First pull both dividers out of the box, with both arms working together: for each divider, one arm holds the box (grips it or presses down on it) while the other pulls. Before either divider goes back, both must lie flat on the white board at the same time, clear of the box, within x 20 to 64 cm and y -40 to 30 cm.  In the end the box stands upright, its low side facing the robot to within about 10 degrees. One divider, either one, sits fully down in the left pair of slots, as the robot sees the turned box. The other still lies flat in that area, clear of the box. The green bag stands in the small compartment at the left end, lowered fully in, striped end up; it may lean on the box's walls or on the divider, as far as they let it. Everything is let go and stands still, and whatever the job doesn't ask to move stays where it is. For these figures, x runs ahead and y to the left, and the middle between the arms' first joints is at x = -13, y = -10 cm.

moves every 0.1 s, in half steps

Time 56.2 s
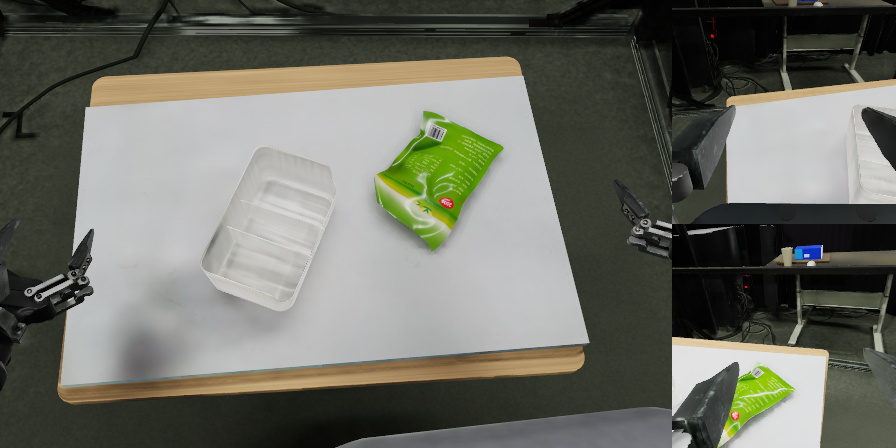C565 R589664345467524591594497535089e612677190 L420670328515528595599498485088e424676173

R470512503496494496460 L519522512486504503460
R441526509491488491460 L538542521473506506460
R400538513487480487460e582464547 L565556536461512511460e314372564
R380544518483474484467e602454573 L581574541451514512472e259288615
R364554512479470482479 L585600538440516517484e285268688
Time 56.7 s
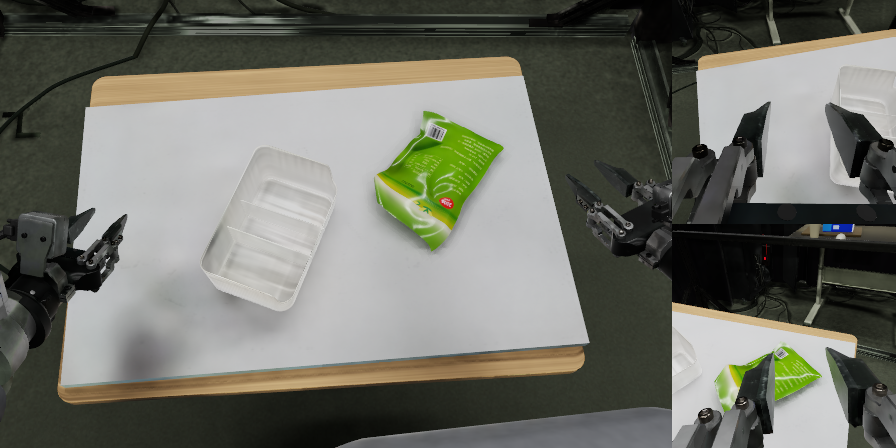C565 R574671347460535585589493545039e625671198 L431679335519551584598498480041e393655187

R368550515483472482488 L581604537438516517492e365318733
R368546517483472484500e609412656 L551588541446510517500
R421534509489482489500e585414610 L543564532459510512500e466396682
R429536510489482483500 L547584540444512521500e484348746
R400548513483478484500 L541594542435510526500e508308774
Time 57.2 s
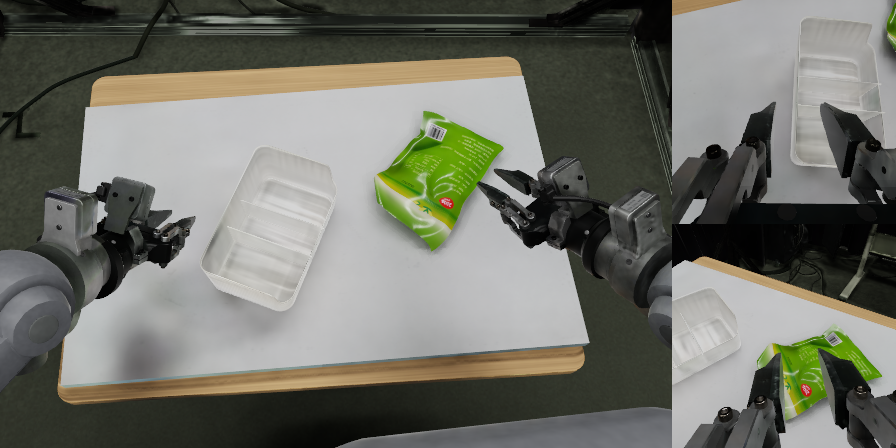C565 R545683350450553568577491563028e644656232 L452694341528572563595490469033e377635223

R380548520484472480500 L532604545429512534500e534282798
R379550524484472479500e492416706 L497588540438510539500e537272762
R369558527482470476500e464408722 L455570536450506546500e537266718
R359566530480468472500e435384741 L415550533462500549500e535268668
R346572535479466468500e402374752 L389530532474494548500e534288617
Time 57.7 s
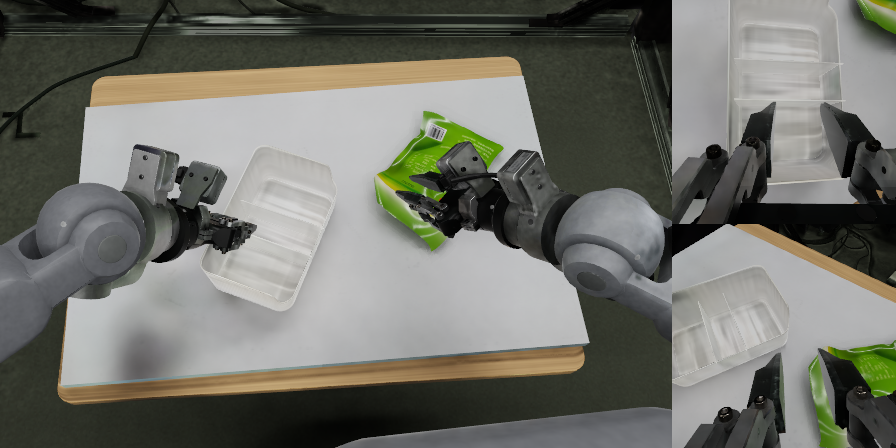C565 R519693352443565551563495577028e640643269 L468705342532585542591484463033e379623250

R340576538479462464500e367362753 L379514530484490541500e530320573
R340578544479460462500e336354741 L395500525493490530500e523366536
R347574551483462460500e311354712 L436494517499494516500e515424513
R363564554487466465500e299370667 L482498504
R399542547492476475500
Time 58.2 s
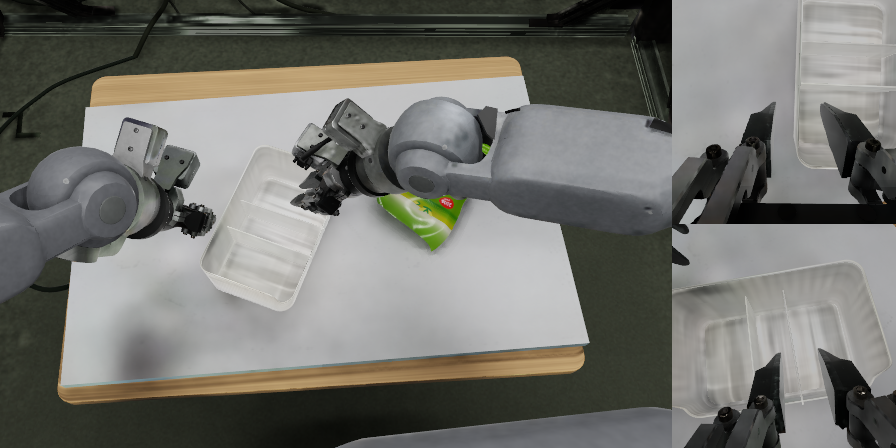C565 R483709356448583521538500593028e607621311 L454706346517591538594496467033e383601259

R429534534493486483500
R462520521497494492500 Le509472507
R489506511 Le509472507
R505502507 L496498502
Re498490502
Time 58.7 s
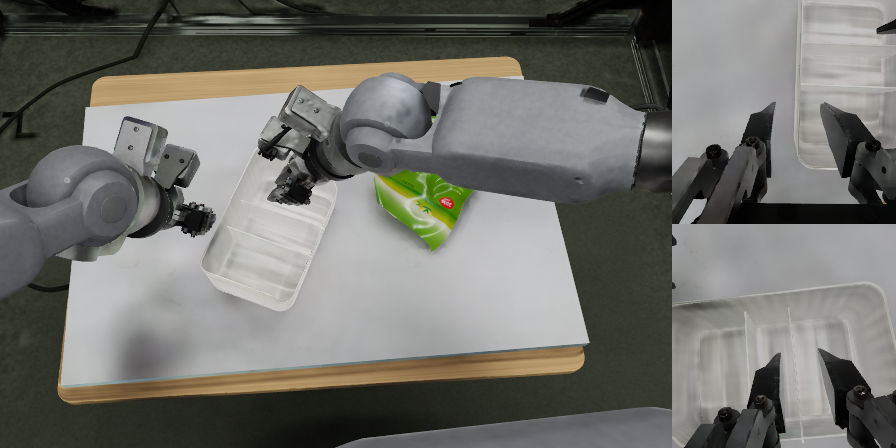C565 R477712359452586517533500594028e594617317 L454706346517591538594496467033e384598260

Re498490502
hold
hold
hold
hold
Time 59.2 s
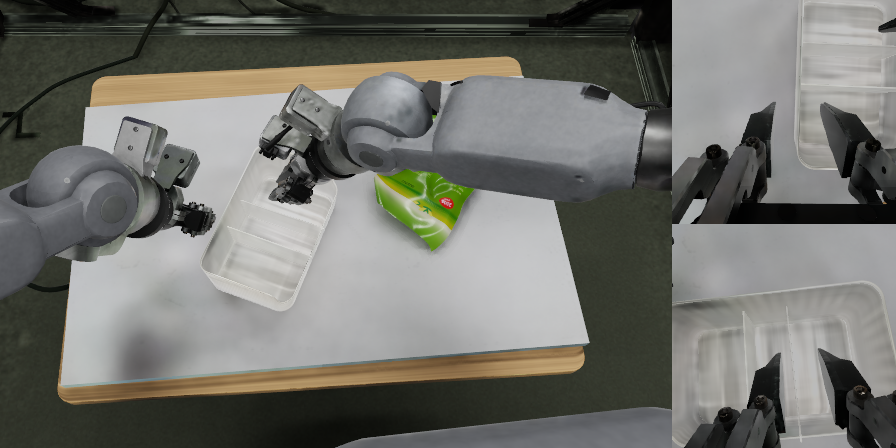C565 R477712360452586517533500594028e593617317 L454706346517591538594496467033e384598261

hold
hold
R503526492 L505524494
R507550487 L507546487
R510582483 L506572482496502502500
R507596485498500502500e480522504 L503582486e515514535
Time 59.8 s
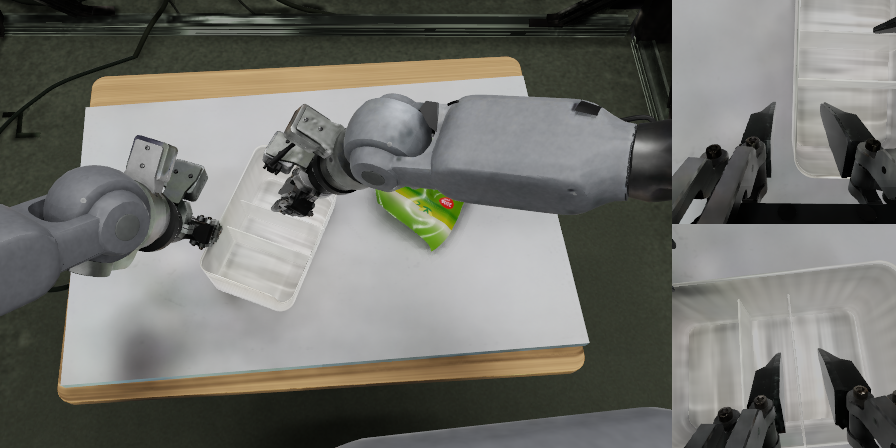C565 R477722358451585518534500594028e593620317 L455715345517591538594496466033e385600263

R507584491e473508508 L501568492e515508531
R512568495 L495552492
R504532500500500498472 L496524498500500500468
R502514496500500498472 L498510498500500500468
R500504498500500500481 L500502500500500500477
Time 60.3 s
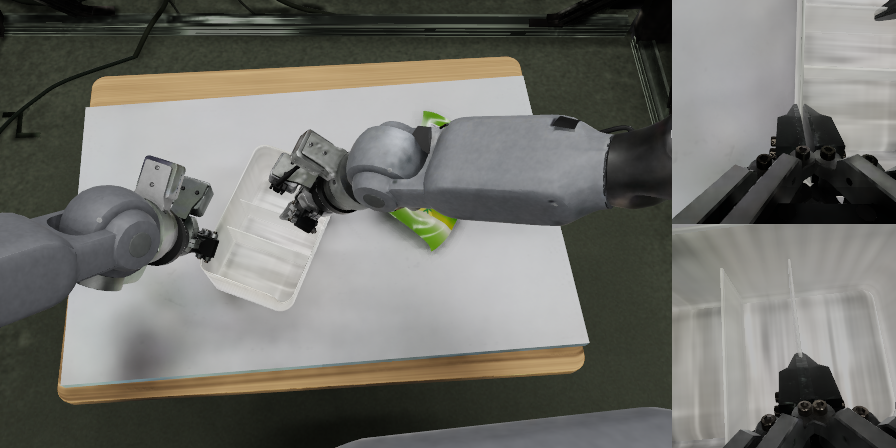C565 R478732358451585518534500594002e589621318 L455723344517591538594496466003e387601268

hold
R500502498
R502502498
R502502498
R500488498
R500472498
R500446498e500444502
R498428500e498426502 Le507484507
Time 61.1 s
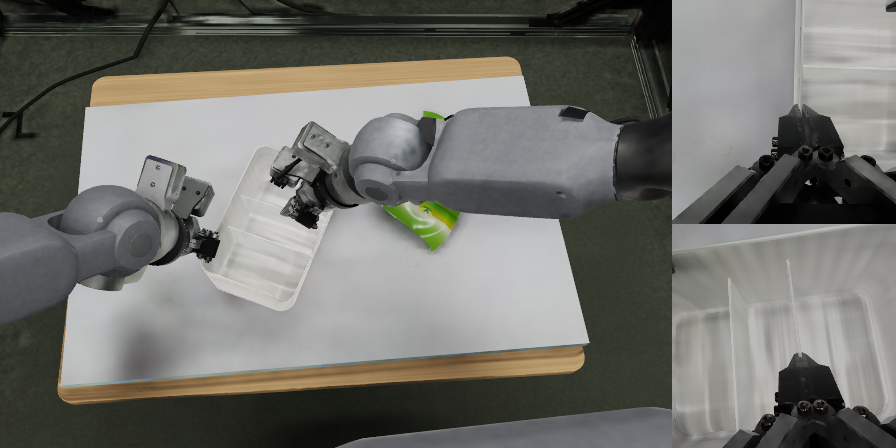C565 R478728358451586517535501594002e590618318 L455723344517591538594496466003e387602268

R498414500 Le509480509
R498410500 L496502498
R498420500 L496502498
R496432504e497436494
R498462502e490450495
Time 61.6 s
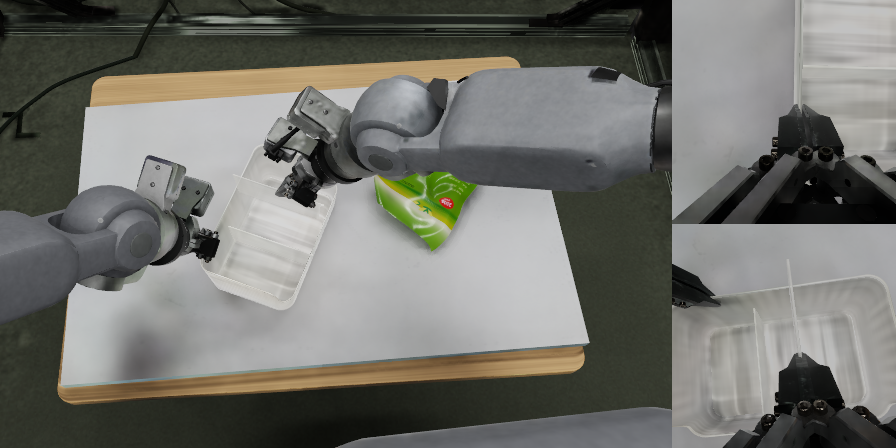C565 R478709357451585517534501594002e592603317 L455723344517591538594496466003e388599269

R502484504 Le505488507
Le506488505
hold
R498496500
R498496500
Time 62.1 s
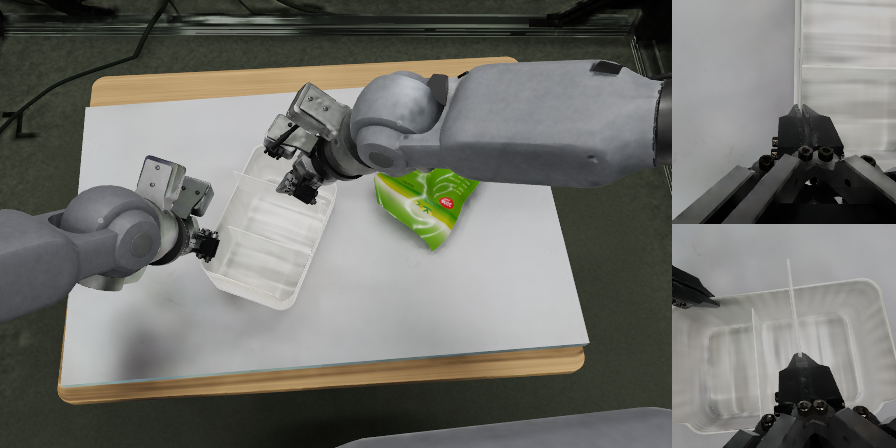C565 R478708358451585517534500594002e591600316 L455723344517591538594496466003e389598269

hold
hold
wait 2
R518500481512494497498
R538500461527486494498
R560502429539478493498
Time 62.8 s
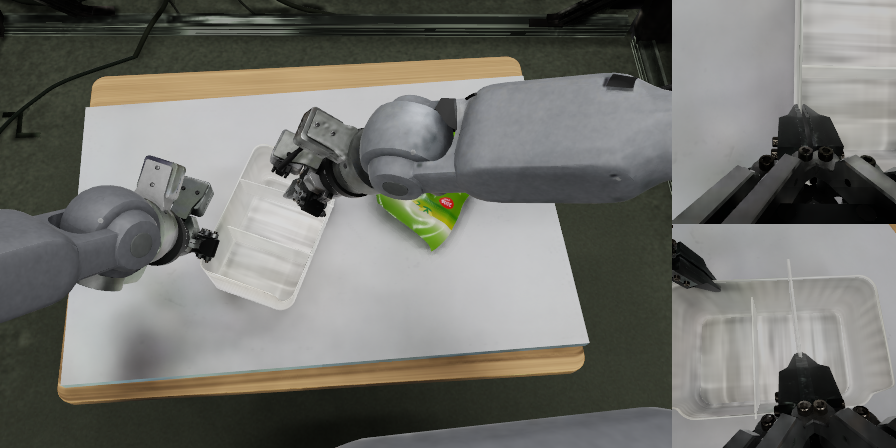C565 R483708354452583527527485595002e595598314 L455723344517591538594496466003e389598269

R572500412547476492498e559464471
R577504396549474492498e553472470
R579504397549472490498
R581508397547474490498
R579508397547474492498
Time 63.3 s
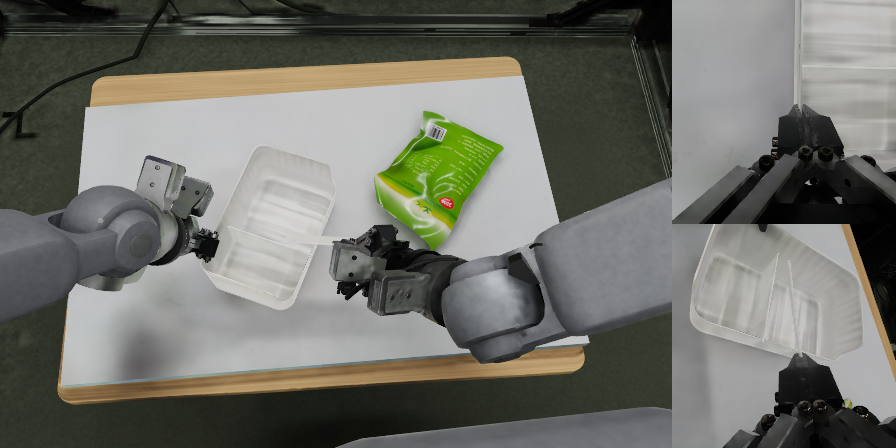C565 R500705335447566553504439579002e606596309 L455723344517591538594496466003e389598269

R572544406537478491498
R567582418529484490498
R543606450515492493498
R523620470501498494498
R507606495
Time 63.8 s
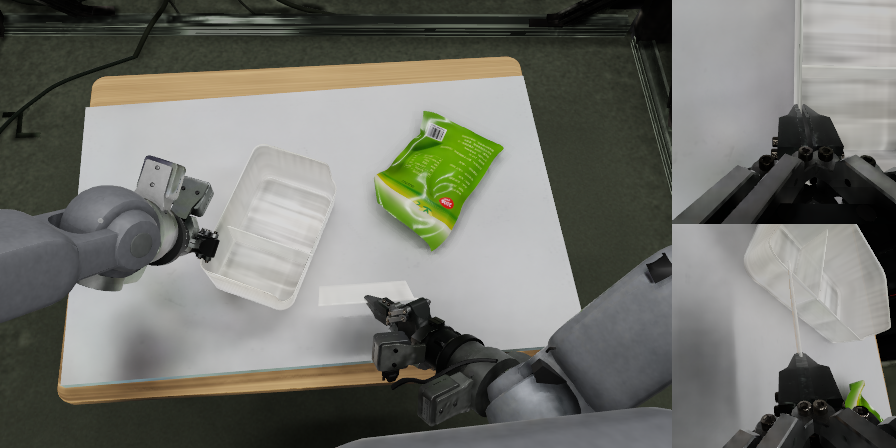C565 R510723322444557560494425566002e604613313 L455723344517591538594496466003e389598269

R504602496
R504572498
R502542498
R500516500500500500518
R500506500500500500518
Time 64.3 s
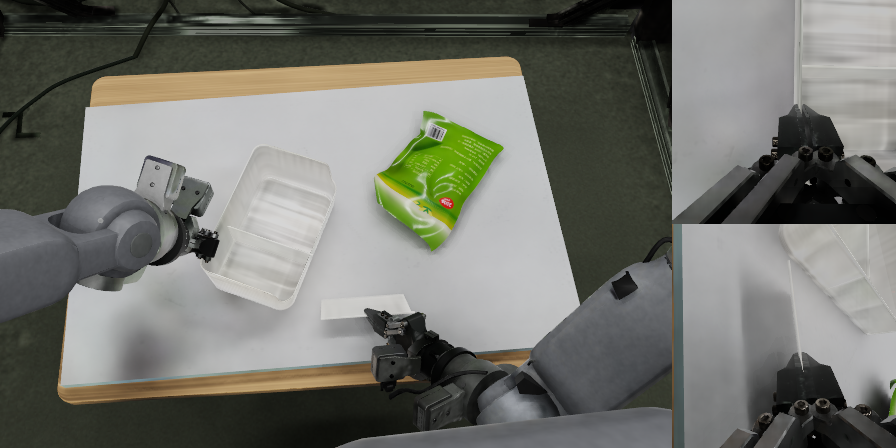C565 R510736322444558559494426567009e600624314 L455723344517591538594496466003e389598269

R500502500500500500515
R500502500500500500506
hold
hold
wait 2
R500498482
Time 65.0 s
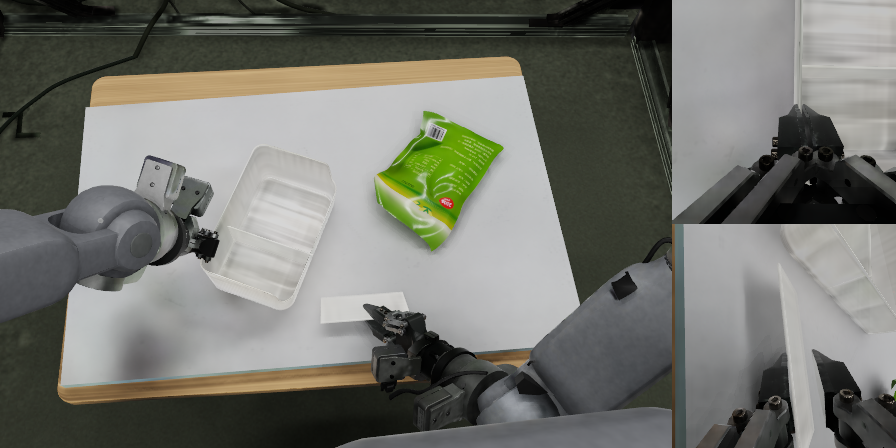C565 R511736322444558560494426567019e600625314 L455723344517591538594496466003e389598269

R501496462
R503498444
R505498442
R505502462
R503502484
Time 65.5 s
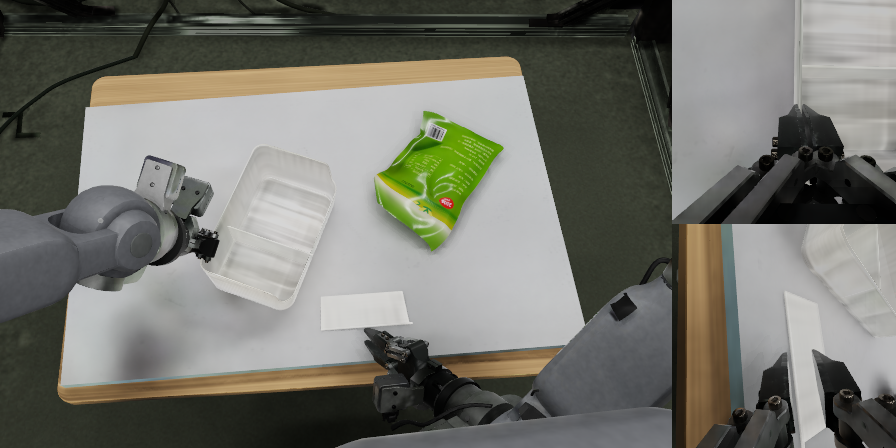C565 R511735312444558559494426567019e601628313 L455723344517591538594496466003e389598269

hold
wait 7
R491470507496502502508
R485440515490504501508
R463400533482510504506
R450378546475512506500
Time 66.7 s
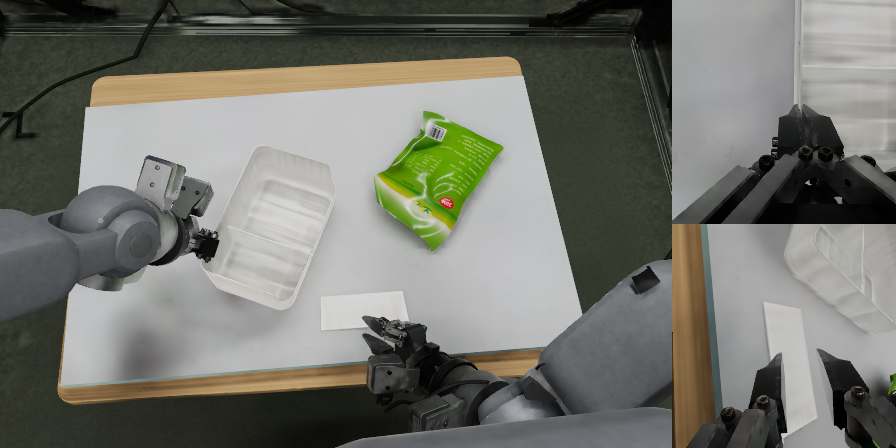C565 R509725314448566554497435576026e603617313 L455723344517591538594496466003e389598269

R422398567467518511500
R408430584459524512500
R399456598457524512500e465448509
R397464603457524512500e450464516
R399478604457526510500
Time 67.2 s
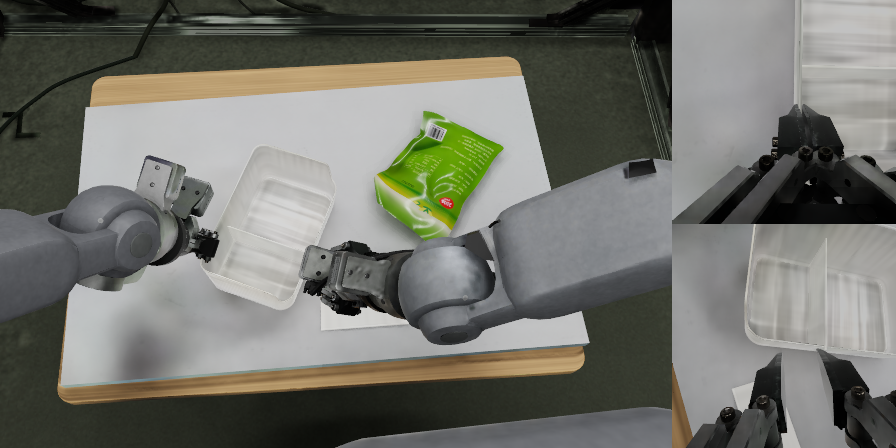C565 R489715331452582532518474595026e599601314 L455723344517591538594496466003e389598269

R403486602455528510500
R418506585463522509500
R433524572469518505500e430518522
R465524535482510502500e451508514
R488508521
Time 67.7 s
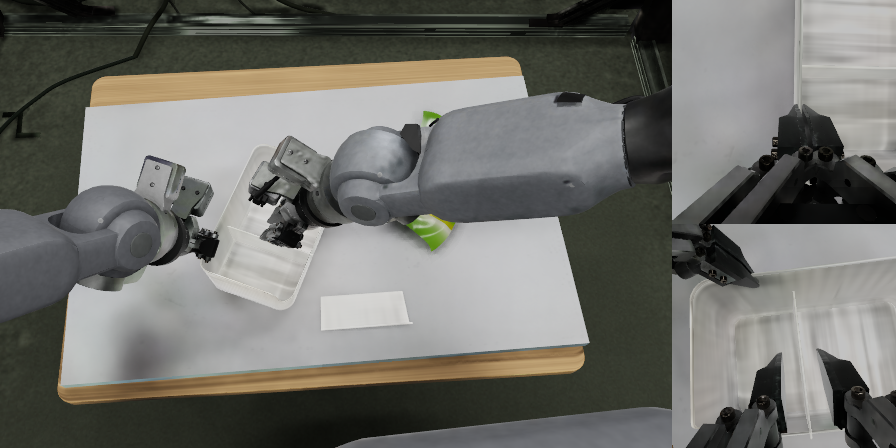C565 R474717346452586517533500594026e586603318 L455723344517591538594496466003e389598269

hold
hold
R496500500
hold
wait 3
R500518500
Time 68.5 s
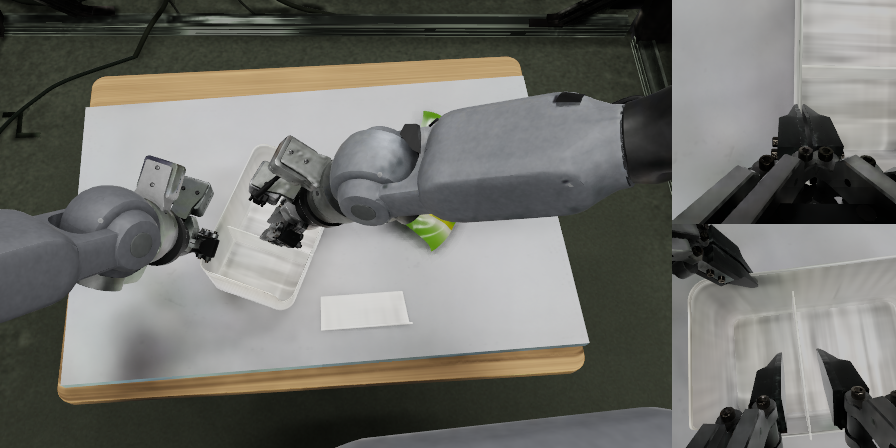C565 R474718346452586517533500594026e585604318 L455723344517591538594496466003e389598269

R500536502
R502560500
R502570500500498500500
R504562498
R504546500
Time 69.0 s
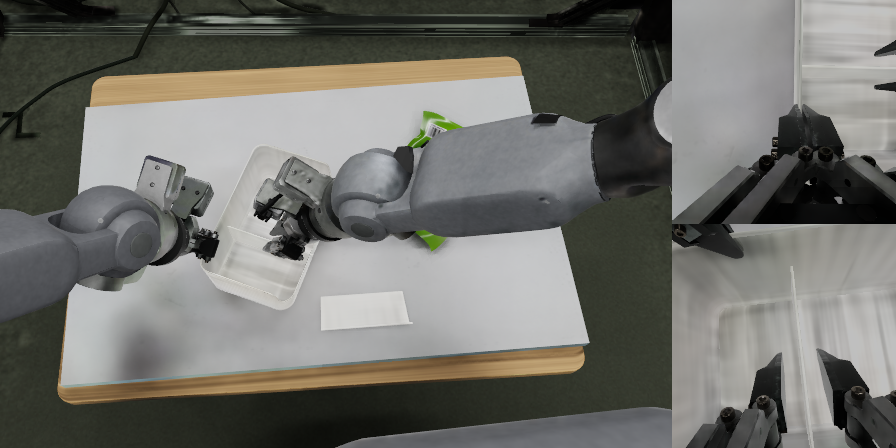C565 R474731346451586516532500595026e583611319 L455723344517591538594496466003e389598269

R502522500500500500473
R502508500500500500473
R502502500500500500482
hold
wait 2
R500486500
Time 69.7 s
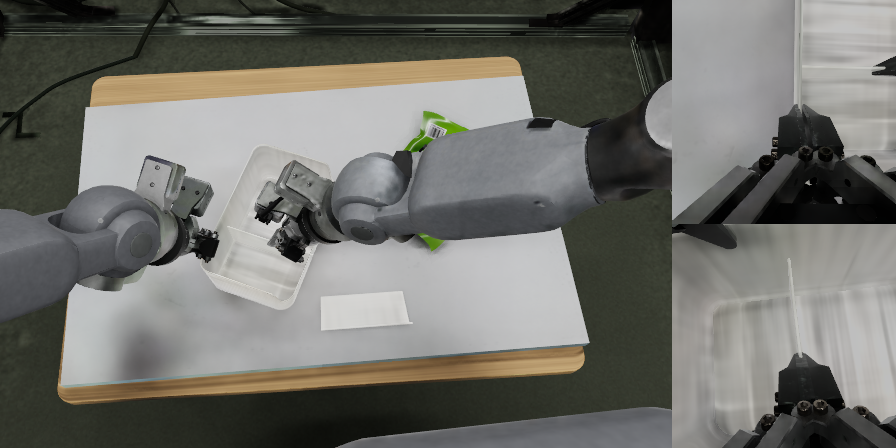C565 R474732347451586517532500595002e583612319 L455723344517591538594496466003e389598269

R500470500
R500444500
R500428500
R498414502
R498410504
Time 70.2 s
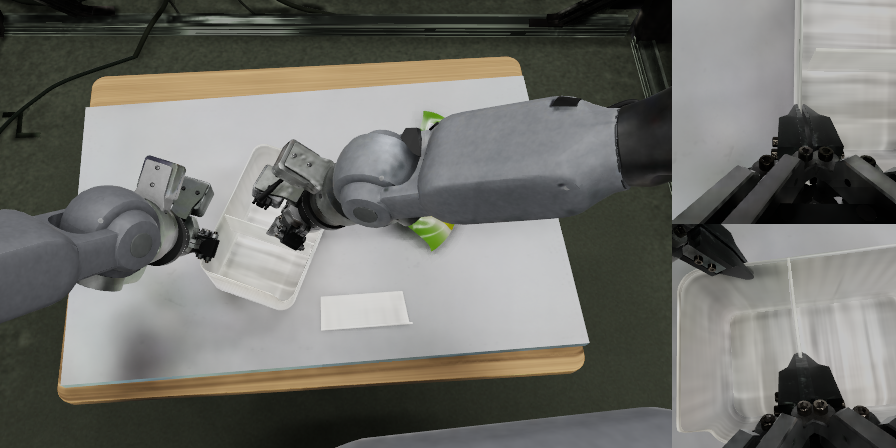C565 R474719346452586516533501595002e586604318 L455723344517591538594496466003e389598269

R496418504
R496432504e501440488
R498462502e495458493
R500484504
hold
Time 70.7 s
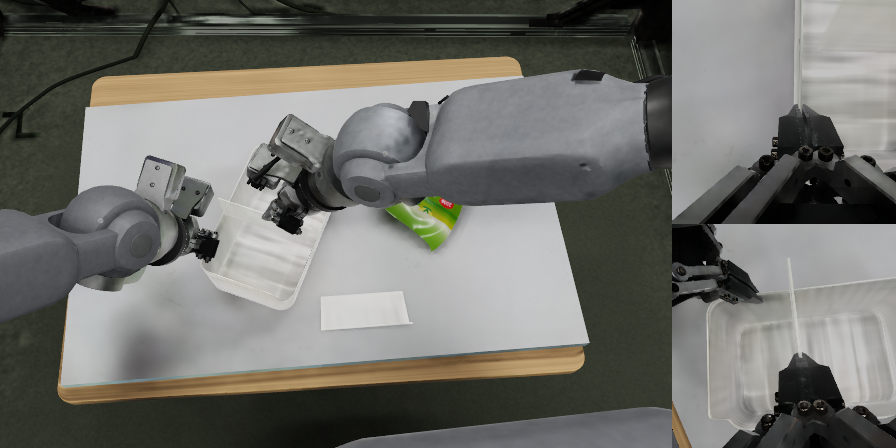C565 R474708347451586516533501595002e587595316 L455723344517591538594496466003e389598269

hold
hold
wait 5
R516500505512502495498 L484500503500514500499
R531500511525502488498 L467498507500526500499
R543500508538502483498 L443496513500536500499
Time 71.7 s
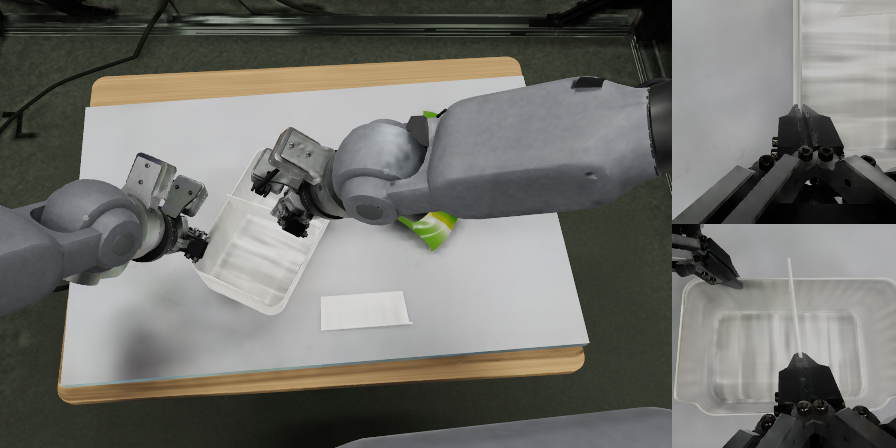C565 R478708350457585529534486593002e586593316 L452723344523591535588496452003e388597268

R553498513548504480498e480472496 L432496518500544500498
R556502503548504478498e468482501 L427496526500546502499e506480501
R558504503548504478498 L433496528502546502499e513482513
R558508503548504478498 L437496527502546502499
R558514501548504478498 L439496527502548500499
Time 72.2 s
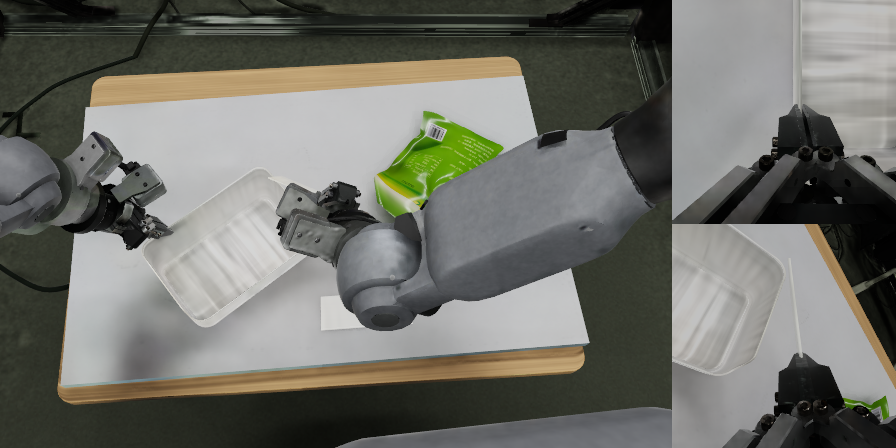C565 R493706356475568569533439572002e578594317 L437723348536591521559495419003e390595269

R545552496536502481498e462590523 L445496527502548500499
R533588493525502486498e474624522 L450496526502548502499
R523610492511504493498 L464498527502548502499
R511612491 L475500528502548500499e524534542
R504596498e506600499 L490500527502542500499e521536538
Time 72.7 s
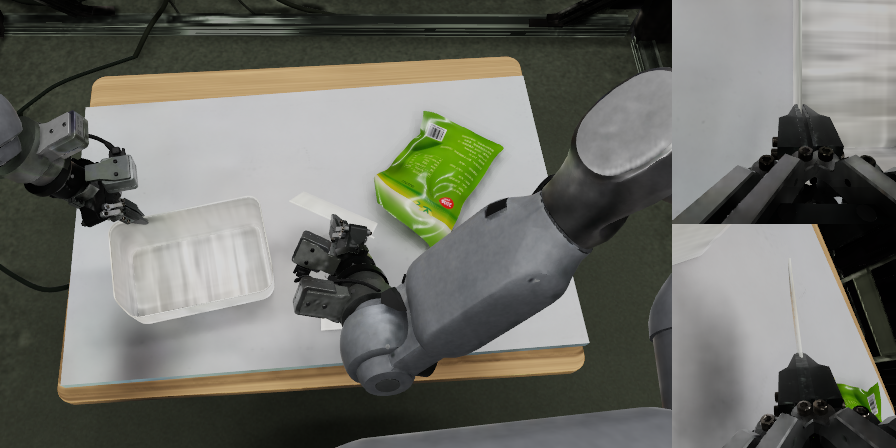C565 R498724356480557580528425561002e571615321 L428723352541591503518496402003e396598279

R504590500e519602494 L502502528502532500499
R508566497 L504500518502518500498
R504540498 L503500506
R500516502500500500518
R500508502500500500518e510516497
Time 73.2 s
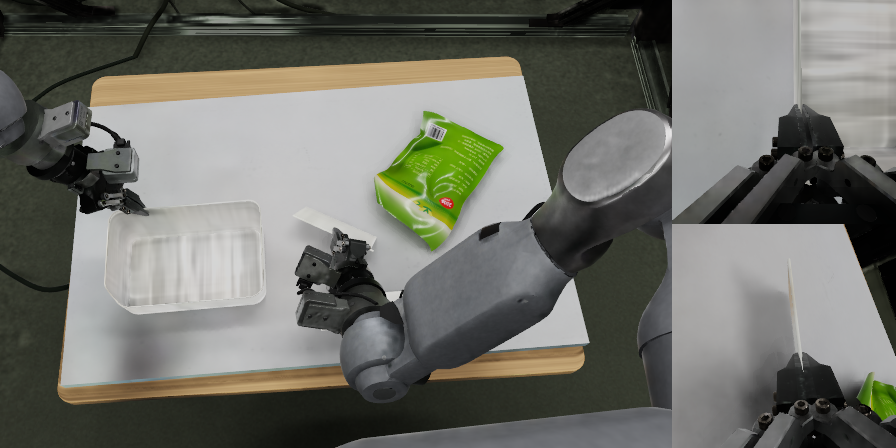C565 R499735355481558579528426561009e573628320 L428723355541591500507497400003e398601283

R500502500500500500515e510512497
R502502500500502500506
hold
hold
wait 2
R491500483
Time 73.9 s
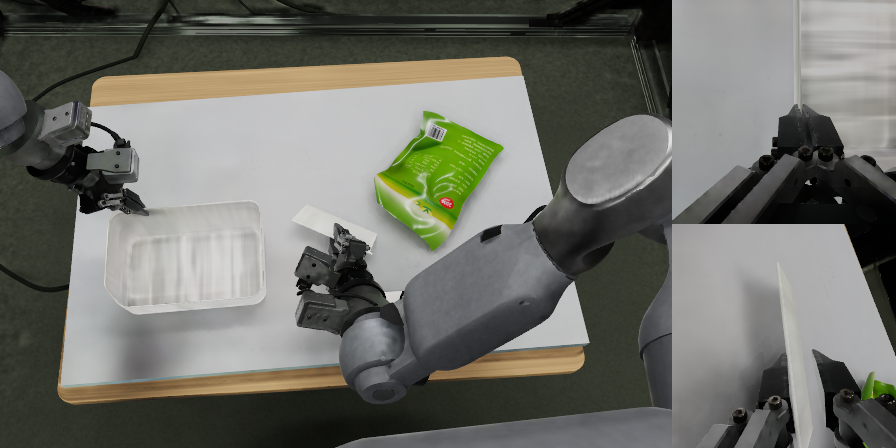C565 R499736355482557580528425560019e573630319 L428723355541591500507497400003e398601282

R483498464
R474498450
R473498445e499536494
R483500466e507528495
R493504483
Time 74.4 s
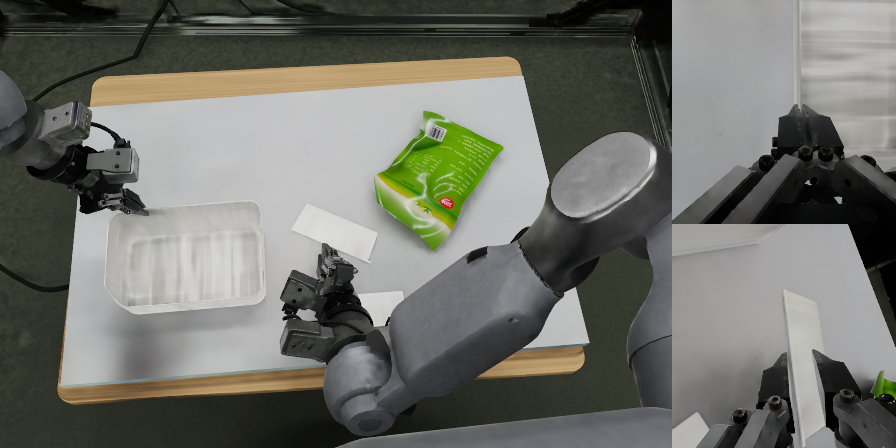C565 R495735346481558580528425561019e572634318 L428723355541591500507497400003e398601282

hold
hold
hold
R499488508486500505540 L500500500500500500531
R497474516473500508540 L500500500500500500531
R495456540463504513537 L500476502500500500525
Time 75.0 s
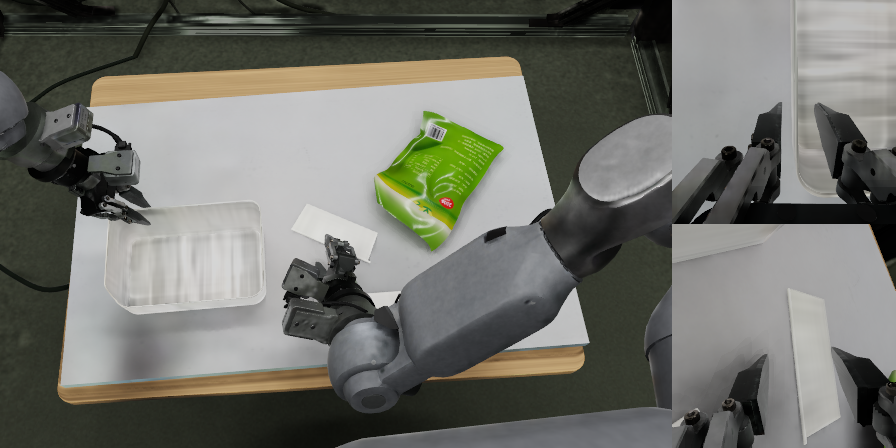C565 R494735346479569569530437572053e577628319 L429723354541591499507496400028e398600282

R492460543454504516518 L499448506500498500508
R493466556452504516507 L500424504499486494500
R497478560452506516500e533416495 L502416498497474490500
R499484562454508516500e512430495 L501436492493460483500
R500486564455506514500 L507454491490452477500e451510436
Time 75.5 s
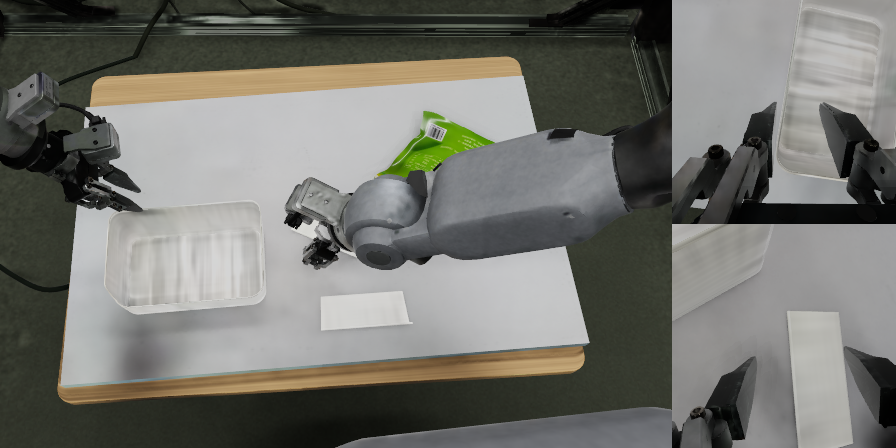C565 R491732353468590531537482591065e587609318 L429708353549587505528490405032e392595272

R505492557461506509500 L503468484488448477500e448522427
R505492553471506508500 L509466487490448475500
R497494530486504505500e472472504 L511466485490448477500
R500496520e470466503 L507464487490448477500
R503500506 L509464485490450475500
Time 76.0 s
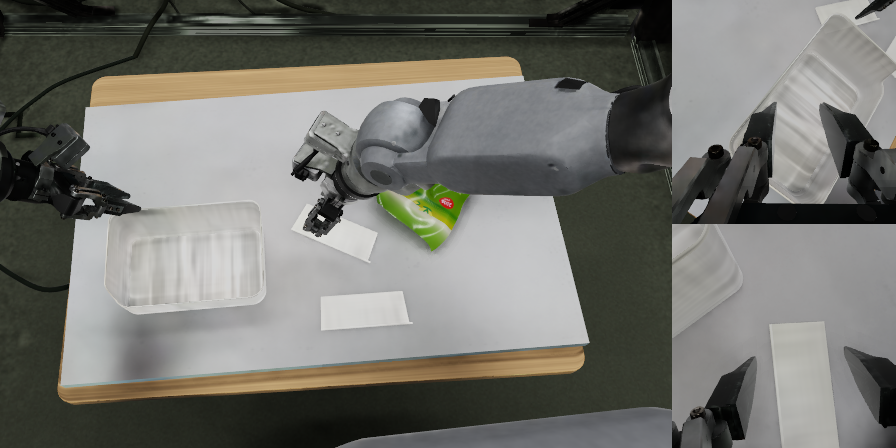C565 R491731360465592515540500592065e583604319 L430701349559577523566470431032e381600253

R504500504 L509464485490448477500
L509464485490448477500e470534403
Re480476500 L513462485492450475500e476538404
Re478474500 L511464485492450475500
R504500504 L512466481490450477500
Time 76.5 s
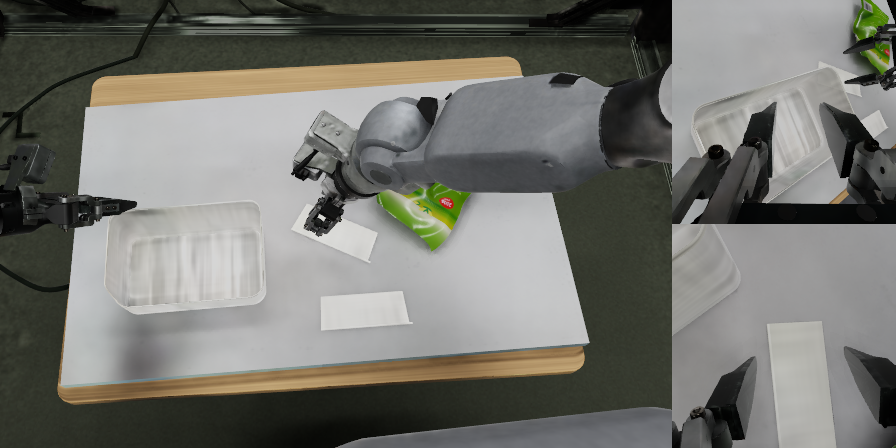C565 R491731360465592516540500592065e581601319 L431694345557568546582449473032e375608230

L512462483490450477500
L514462483490450477500
L512464483490450477500
Re486482499 L514462483492450475500
Re484482499 L511466485494458479500
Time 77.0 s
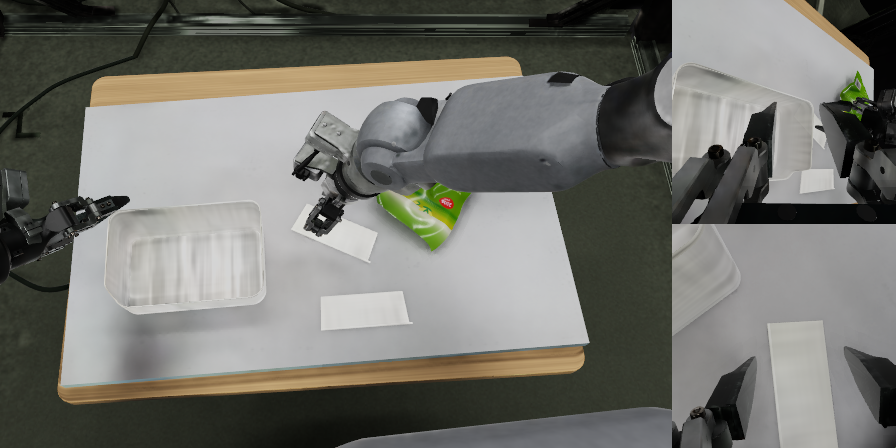C565 R491731360465592515540500591065e580600319 L432687341545563564572432517032e375618210

R502498502 L511472487495468486500
L508480497499484492500
L506490501
L500494504
L498494504
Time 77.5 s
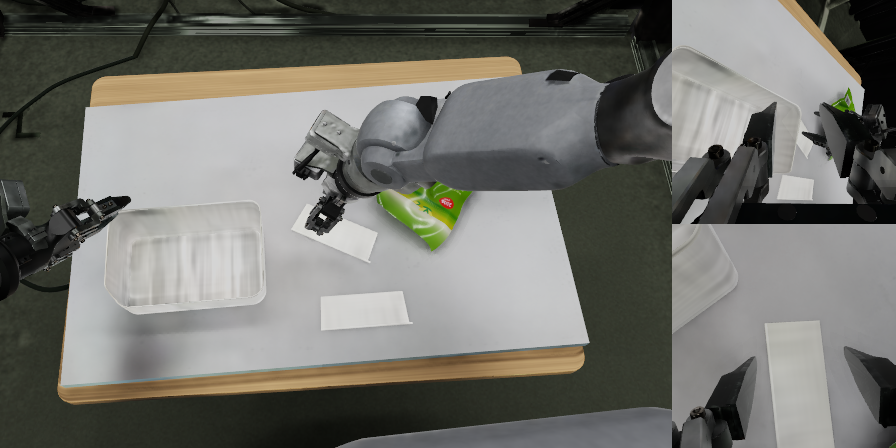C565 R492731360465592516540500591065e579599319 L433684340541562567566429525032e377621205

L498496504
L498496504
L498496502
hold
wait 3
R500516500
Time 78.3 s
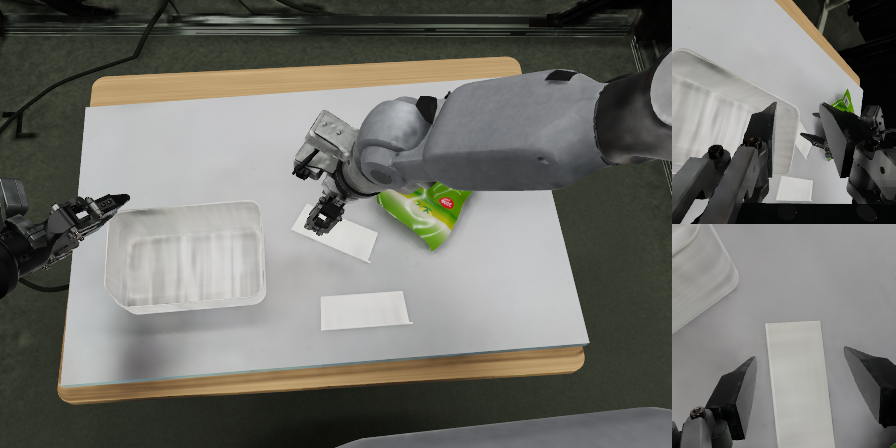C565 R491731360465592516540500591065e579599319 L433684340541561567566429525032e377621205

R500532500
R500554496
R502564496
R502550496
R504530500e504530502
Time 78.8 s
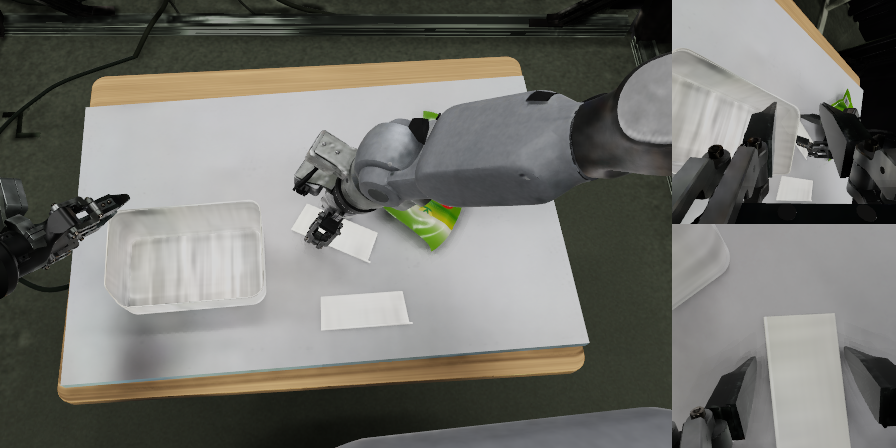C565 R491741359465592515540500592065e576606320 L433684340541561567566429525032e377621205

R502510504500500500461e508518501
R500504502500502502461
R502504500500502500469
R502504498498500500474
R502504498498500500474
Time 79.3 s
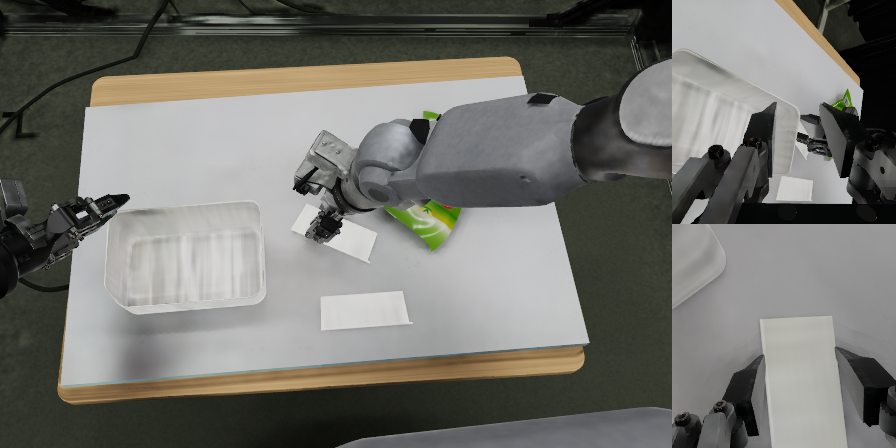C565 R491742360464592515540500592052e577608320 L433684340541561567566429525032e377621205

R502504498500500498474
R502480498
R502454496
R498432504
R495424510
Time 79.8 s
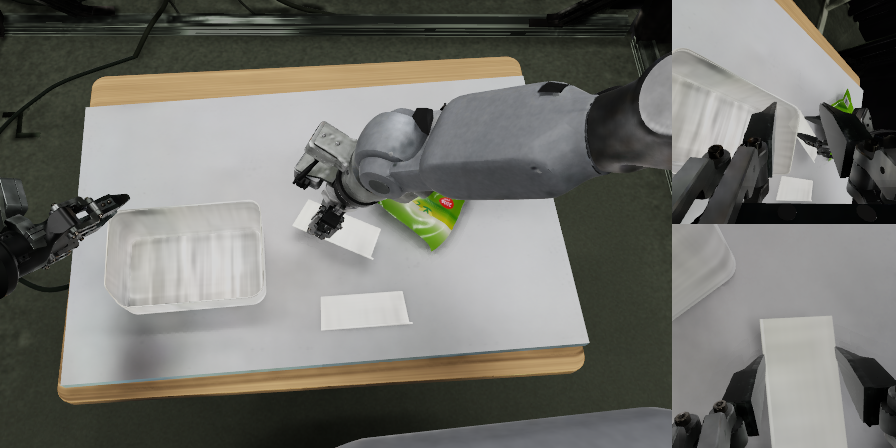C565 R492734359466593515540500592052e579603319 L433684340541561567566429525032e377621205

R495452506
R496478504
R498494500
R500494502
R500496502
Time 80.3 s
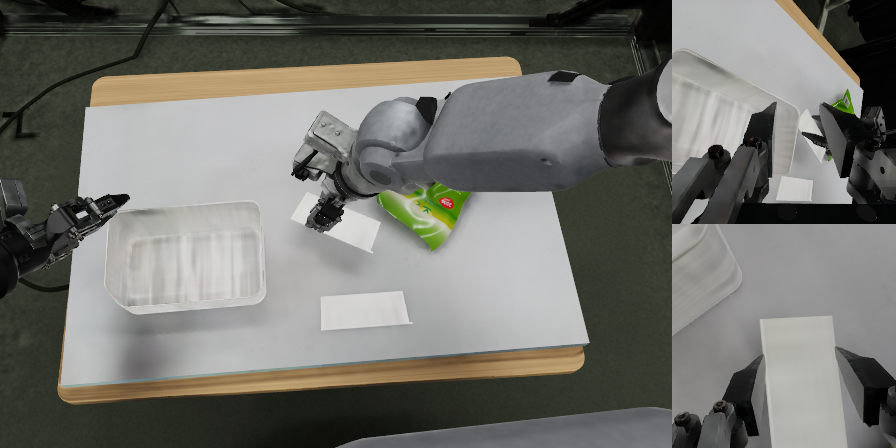C565 R491730360465593515540500592052e580600318 L433684340541561567566429525032e377621205

R498498502
R498498502
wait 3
R490472499495506506490
R482444498491512509490
R470416499486520517490
R460404498482528523490
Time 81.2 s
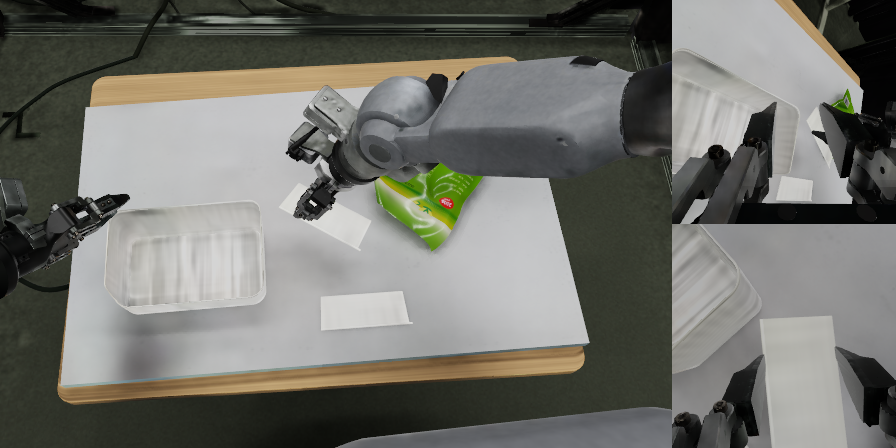C565 R488721359461591512548509587052e583597317 L433684340541561567566429525032e377621205

R458430498480532526490
R458460498477534528490e520504496
R461484493475534528490e516516499 L518506502
R466490495476534526490 L536512503
R466490495475536528490 L564522500
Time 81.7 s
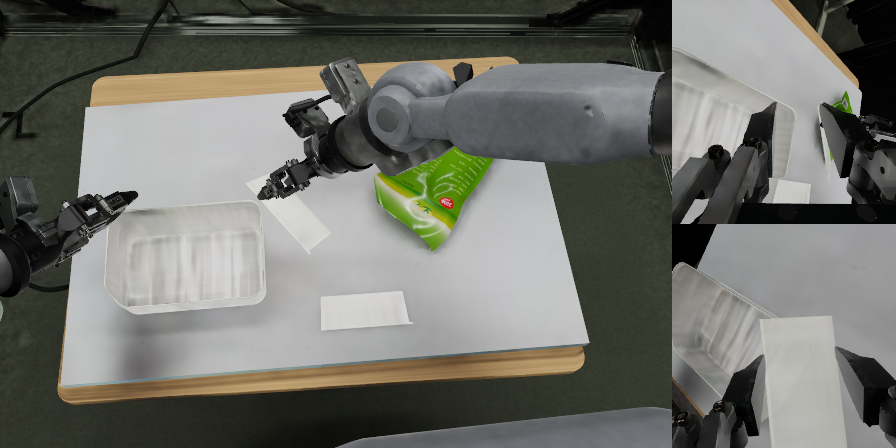C565 R475708358440580509567543561052e590599316 L437684342540561569566429525032e376619208

R462488495475536528490 L576528501
R461490491473536528490 L585530497
R461488491473534528490 L583530497
R469492489478528522490 L571526496
R475494490482524519490e531564493 L557522495
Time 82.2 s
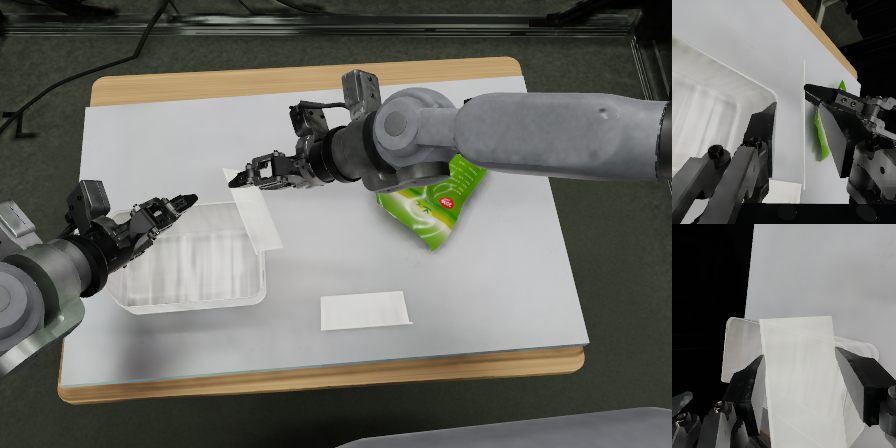C565 R466704357427567514568567530052e595608316 L454690343540561568566429525032e374612222

R487498493491512509490e525552494 L533514495
R495502493496504504490 L515508493e499508506
L504504496e500510496
hold
R502504496
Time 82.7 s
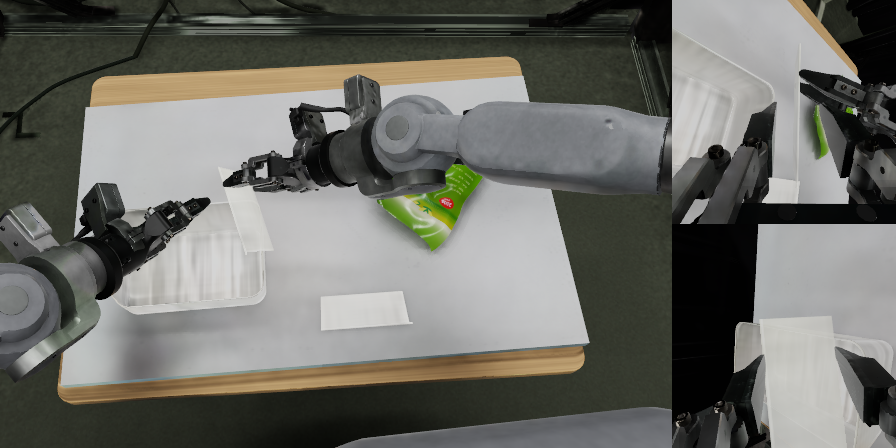C565 R465704357426565515567570525052e598614315 L457691343541561568566429525032e374612225

R502504496
hold
hold
hold
hold
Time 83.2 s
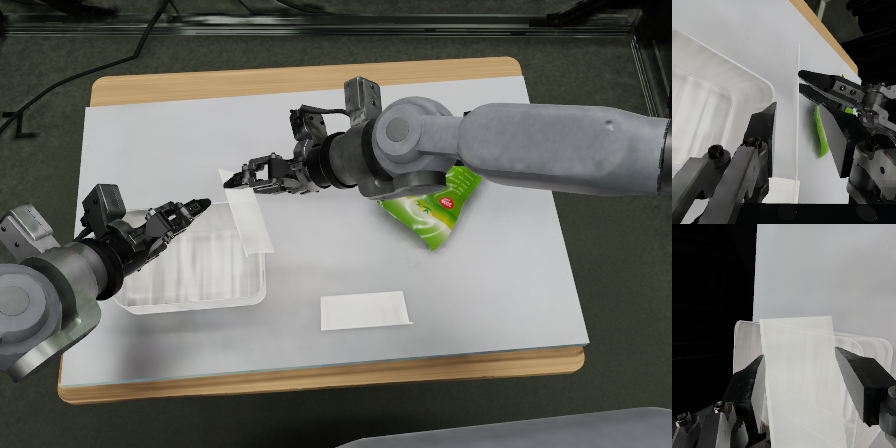C565 R465704356426565514567570525052e598614315 L457691343541561568566429525032e374612225

L513514513506494505500
L528528527512490505500
L546546520510492505500
L542554520508490505500
L539546513504494502500
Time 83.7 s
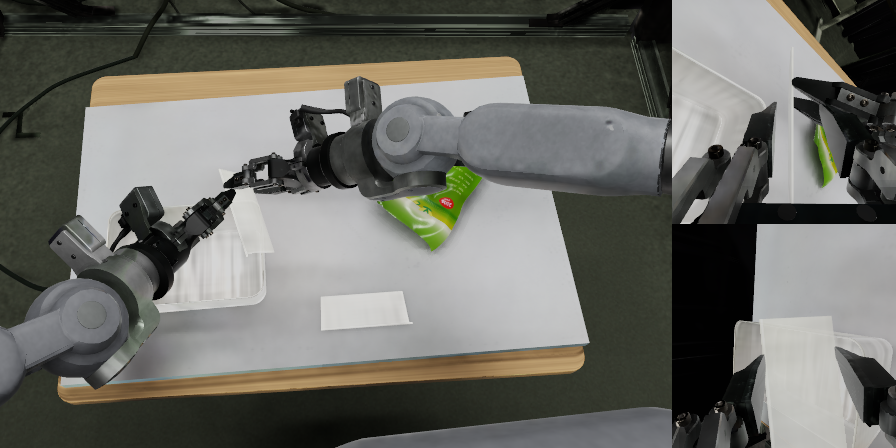C565 R465704356426565515567570525052e598614315 L465698349532556576567429524032e377610243

L530540507
L512522505498500500469
L502508502500500500469e500510502
L498502502500500500478e498510496
hold
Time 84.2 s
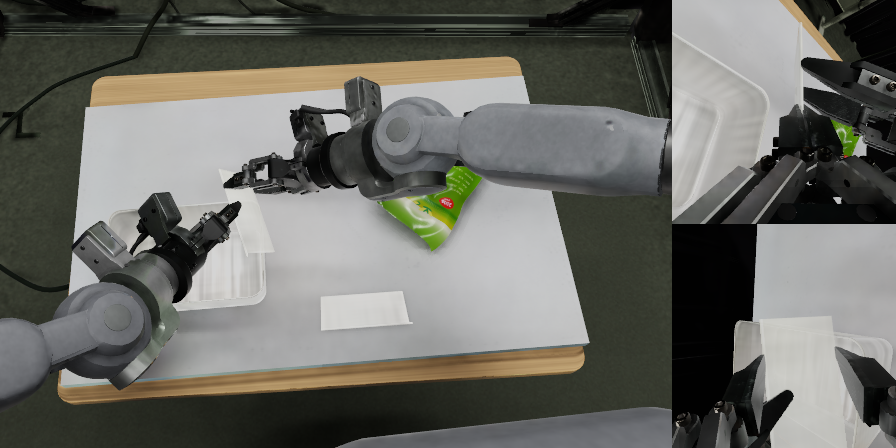C565 R465704356426565515567570525052e598614315 L468702350532556576567430524002e378612249

hold
hold
hold
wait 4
R500500500500500500516
R500500500500500500516
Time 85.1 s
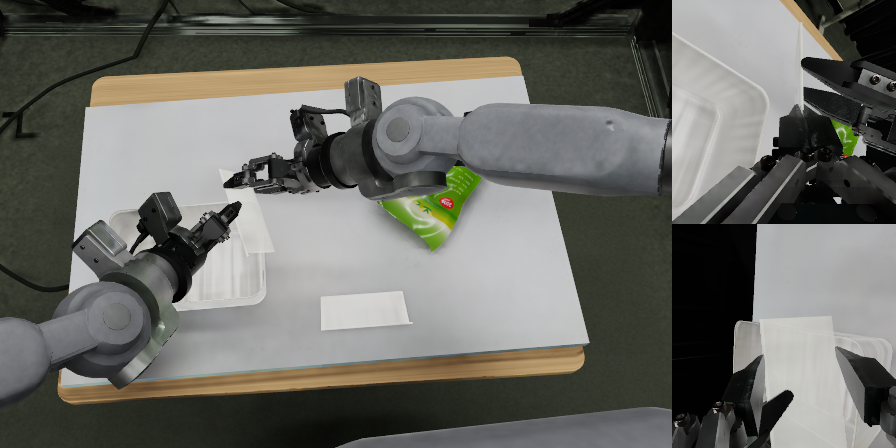C565 R465704356426565515567570525058e598614315 L468702350532557576567429524002e378612249

R500500500500500500514
R500500500500500500505
hold
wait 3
R516484497
R535468495
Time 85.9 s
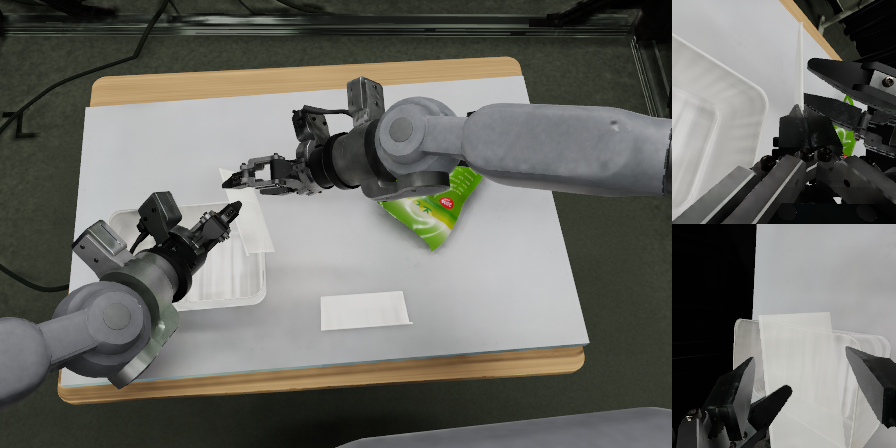C565 R467703356426566514567570525067e601614314 L468702350532556576567429524002e378612249

R571456496504500500500e580498463 L486500497499506512499
R595452494508498499500e603504447 L473502492498514522499
R617460496512500499500 L457498490499520532499
R627468497518498498500 L445502487499524538499
R637474498518498496500 L441500489498526540499
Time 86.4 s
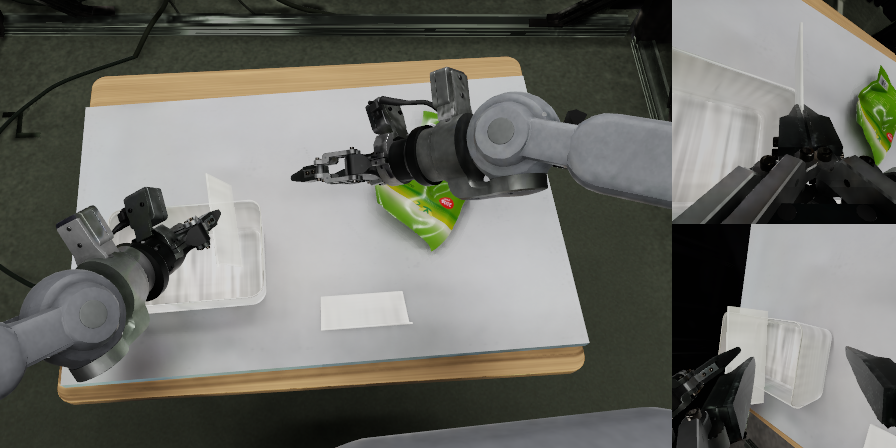C565 R494695355427566520568565534067e624612299 L459704346529566569585449512002e377608243

R639476498518500496500e603504403 L439500489498526542499
R639474500518500496500e596512394 L441502489498526542499e493502467
R635474500518500498500 L443508489498526540499e494506471
R634474502518500496500 L443512489498524540499
R636474502518500496500 L441516487497526540499
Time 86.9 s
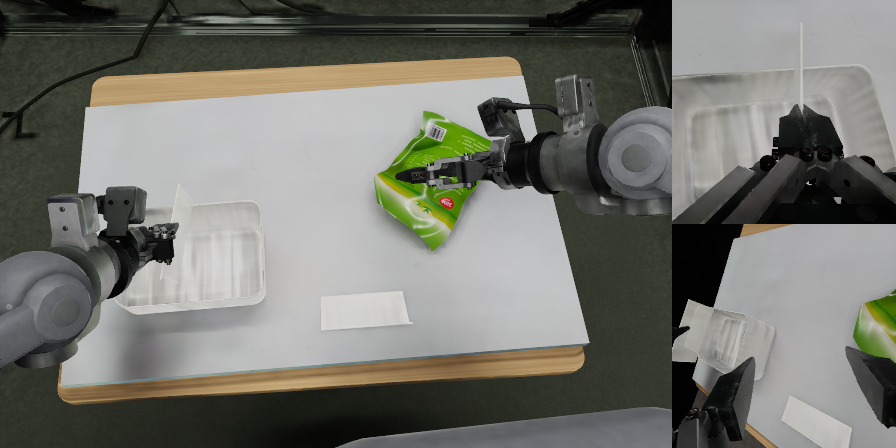C565 R528689355430565530570554546067e645612274 L444706342518576562598485489002e376608237

R636474502518500496500 L453516488497522534499
R640478502518500496500 L459514492500516528499
R638476502518500496500 L480508494499508514499
R642478506518502496500 L496502500
R642476506518502496500
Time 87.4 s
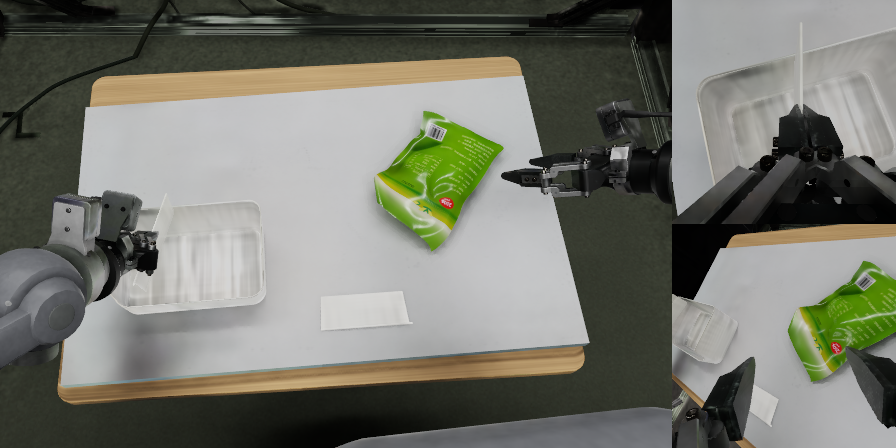C565 R561685354432562538571543557067e654614248 L438709341512579559598500480002e376607236

R644476507518502496500
R622476509518502496500
R601480511514502497500
R554486507508502499500
R523490508e501490492
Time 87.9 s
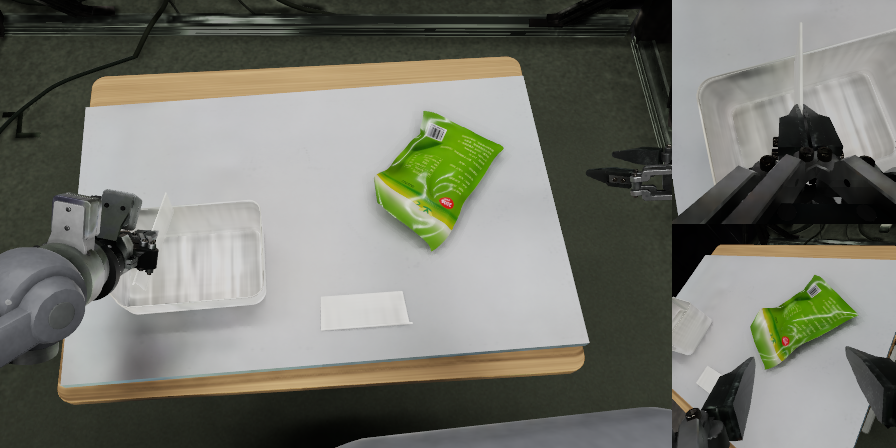C565 R584682355434560545572534560067e655616235 L438709341512579559598500480002e376607236

R502492504e500488502
hold
hold
R498496502
hold
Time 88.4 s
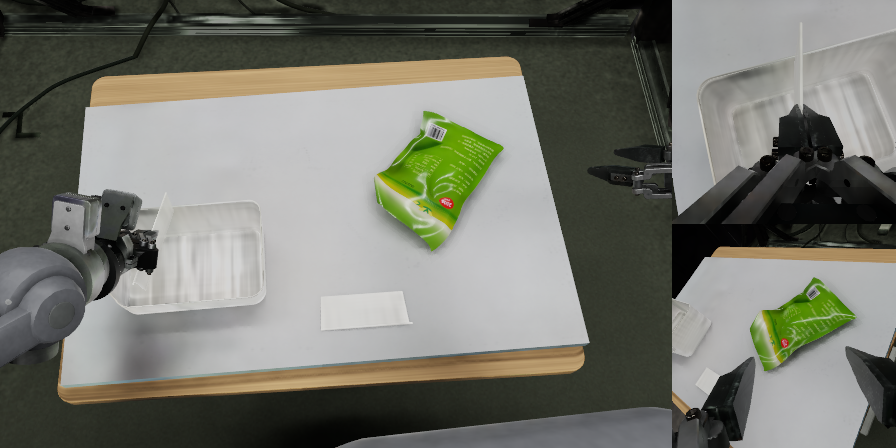C565 R584681355434560545572534560067e655615235 L438709341512579559598500480002e376607236

hold
hold
hold
L498522498
L496544498500496502499
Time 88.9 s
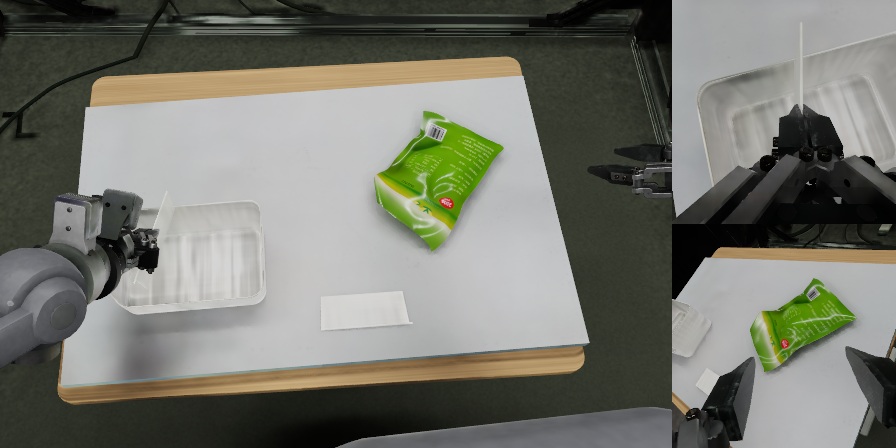C565 R584681355434560545572534560067e655615235 L437710342512579560598500480002e376607238

L491560493498494502499
L493558493498494500499
L492542495
L496528496
L496514500
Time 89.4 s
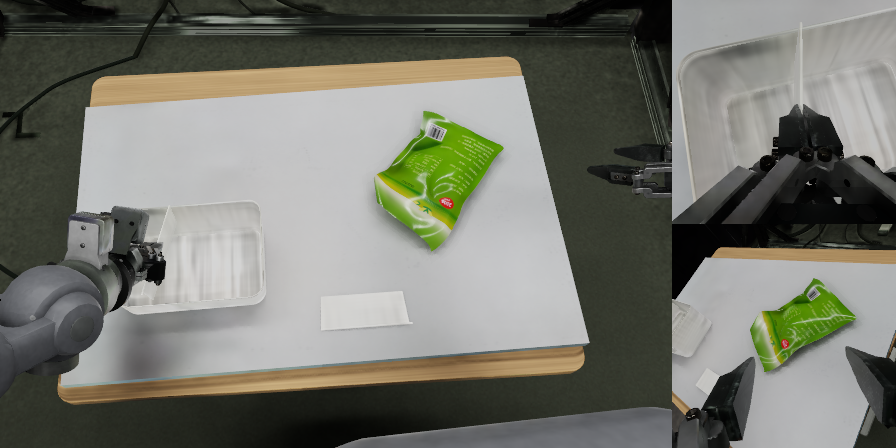C565 R584681355434560545572534560067e655614235 L436720341510579560599500484002e377608244

L498510502e500510502
L498506504
L497504506
L498502504
hold
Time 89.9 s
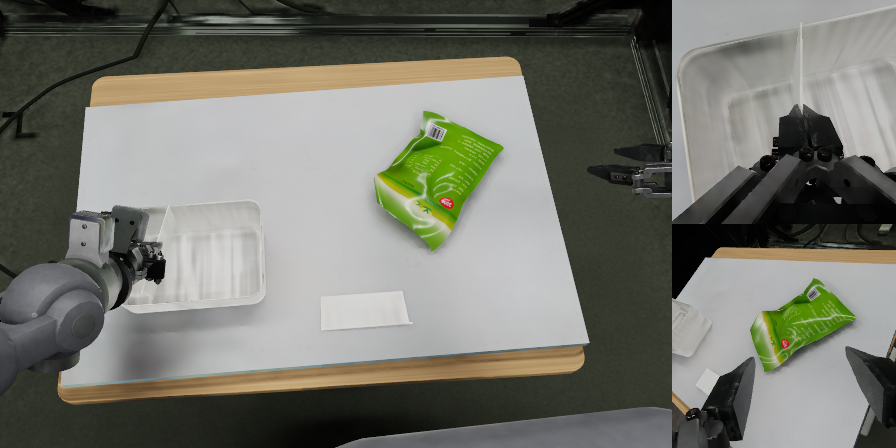C565 R584681355434560545572534560067e655614235 L436721342510580560599500484002e377609244

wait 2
L500502502500498500499
L498504502
L498506504500496500499
L498506504
L498506502
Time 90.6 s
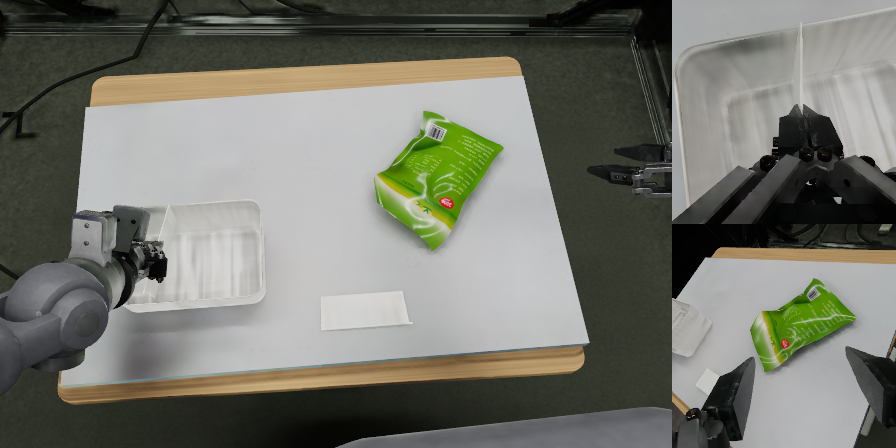C565 R584681355434560545572534560067e655614235 L436722343509579560599500486002e377609246

L496506502500496500499
L500504504500492500499
L504502504500488502499
L510500503500484500499
L514500499500480500499
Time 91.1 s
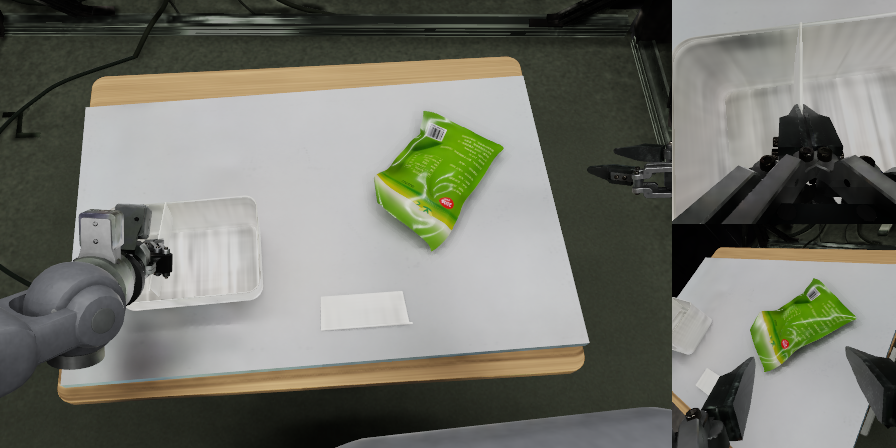C565 R584681355434560545572534560067e655614235 L436723344501579561600501497002e378609250

L514500497500482500499
L516500497498486500499
L510500497498492500499
L506498501e498508498
Le497508492
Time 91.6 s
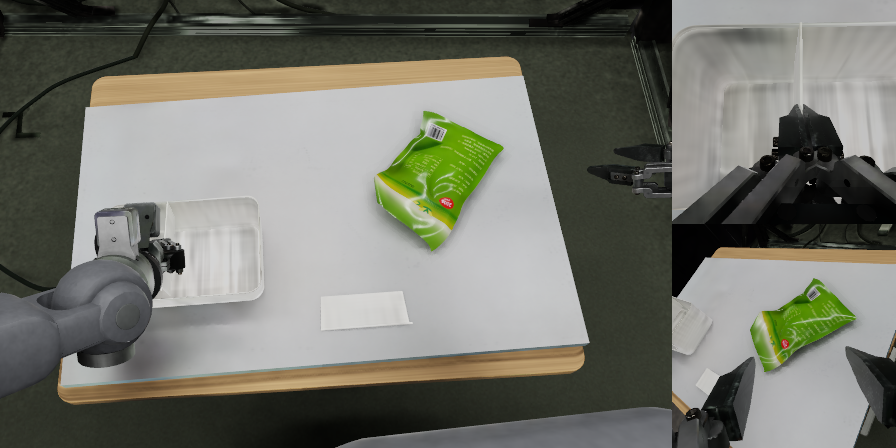C565 R584681355434560545572534560067e655614235 L438722344496580560600501505002e380611255

hold
hold
hold
L498508496
L499514494
L499516494500498498499
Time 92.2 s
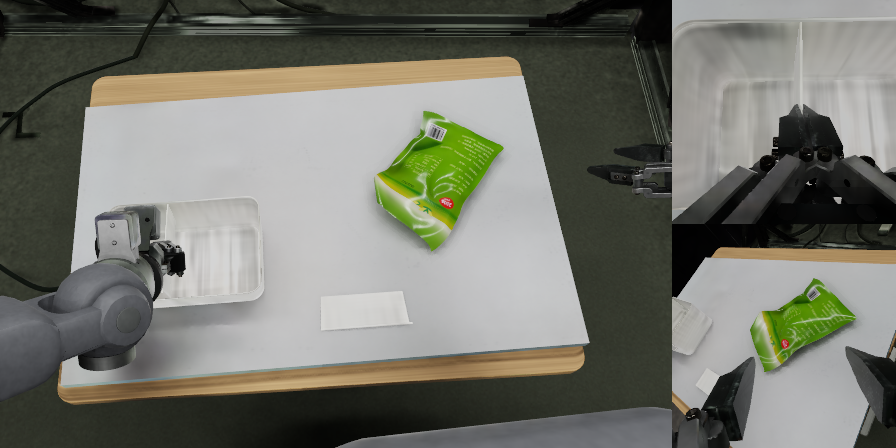C565 R584681355434560545572534560067e655614235 L438723344496580560600501506002e380611255

L500514496
L500512496500496500499
L501512494
L503512494498496500499
L502510496
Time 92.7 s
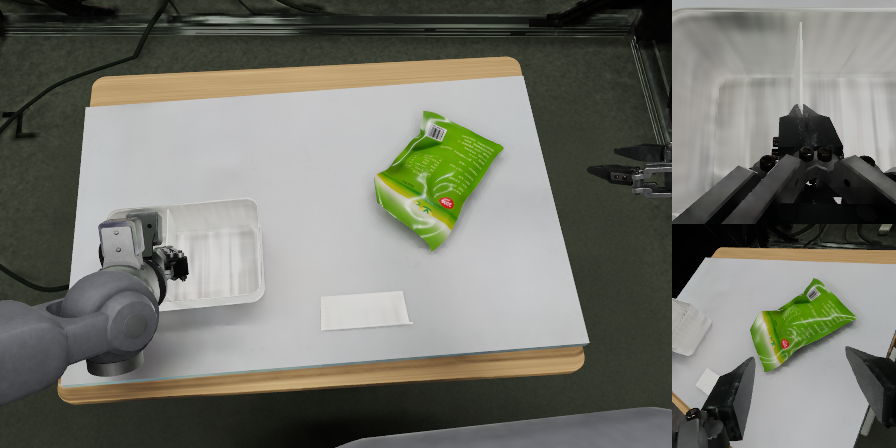C565 R584681355434560545572534560067e655614235 L438726343495580560600500509002e380613256

L502508500500496500499
L500506502
hold
hold
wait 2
L500506498
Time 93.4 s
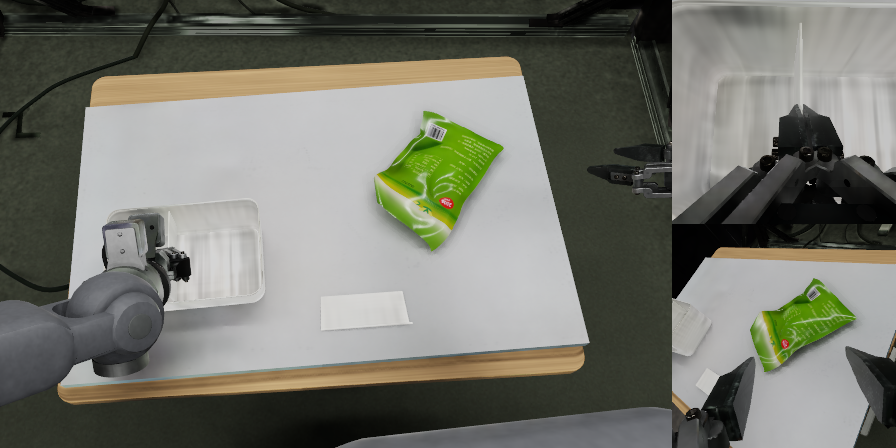C565 R584681355434560545572534560067e655614235 L438727343494580560599500510002e381613258

L498514496
L498520498
L498524498
L500520498
L498518498
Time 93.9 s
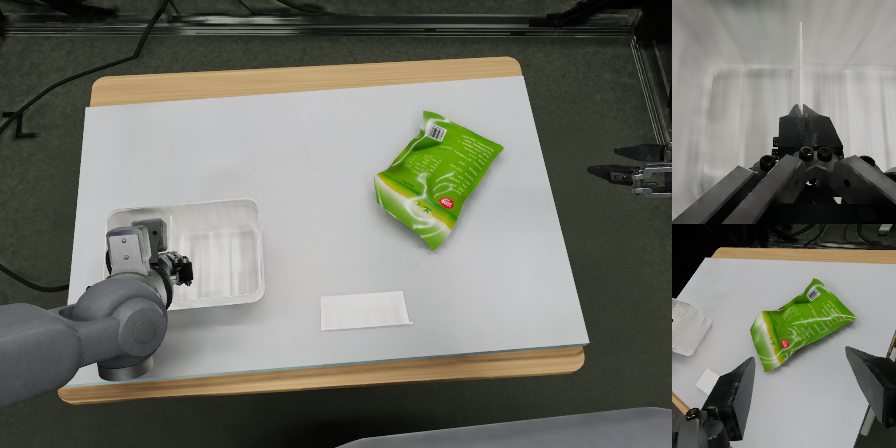C565 R584681355434560545572534560067e655614235 L438731343494579560599500511002e382615259

L500510498500500500521
L498506498500500500521
L500502498500500500517
L500502498498500500506
hold
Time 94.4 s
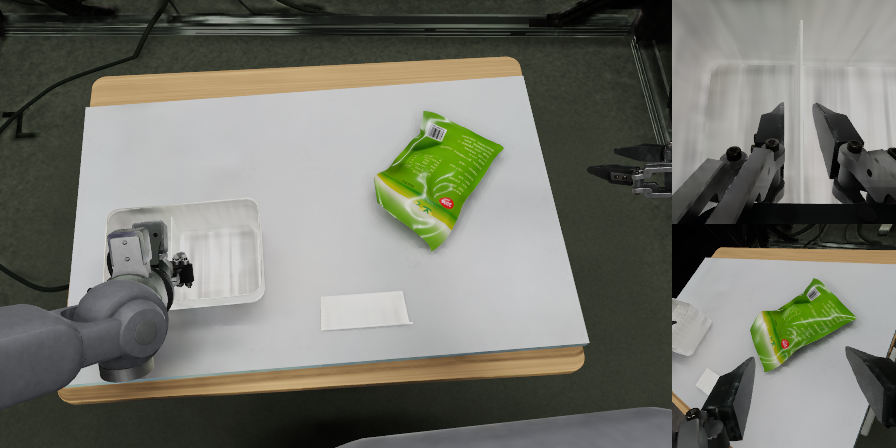C565 R584681355434560545572534560067e655614235 L438733342494580560599500511022e382615259

hold
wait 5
L500470500
L500440500
L506402505504502500500
L512384505504506500500
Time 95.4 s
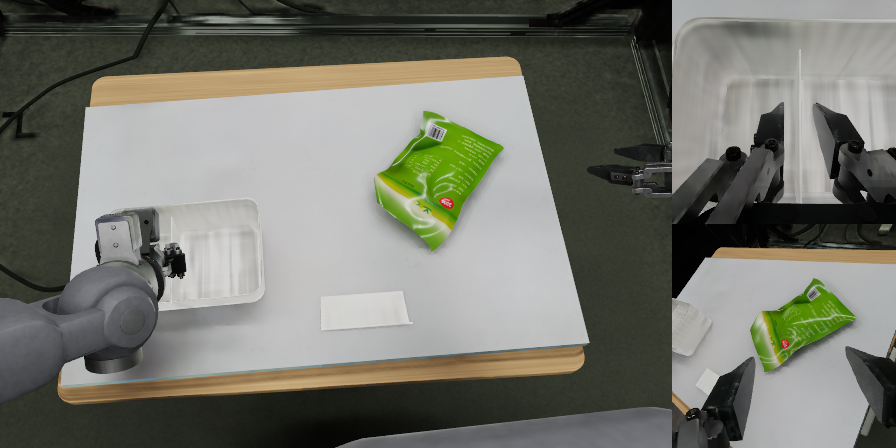C565 R584681355434560545572534560067e655614235 L438720342493580559600501510022e380611254

L541408510511526507520e486496455
L567442516521544512520e492512477
L582490501519550512514
L578510501519552514500
L576522499517552516500
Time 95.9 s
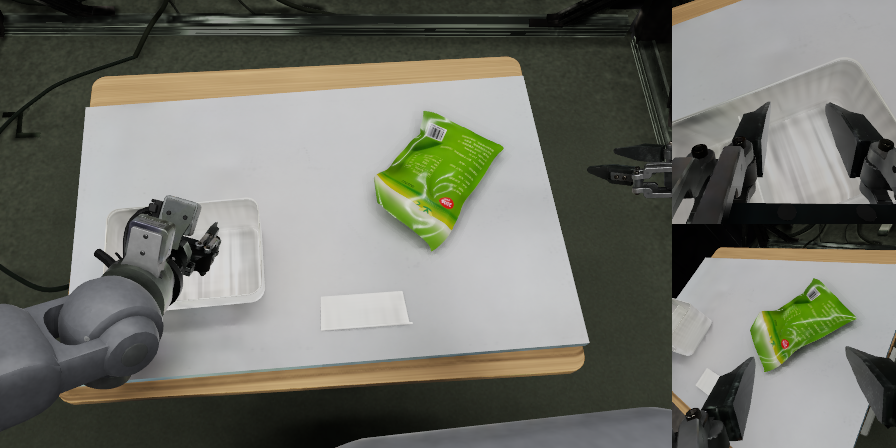C565 R584681355434560545572534560067e655614235 L455709346512568572594514470041e379612251

L574524502517550516500
L572522506519550516500e510518527
L570522506519552518500e510520527
L570520506519550516500
L571518510519550516500
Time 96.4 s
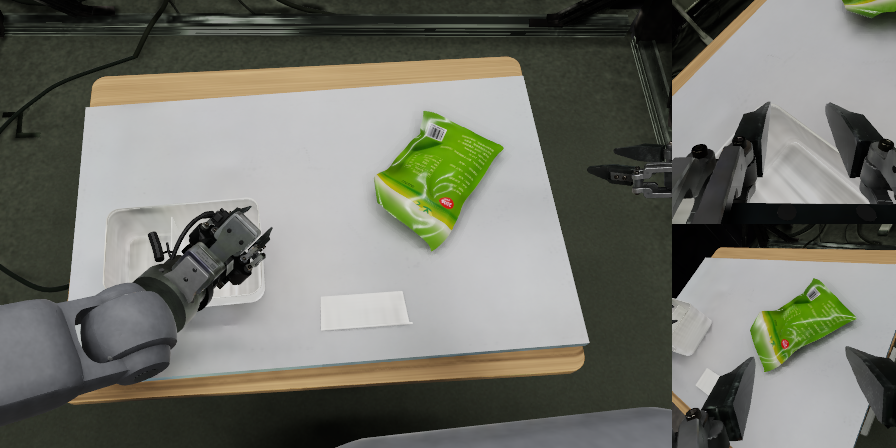C565 R584681355434560545572534560067e655614235 L475713349539558572567536435041e382614260

L570522508519550518500
L567518510521550518500
L567518512521552516500e524512542
L567518514521552516500e526514542
L567518516521550516500
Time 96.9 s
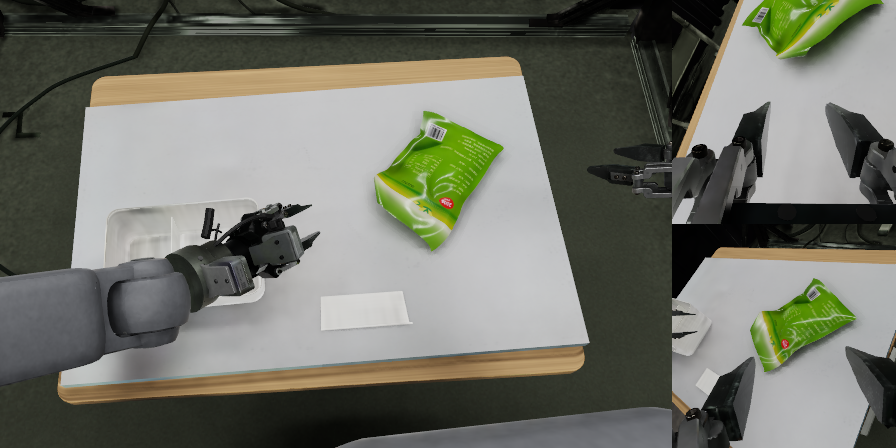C565 R584681355434560545572534560067e655614235 L494716351563552558525557422041e389615273

L571514514521550516500
L567516516521550518500
L567514518521550518500
L567514518521550516500e550512553
L567514518523552516500e554518551
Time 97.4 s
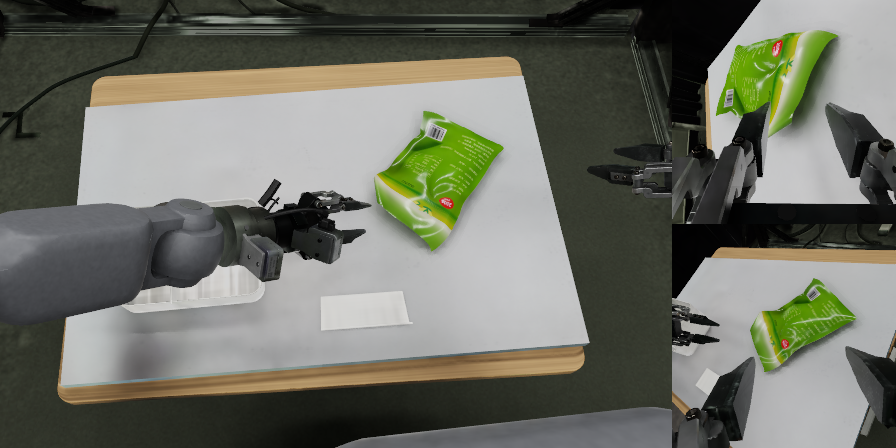C565 R584681355434560545572534560067e655614235 L513720353577554533479571433041e402616288

L565528520521546514500
L563538520519544514500
L533558513509524509500
L505566510504506504500
L492548499e502540498
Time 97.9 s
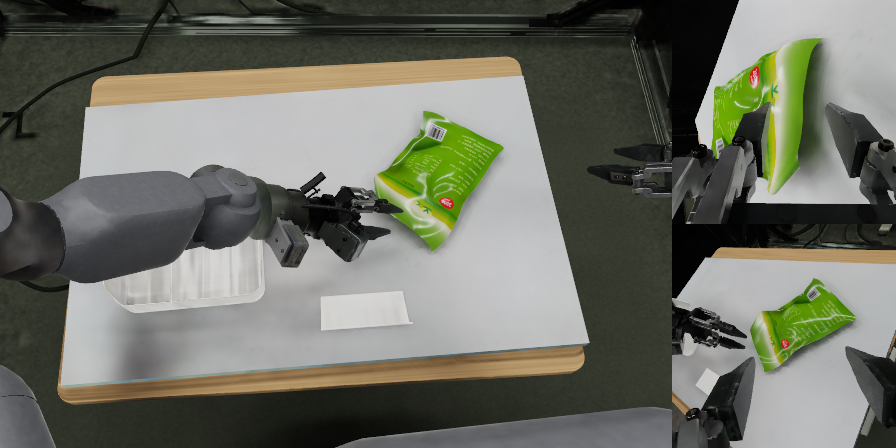C565 R584681355434560545572534560067e655614235 L523731356579558520458575449041e415622297

L496518498e495522493
L500498504
hold
hold
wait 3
L513508517
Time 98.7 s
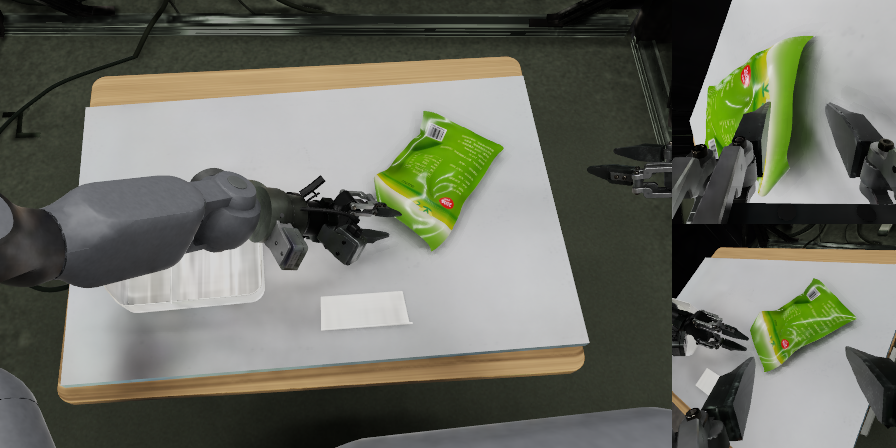C565 R584681355434560545572534560067e655614235 L523732356579558520458575449041e414624297

L525516536
L532520547500498500500
L528522551
L515514531500498500460
L503506514500498500460
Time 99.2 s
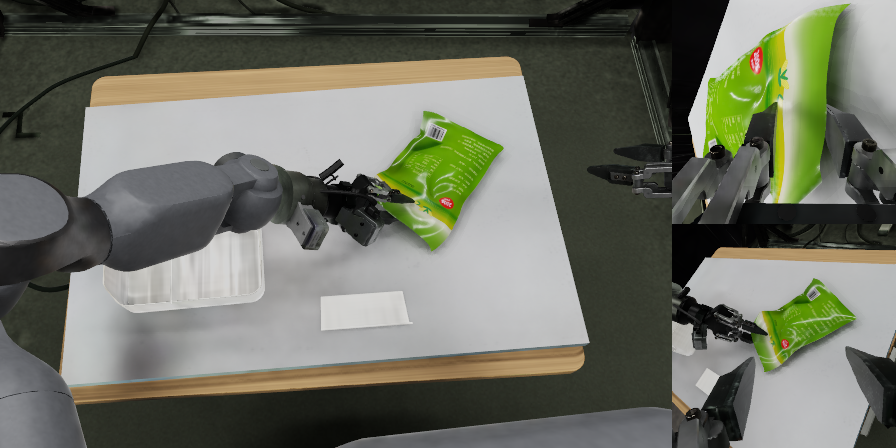C565 R584681355434560545572534560067e655614235 L529735365579557520459575448024e423630301

L498502504500500500470
L498502500500500500484
L498504498500500500487
L500504498500500502489
L500502498500500502489
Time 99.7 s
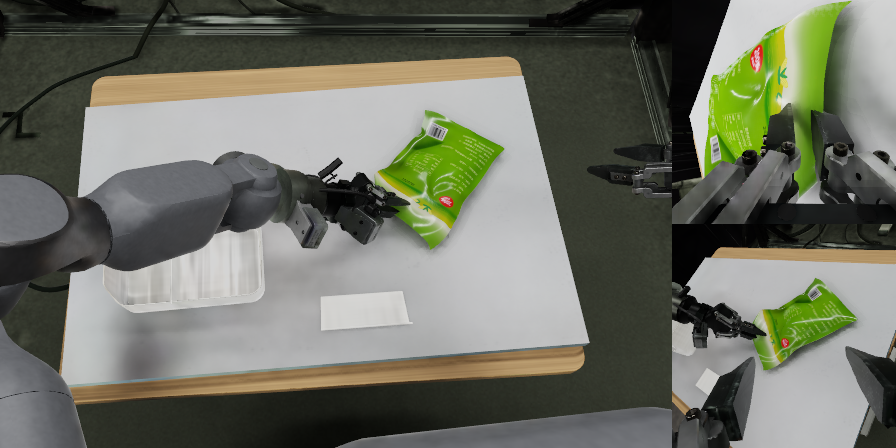C565 R584681355434560545572534560067e655614235 L529735365579557521459575448012e423629301

L498502498500500500489e494506495
L498480498e485494493
L500458498
L504428500
L508404505
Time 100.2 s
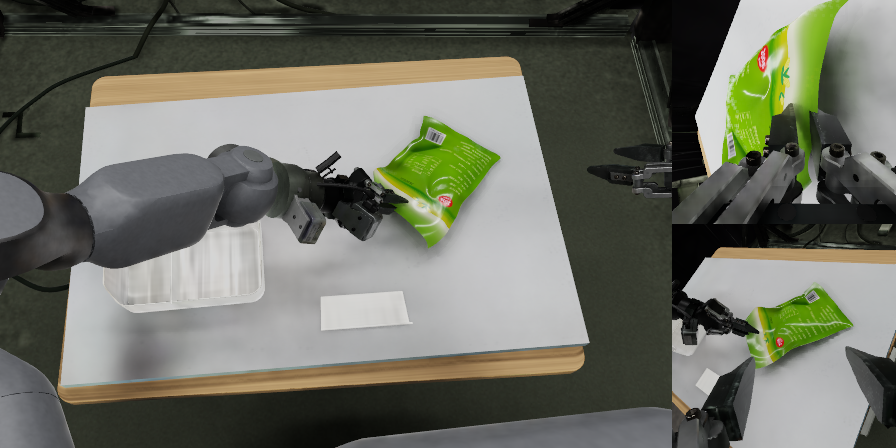C565 R584681355434560545572534560067e655614235 L528728364579558520458574447009e419625300

L507394507502500498491
L509394507502500498493e466460481
L510408505502502498495e470474481
L510422505
L508452505
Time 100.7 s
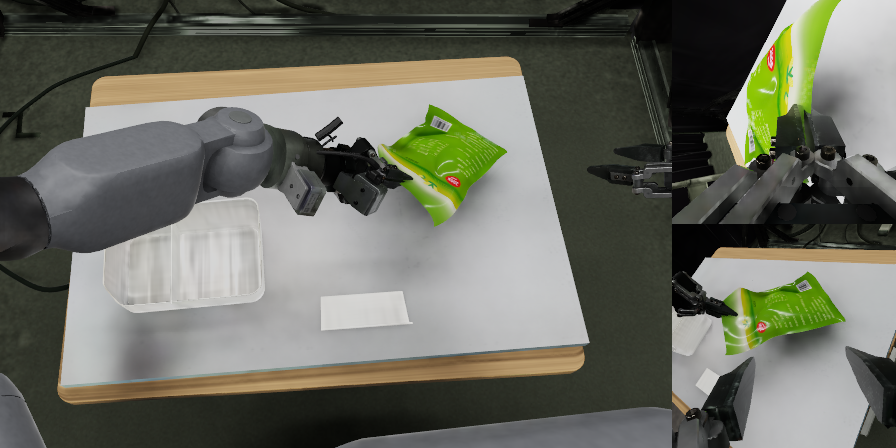C565 R584681355434560545572534560067e655614235 L528710364578559520458574447004e413617297

L506474505
L506488503
L506488505
L503488506
L503488506
L504490504
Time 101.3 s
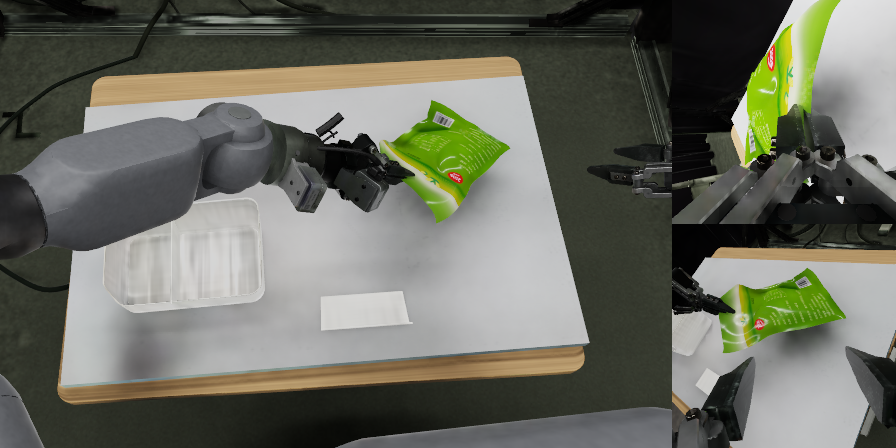C565 R584681355434560545572534560067e655614235 L529708365579558520458574448004e412616296

L502494502
hold
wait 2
L484478497492488495497
L466458493483476490497
L447432485473466488497
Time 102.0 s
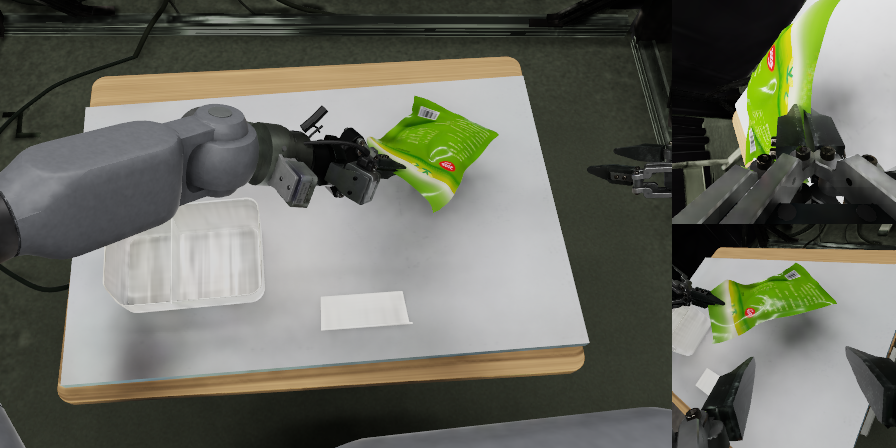C565 R584681355434560545572534560067e655614235 L523702365579556525470571436004e406614291

L440418477467460485497
L438408474467460483497e421484419
L440410471467460483497e427492415
L438414471465458483497
L436418470465460483497
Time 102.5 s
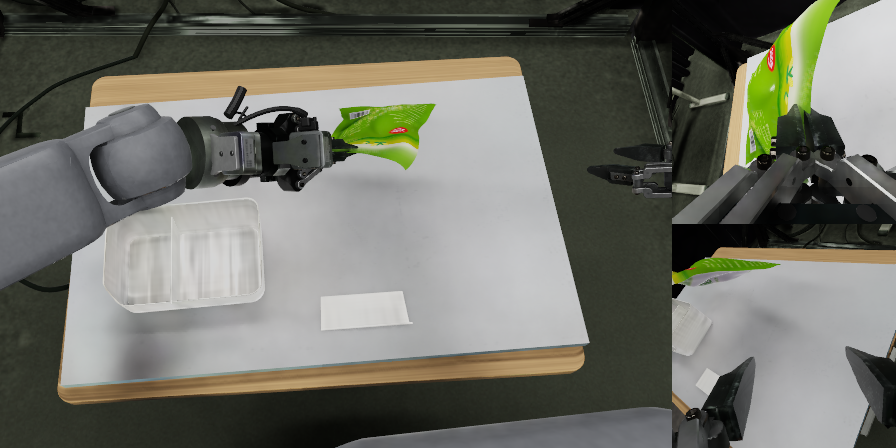C565 R584681355434560545572534560067e655614235 L507683360574556537506550414004e390609273

L428428472467460483497
L420436473467458485497
L414450468467458485497e458514406
L412454468467458485497e464520405
L402470467465458483497
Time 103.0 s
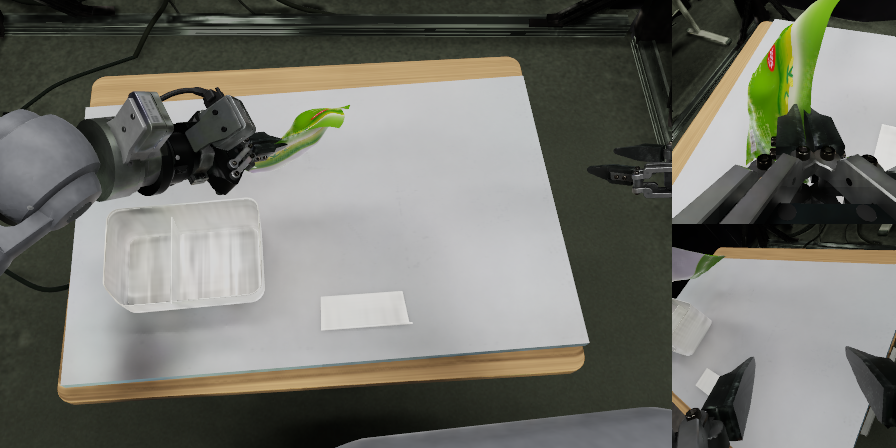C565 R584681355434560545572534560067e655614235 L483668352564560548550515415004e378610248

L398476469467458483497
L386488470467456485497
L385494466467456485497
L379504465465456483497
L376508467467456483497
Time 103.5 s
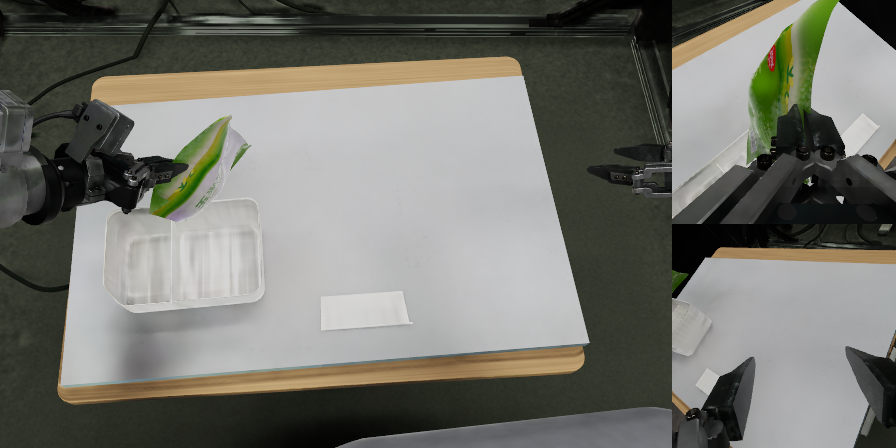C565 R584681355434560545572534560067e655614235 L455666343554567551579483441004e374613225

L352510467467452485497
L404508476475466488497e516388453
L384518468461462493497e523350470
L413506466456470494497e525306508
L393506466450466496497e534276519
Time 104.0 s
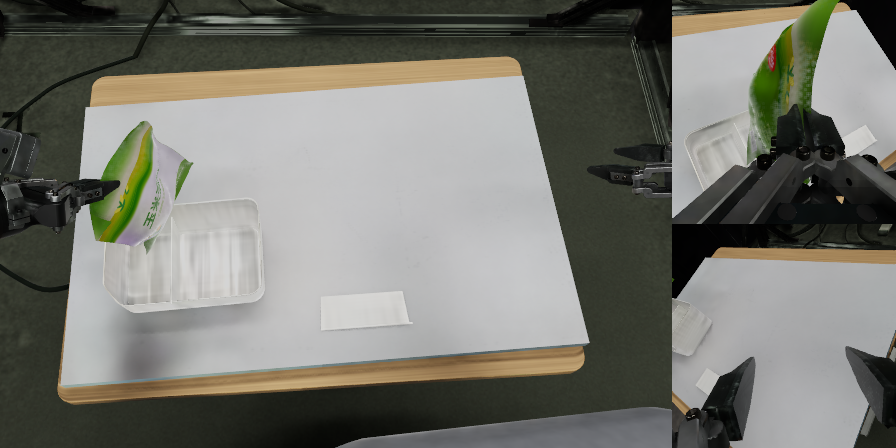C565 R584681355434560545572534560067e655614235 L435668338550564558587466463004e376613209

L412508474454474500497e531284537
L447504485460484502497e527300557
L484502497465496505497e522326574
L515502507474504504497e517360582
L535504513480508502497e511402579
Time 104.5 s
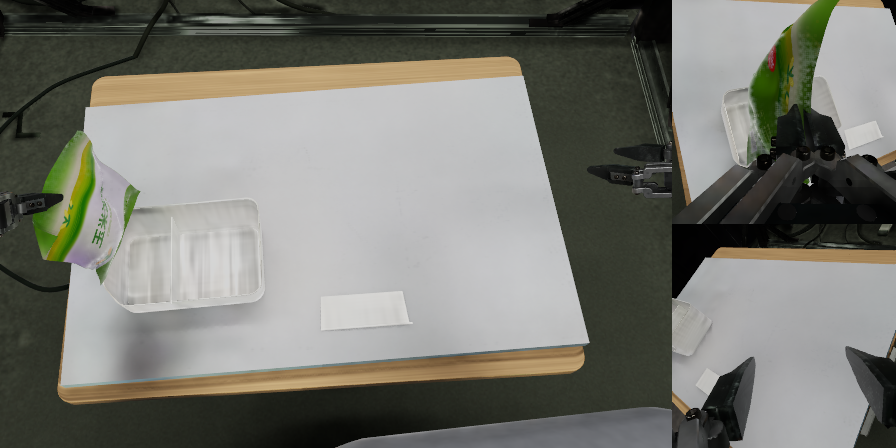C565 R584681355434560545572534560067e655614235 L422668335543573554590462480004e379594207

L539508513486508501497e507442563
L524510506494506499497
L504508500
hold
hold
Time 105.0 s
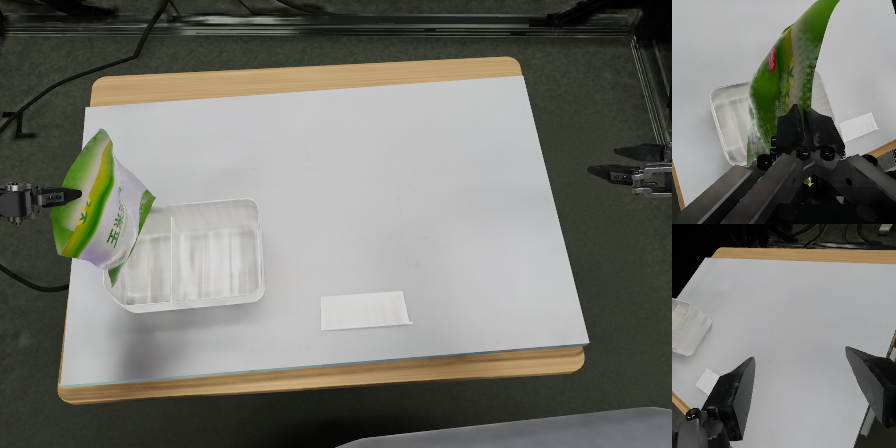C565 R584681355434560545572534560067e655614235 L426669336544575549590461478004e379588215

hold
L496524500503502494497
L494550499507504493497
L492572495503500494497e497502516
L498570496e500488526
L499576494
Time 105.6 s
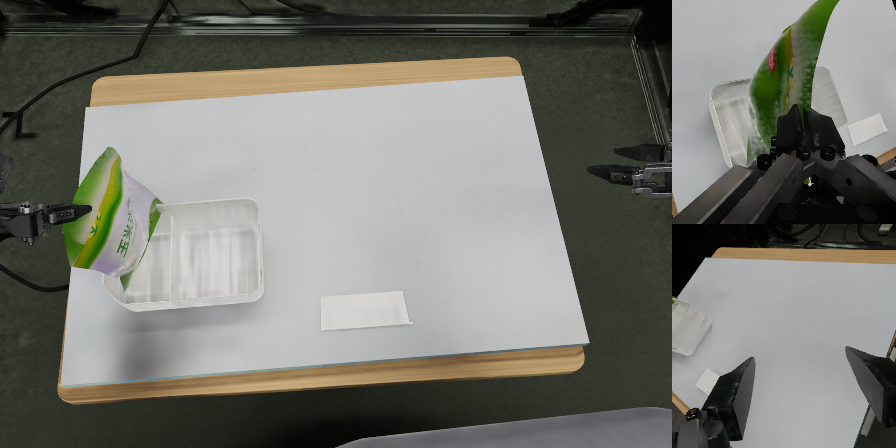C565 R584681355434560545572534560067e655614235 L425682336547572551588459476004e378590217

L501578494
L500568498e496512528
L500558500e499498532
L500546496
L500536496
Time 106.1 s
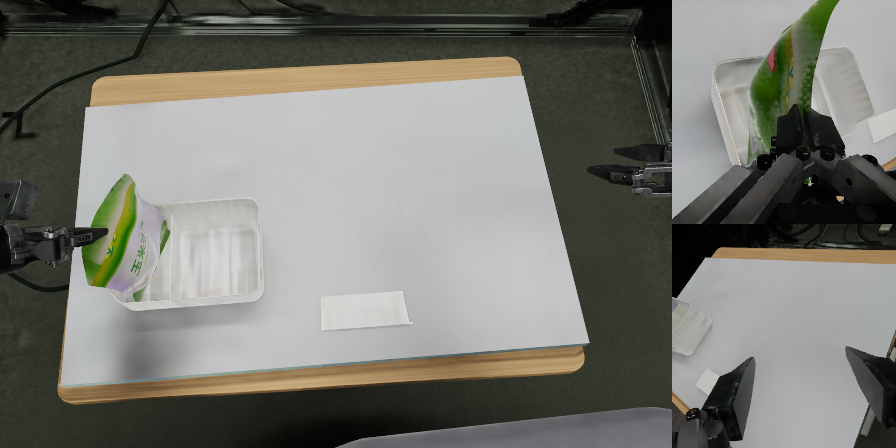C565 R584681355434560545572534560067e655614235 L425696336548572551588459476004e377594222

L500516500
L500506500e501492510
Le503488508
L498504496
L500504496
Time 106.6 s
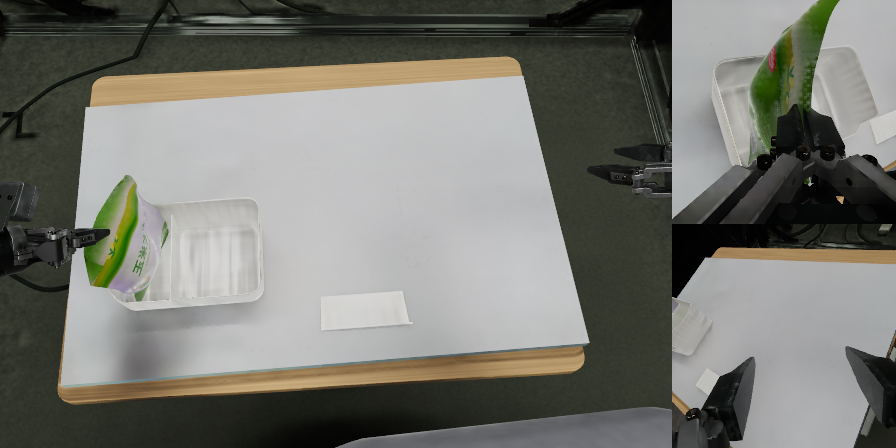C565 R584681355434560545572534560067e655614235 L425697336548572551588459476004e377594224

L500504496
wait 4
L500500500500502500535
L500500500500502500535
L498500500500500500528
L498498502500500500511
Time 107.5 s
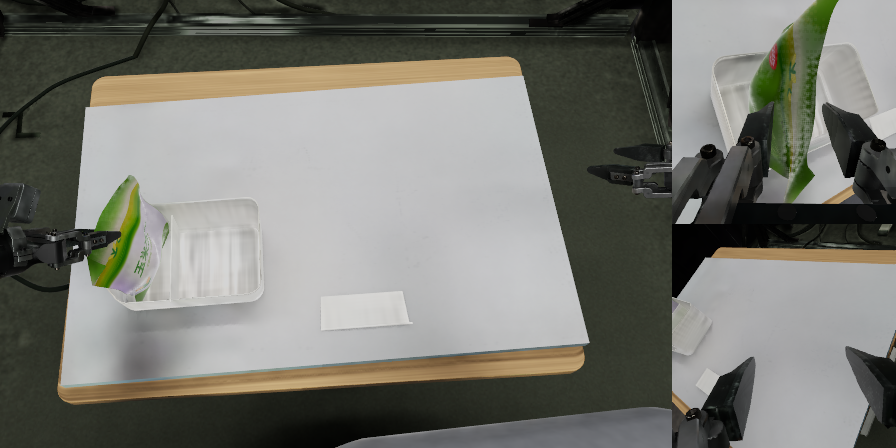C565 R584681355434560545572534560067e655614235 L425697336548572550588459476036e377594224

L500500500
hold
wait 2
L485476485
L469454469
L457434464
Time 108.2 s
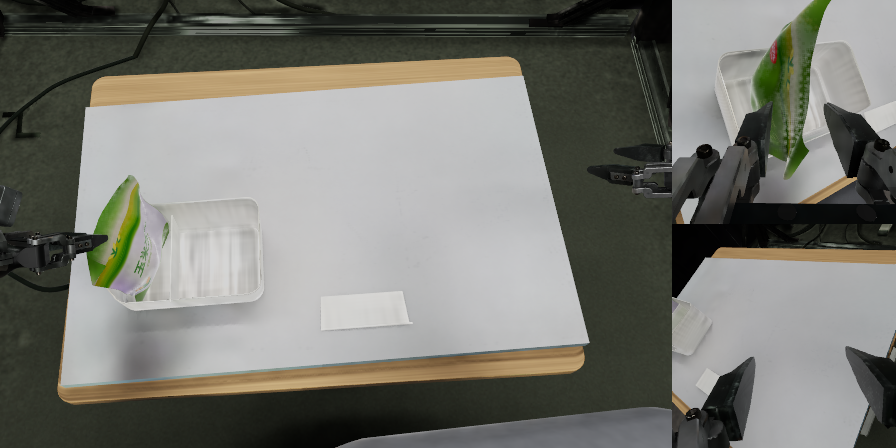C565 R584681355434560545572534560067e655614235 L422691332549572550587458475038e379589220

L453430460
L453436464
L457442468
L471466483
L486488497
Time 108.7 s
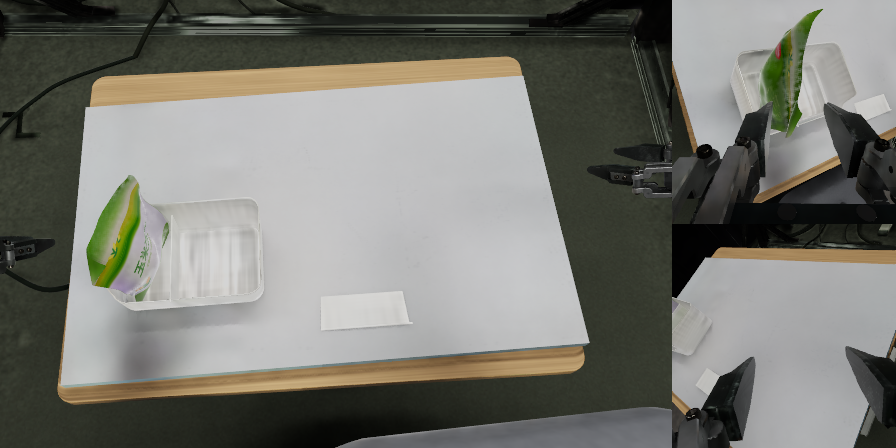C565 R584681355434560545572534560067e655614235 L413679325548572550588459475038e386573214

hold
hold
hold
hold
hold
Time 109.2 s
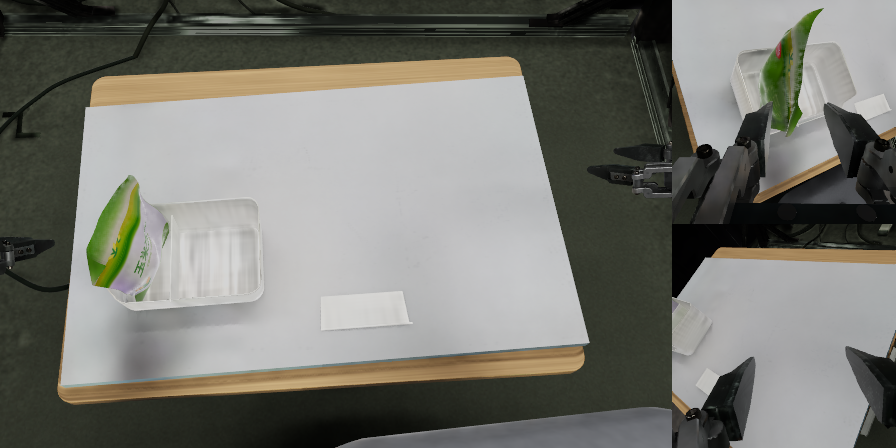C565 R584681355434560545572534560067e655614235 L413679325548572550588459475038e386573214

hold
hold
hold
hold
hold
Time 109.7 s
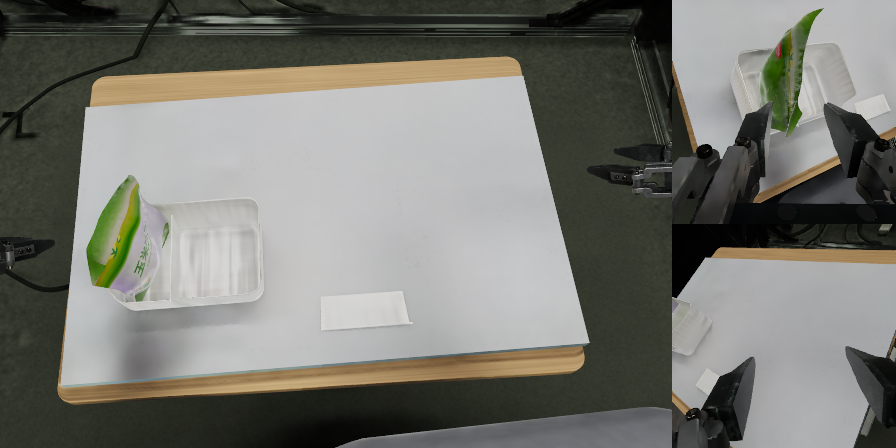C565 R584681355434560545572534560067e655614235 L413679325548572550588459475038e386573214

hold
hold
hold
hold
hold
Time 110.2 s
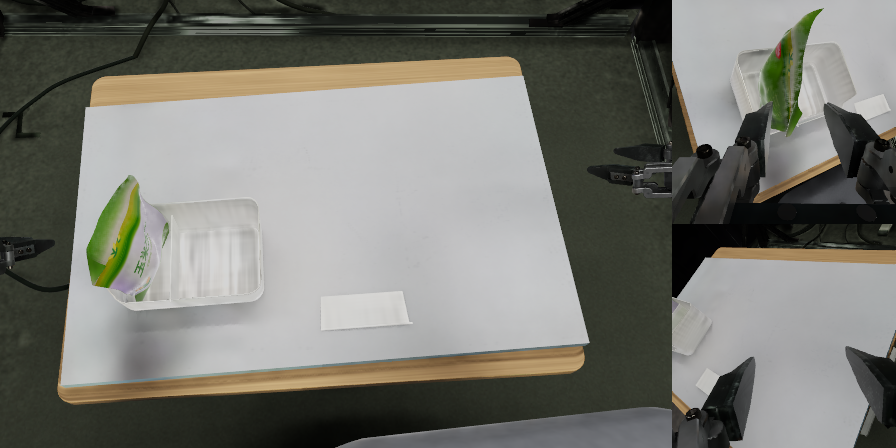C565 R584681355434560545572534560067e655614235 L413679325548572550588459475038e386573214

done
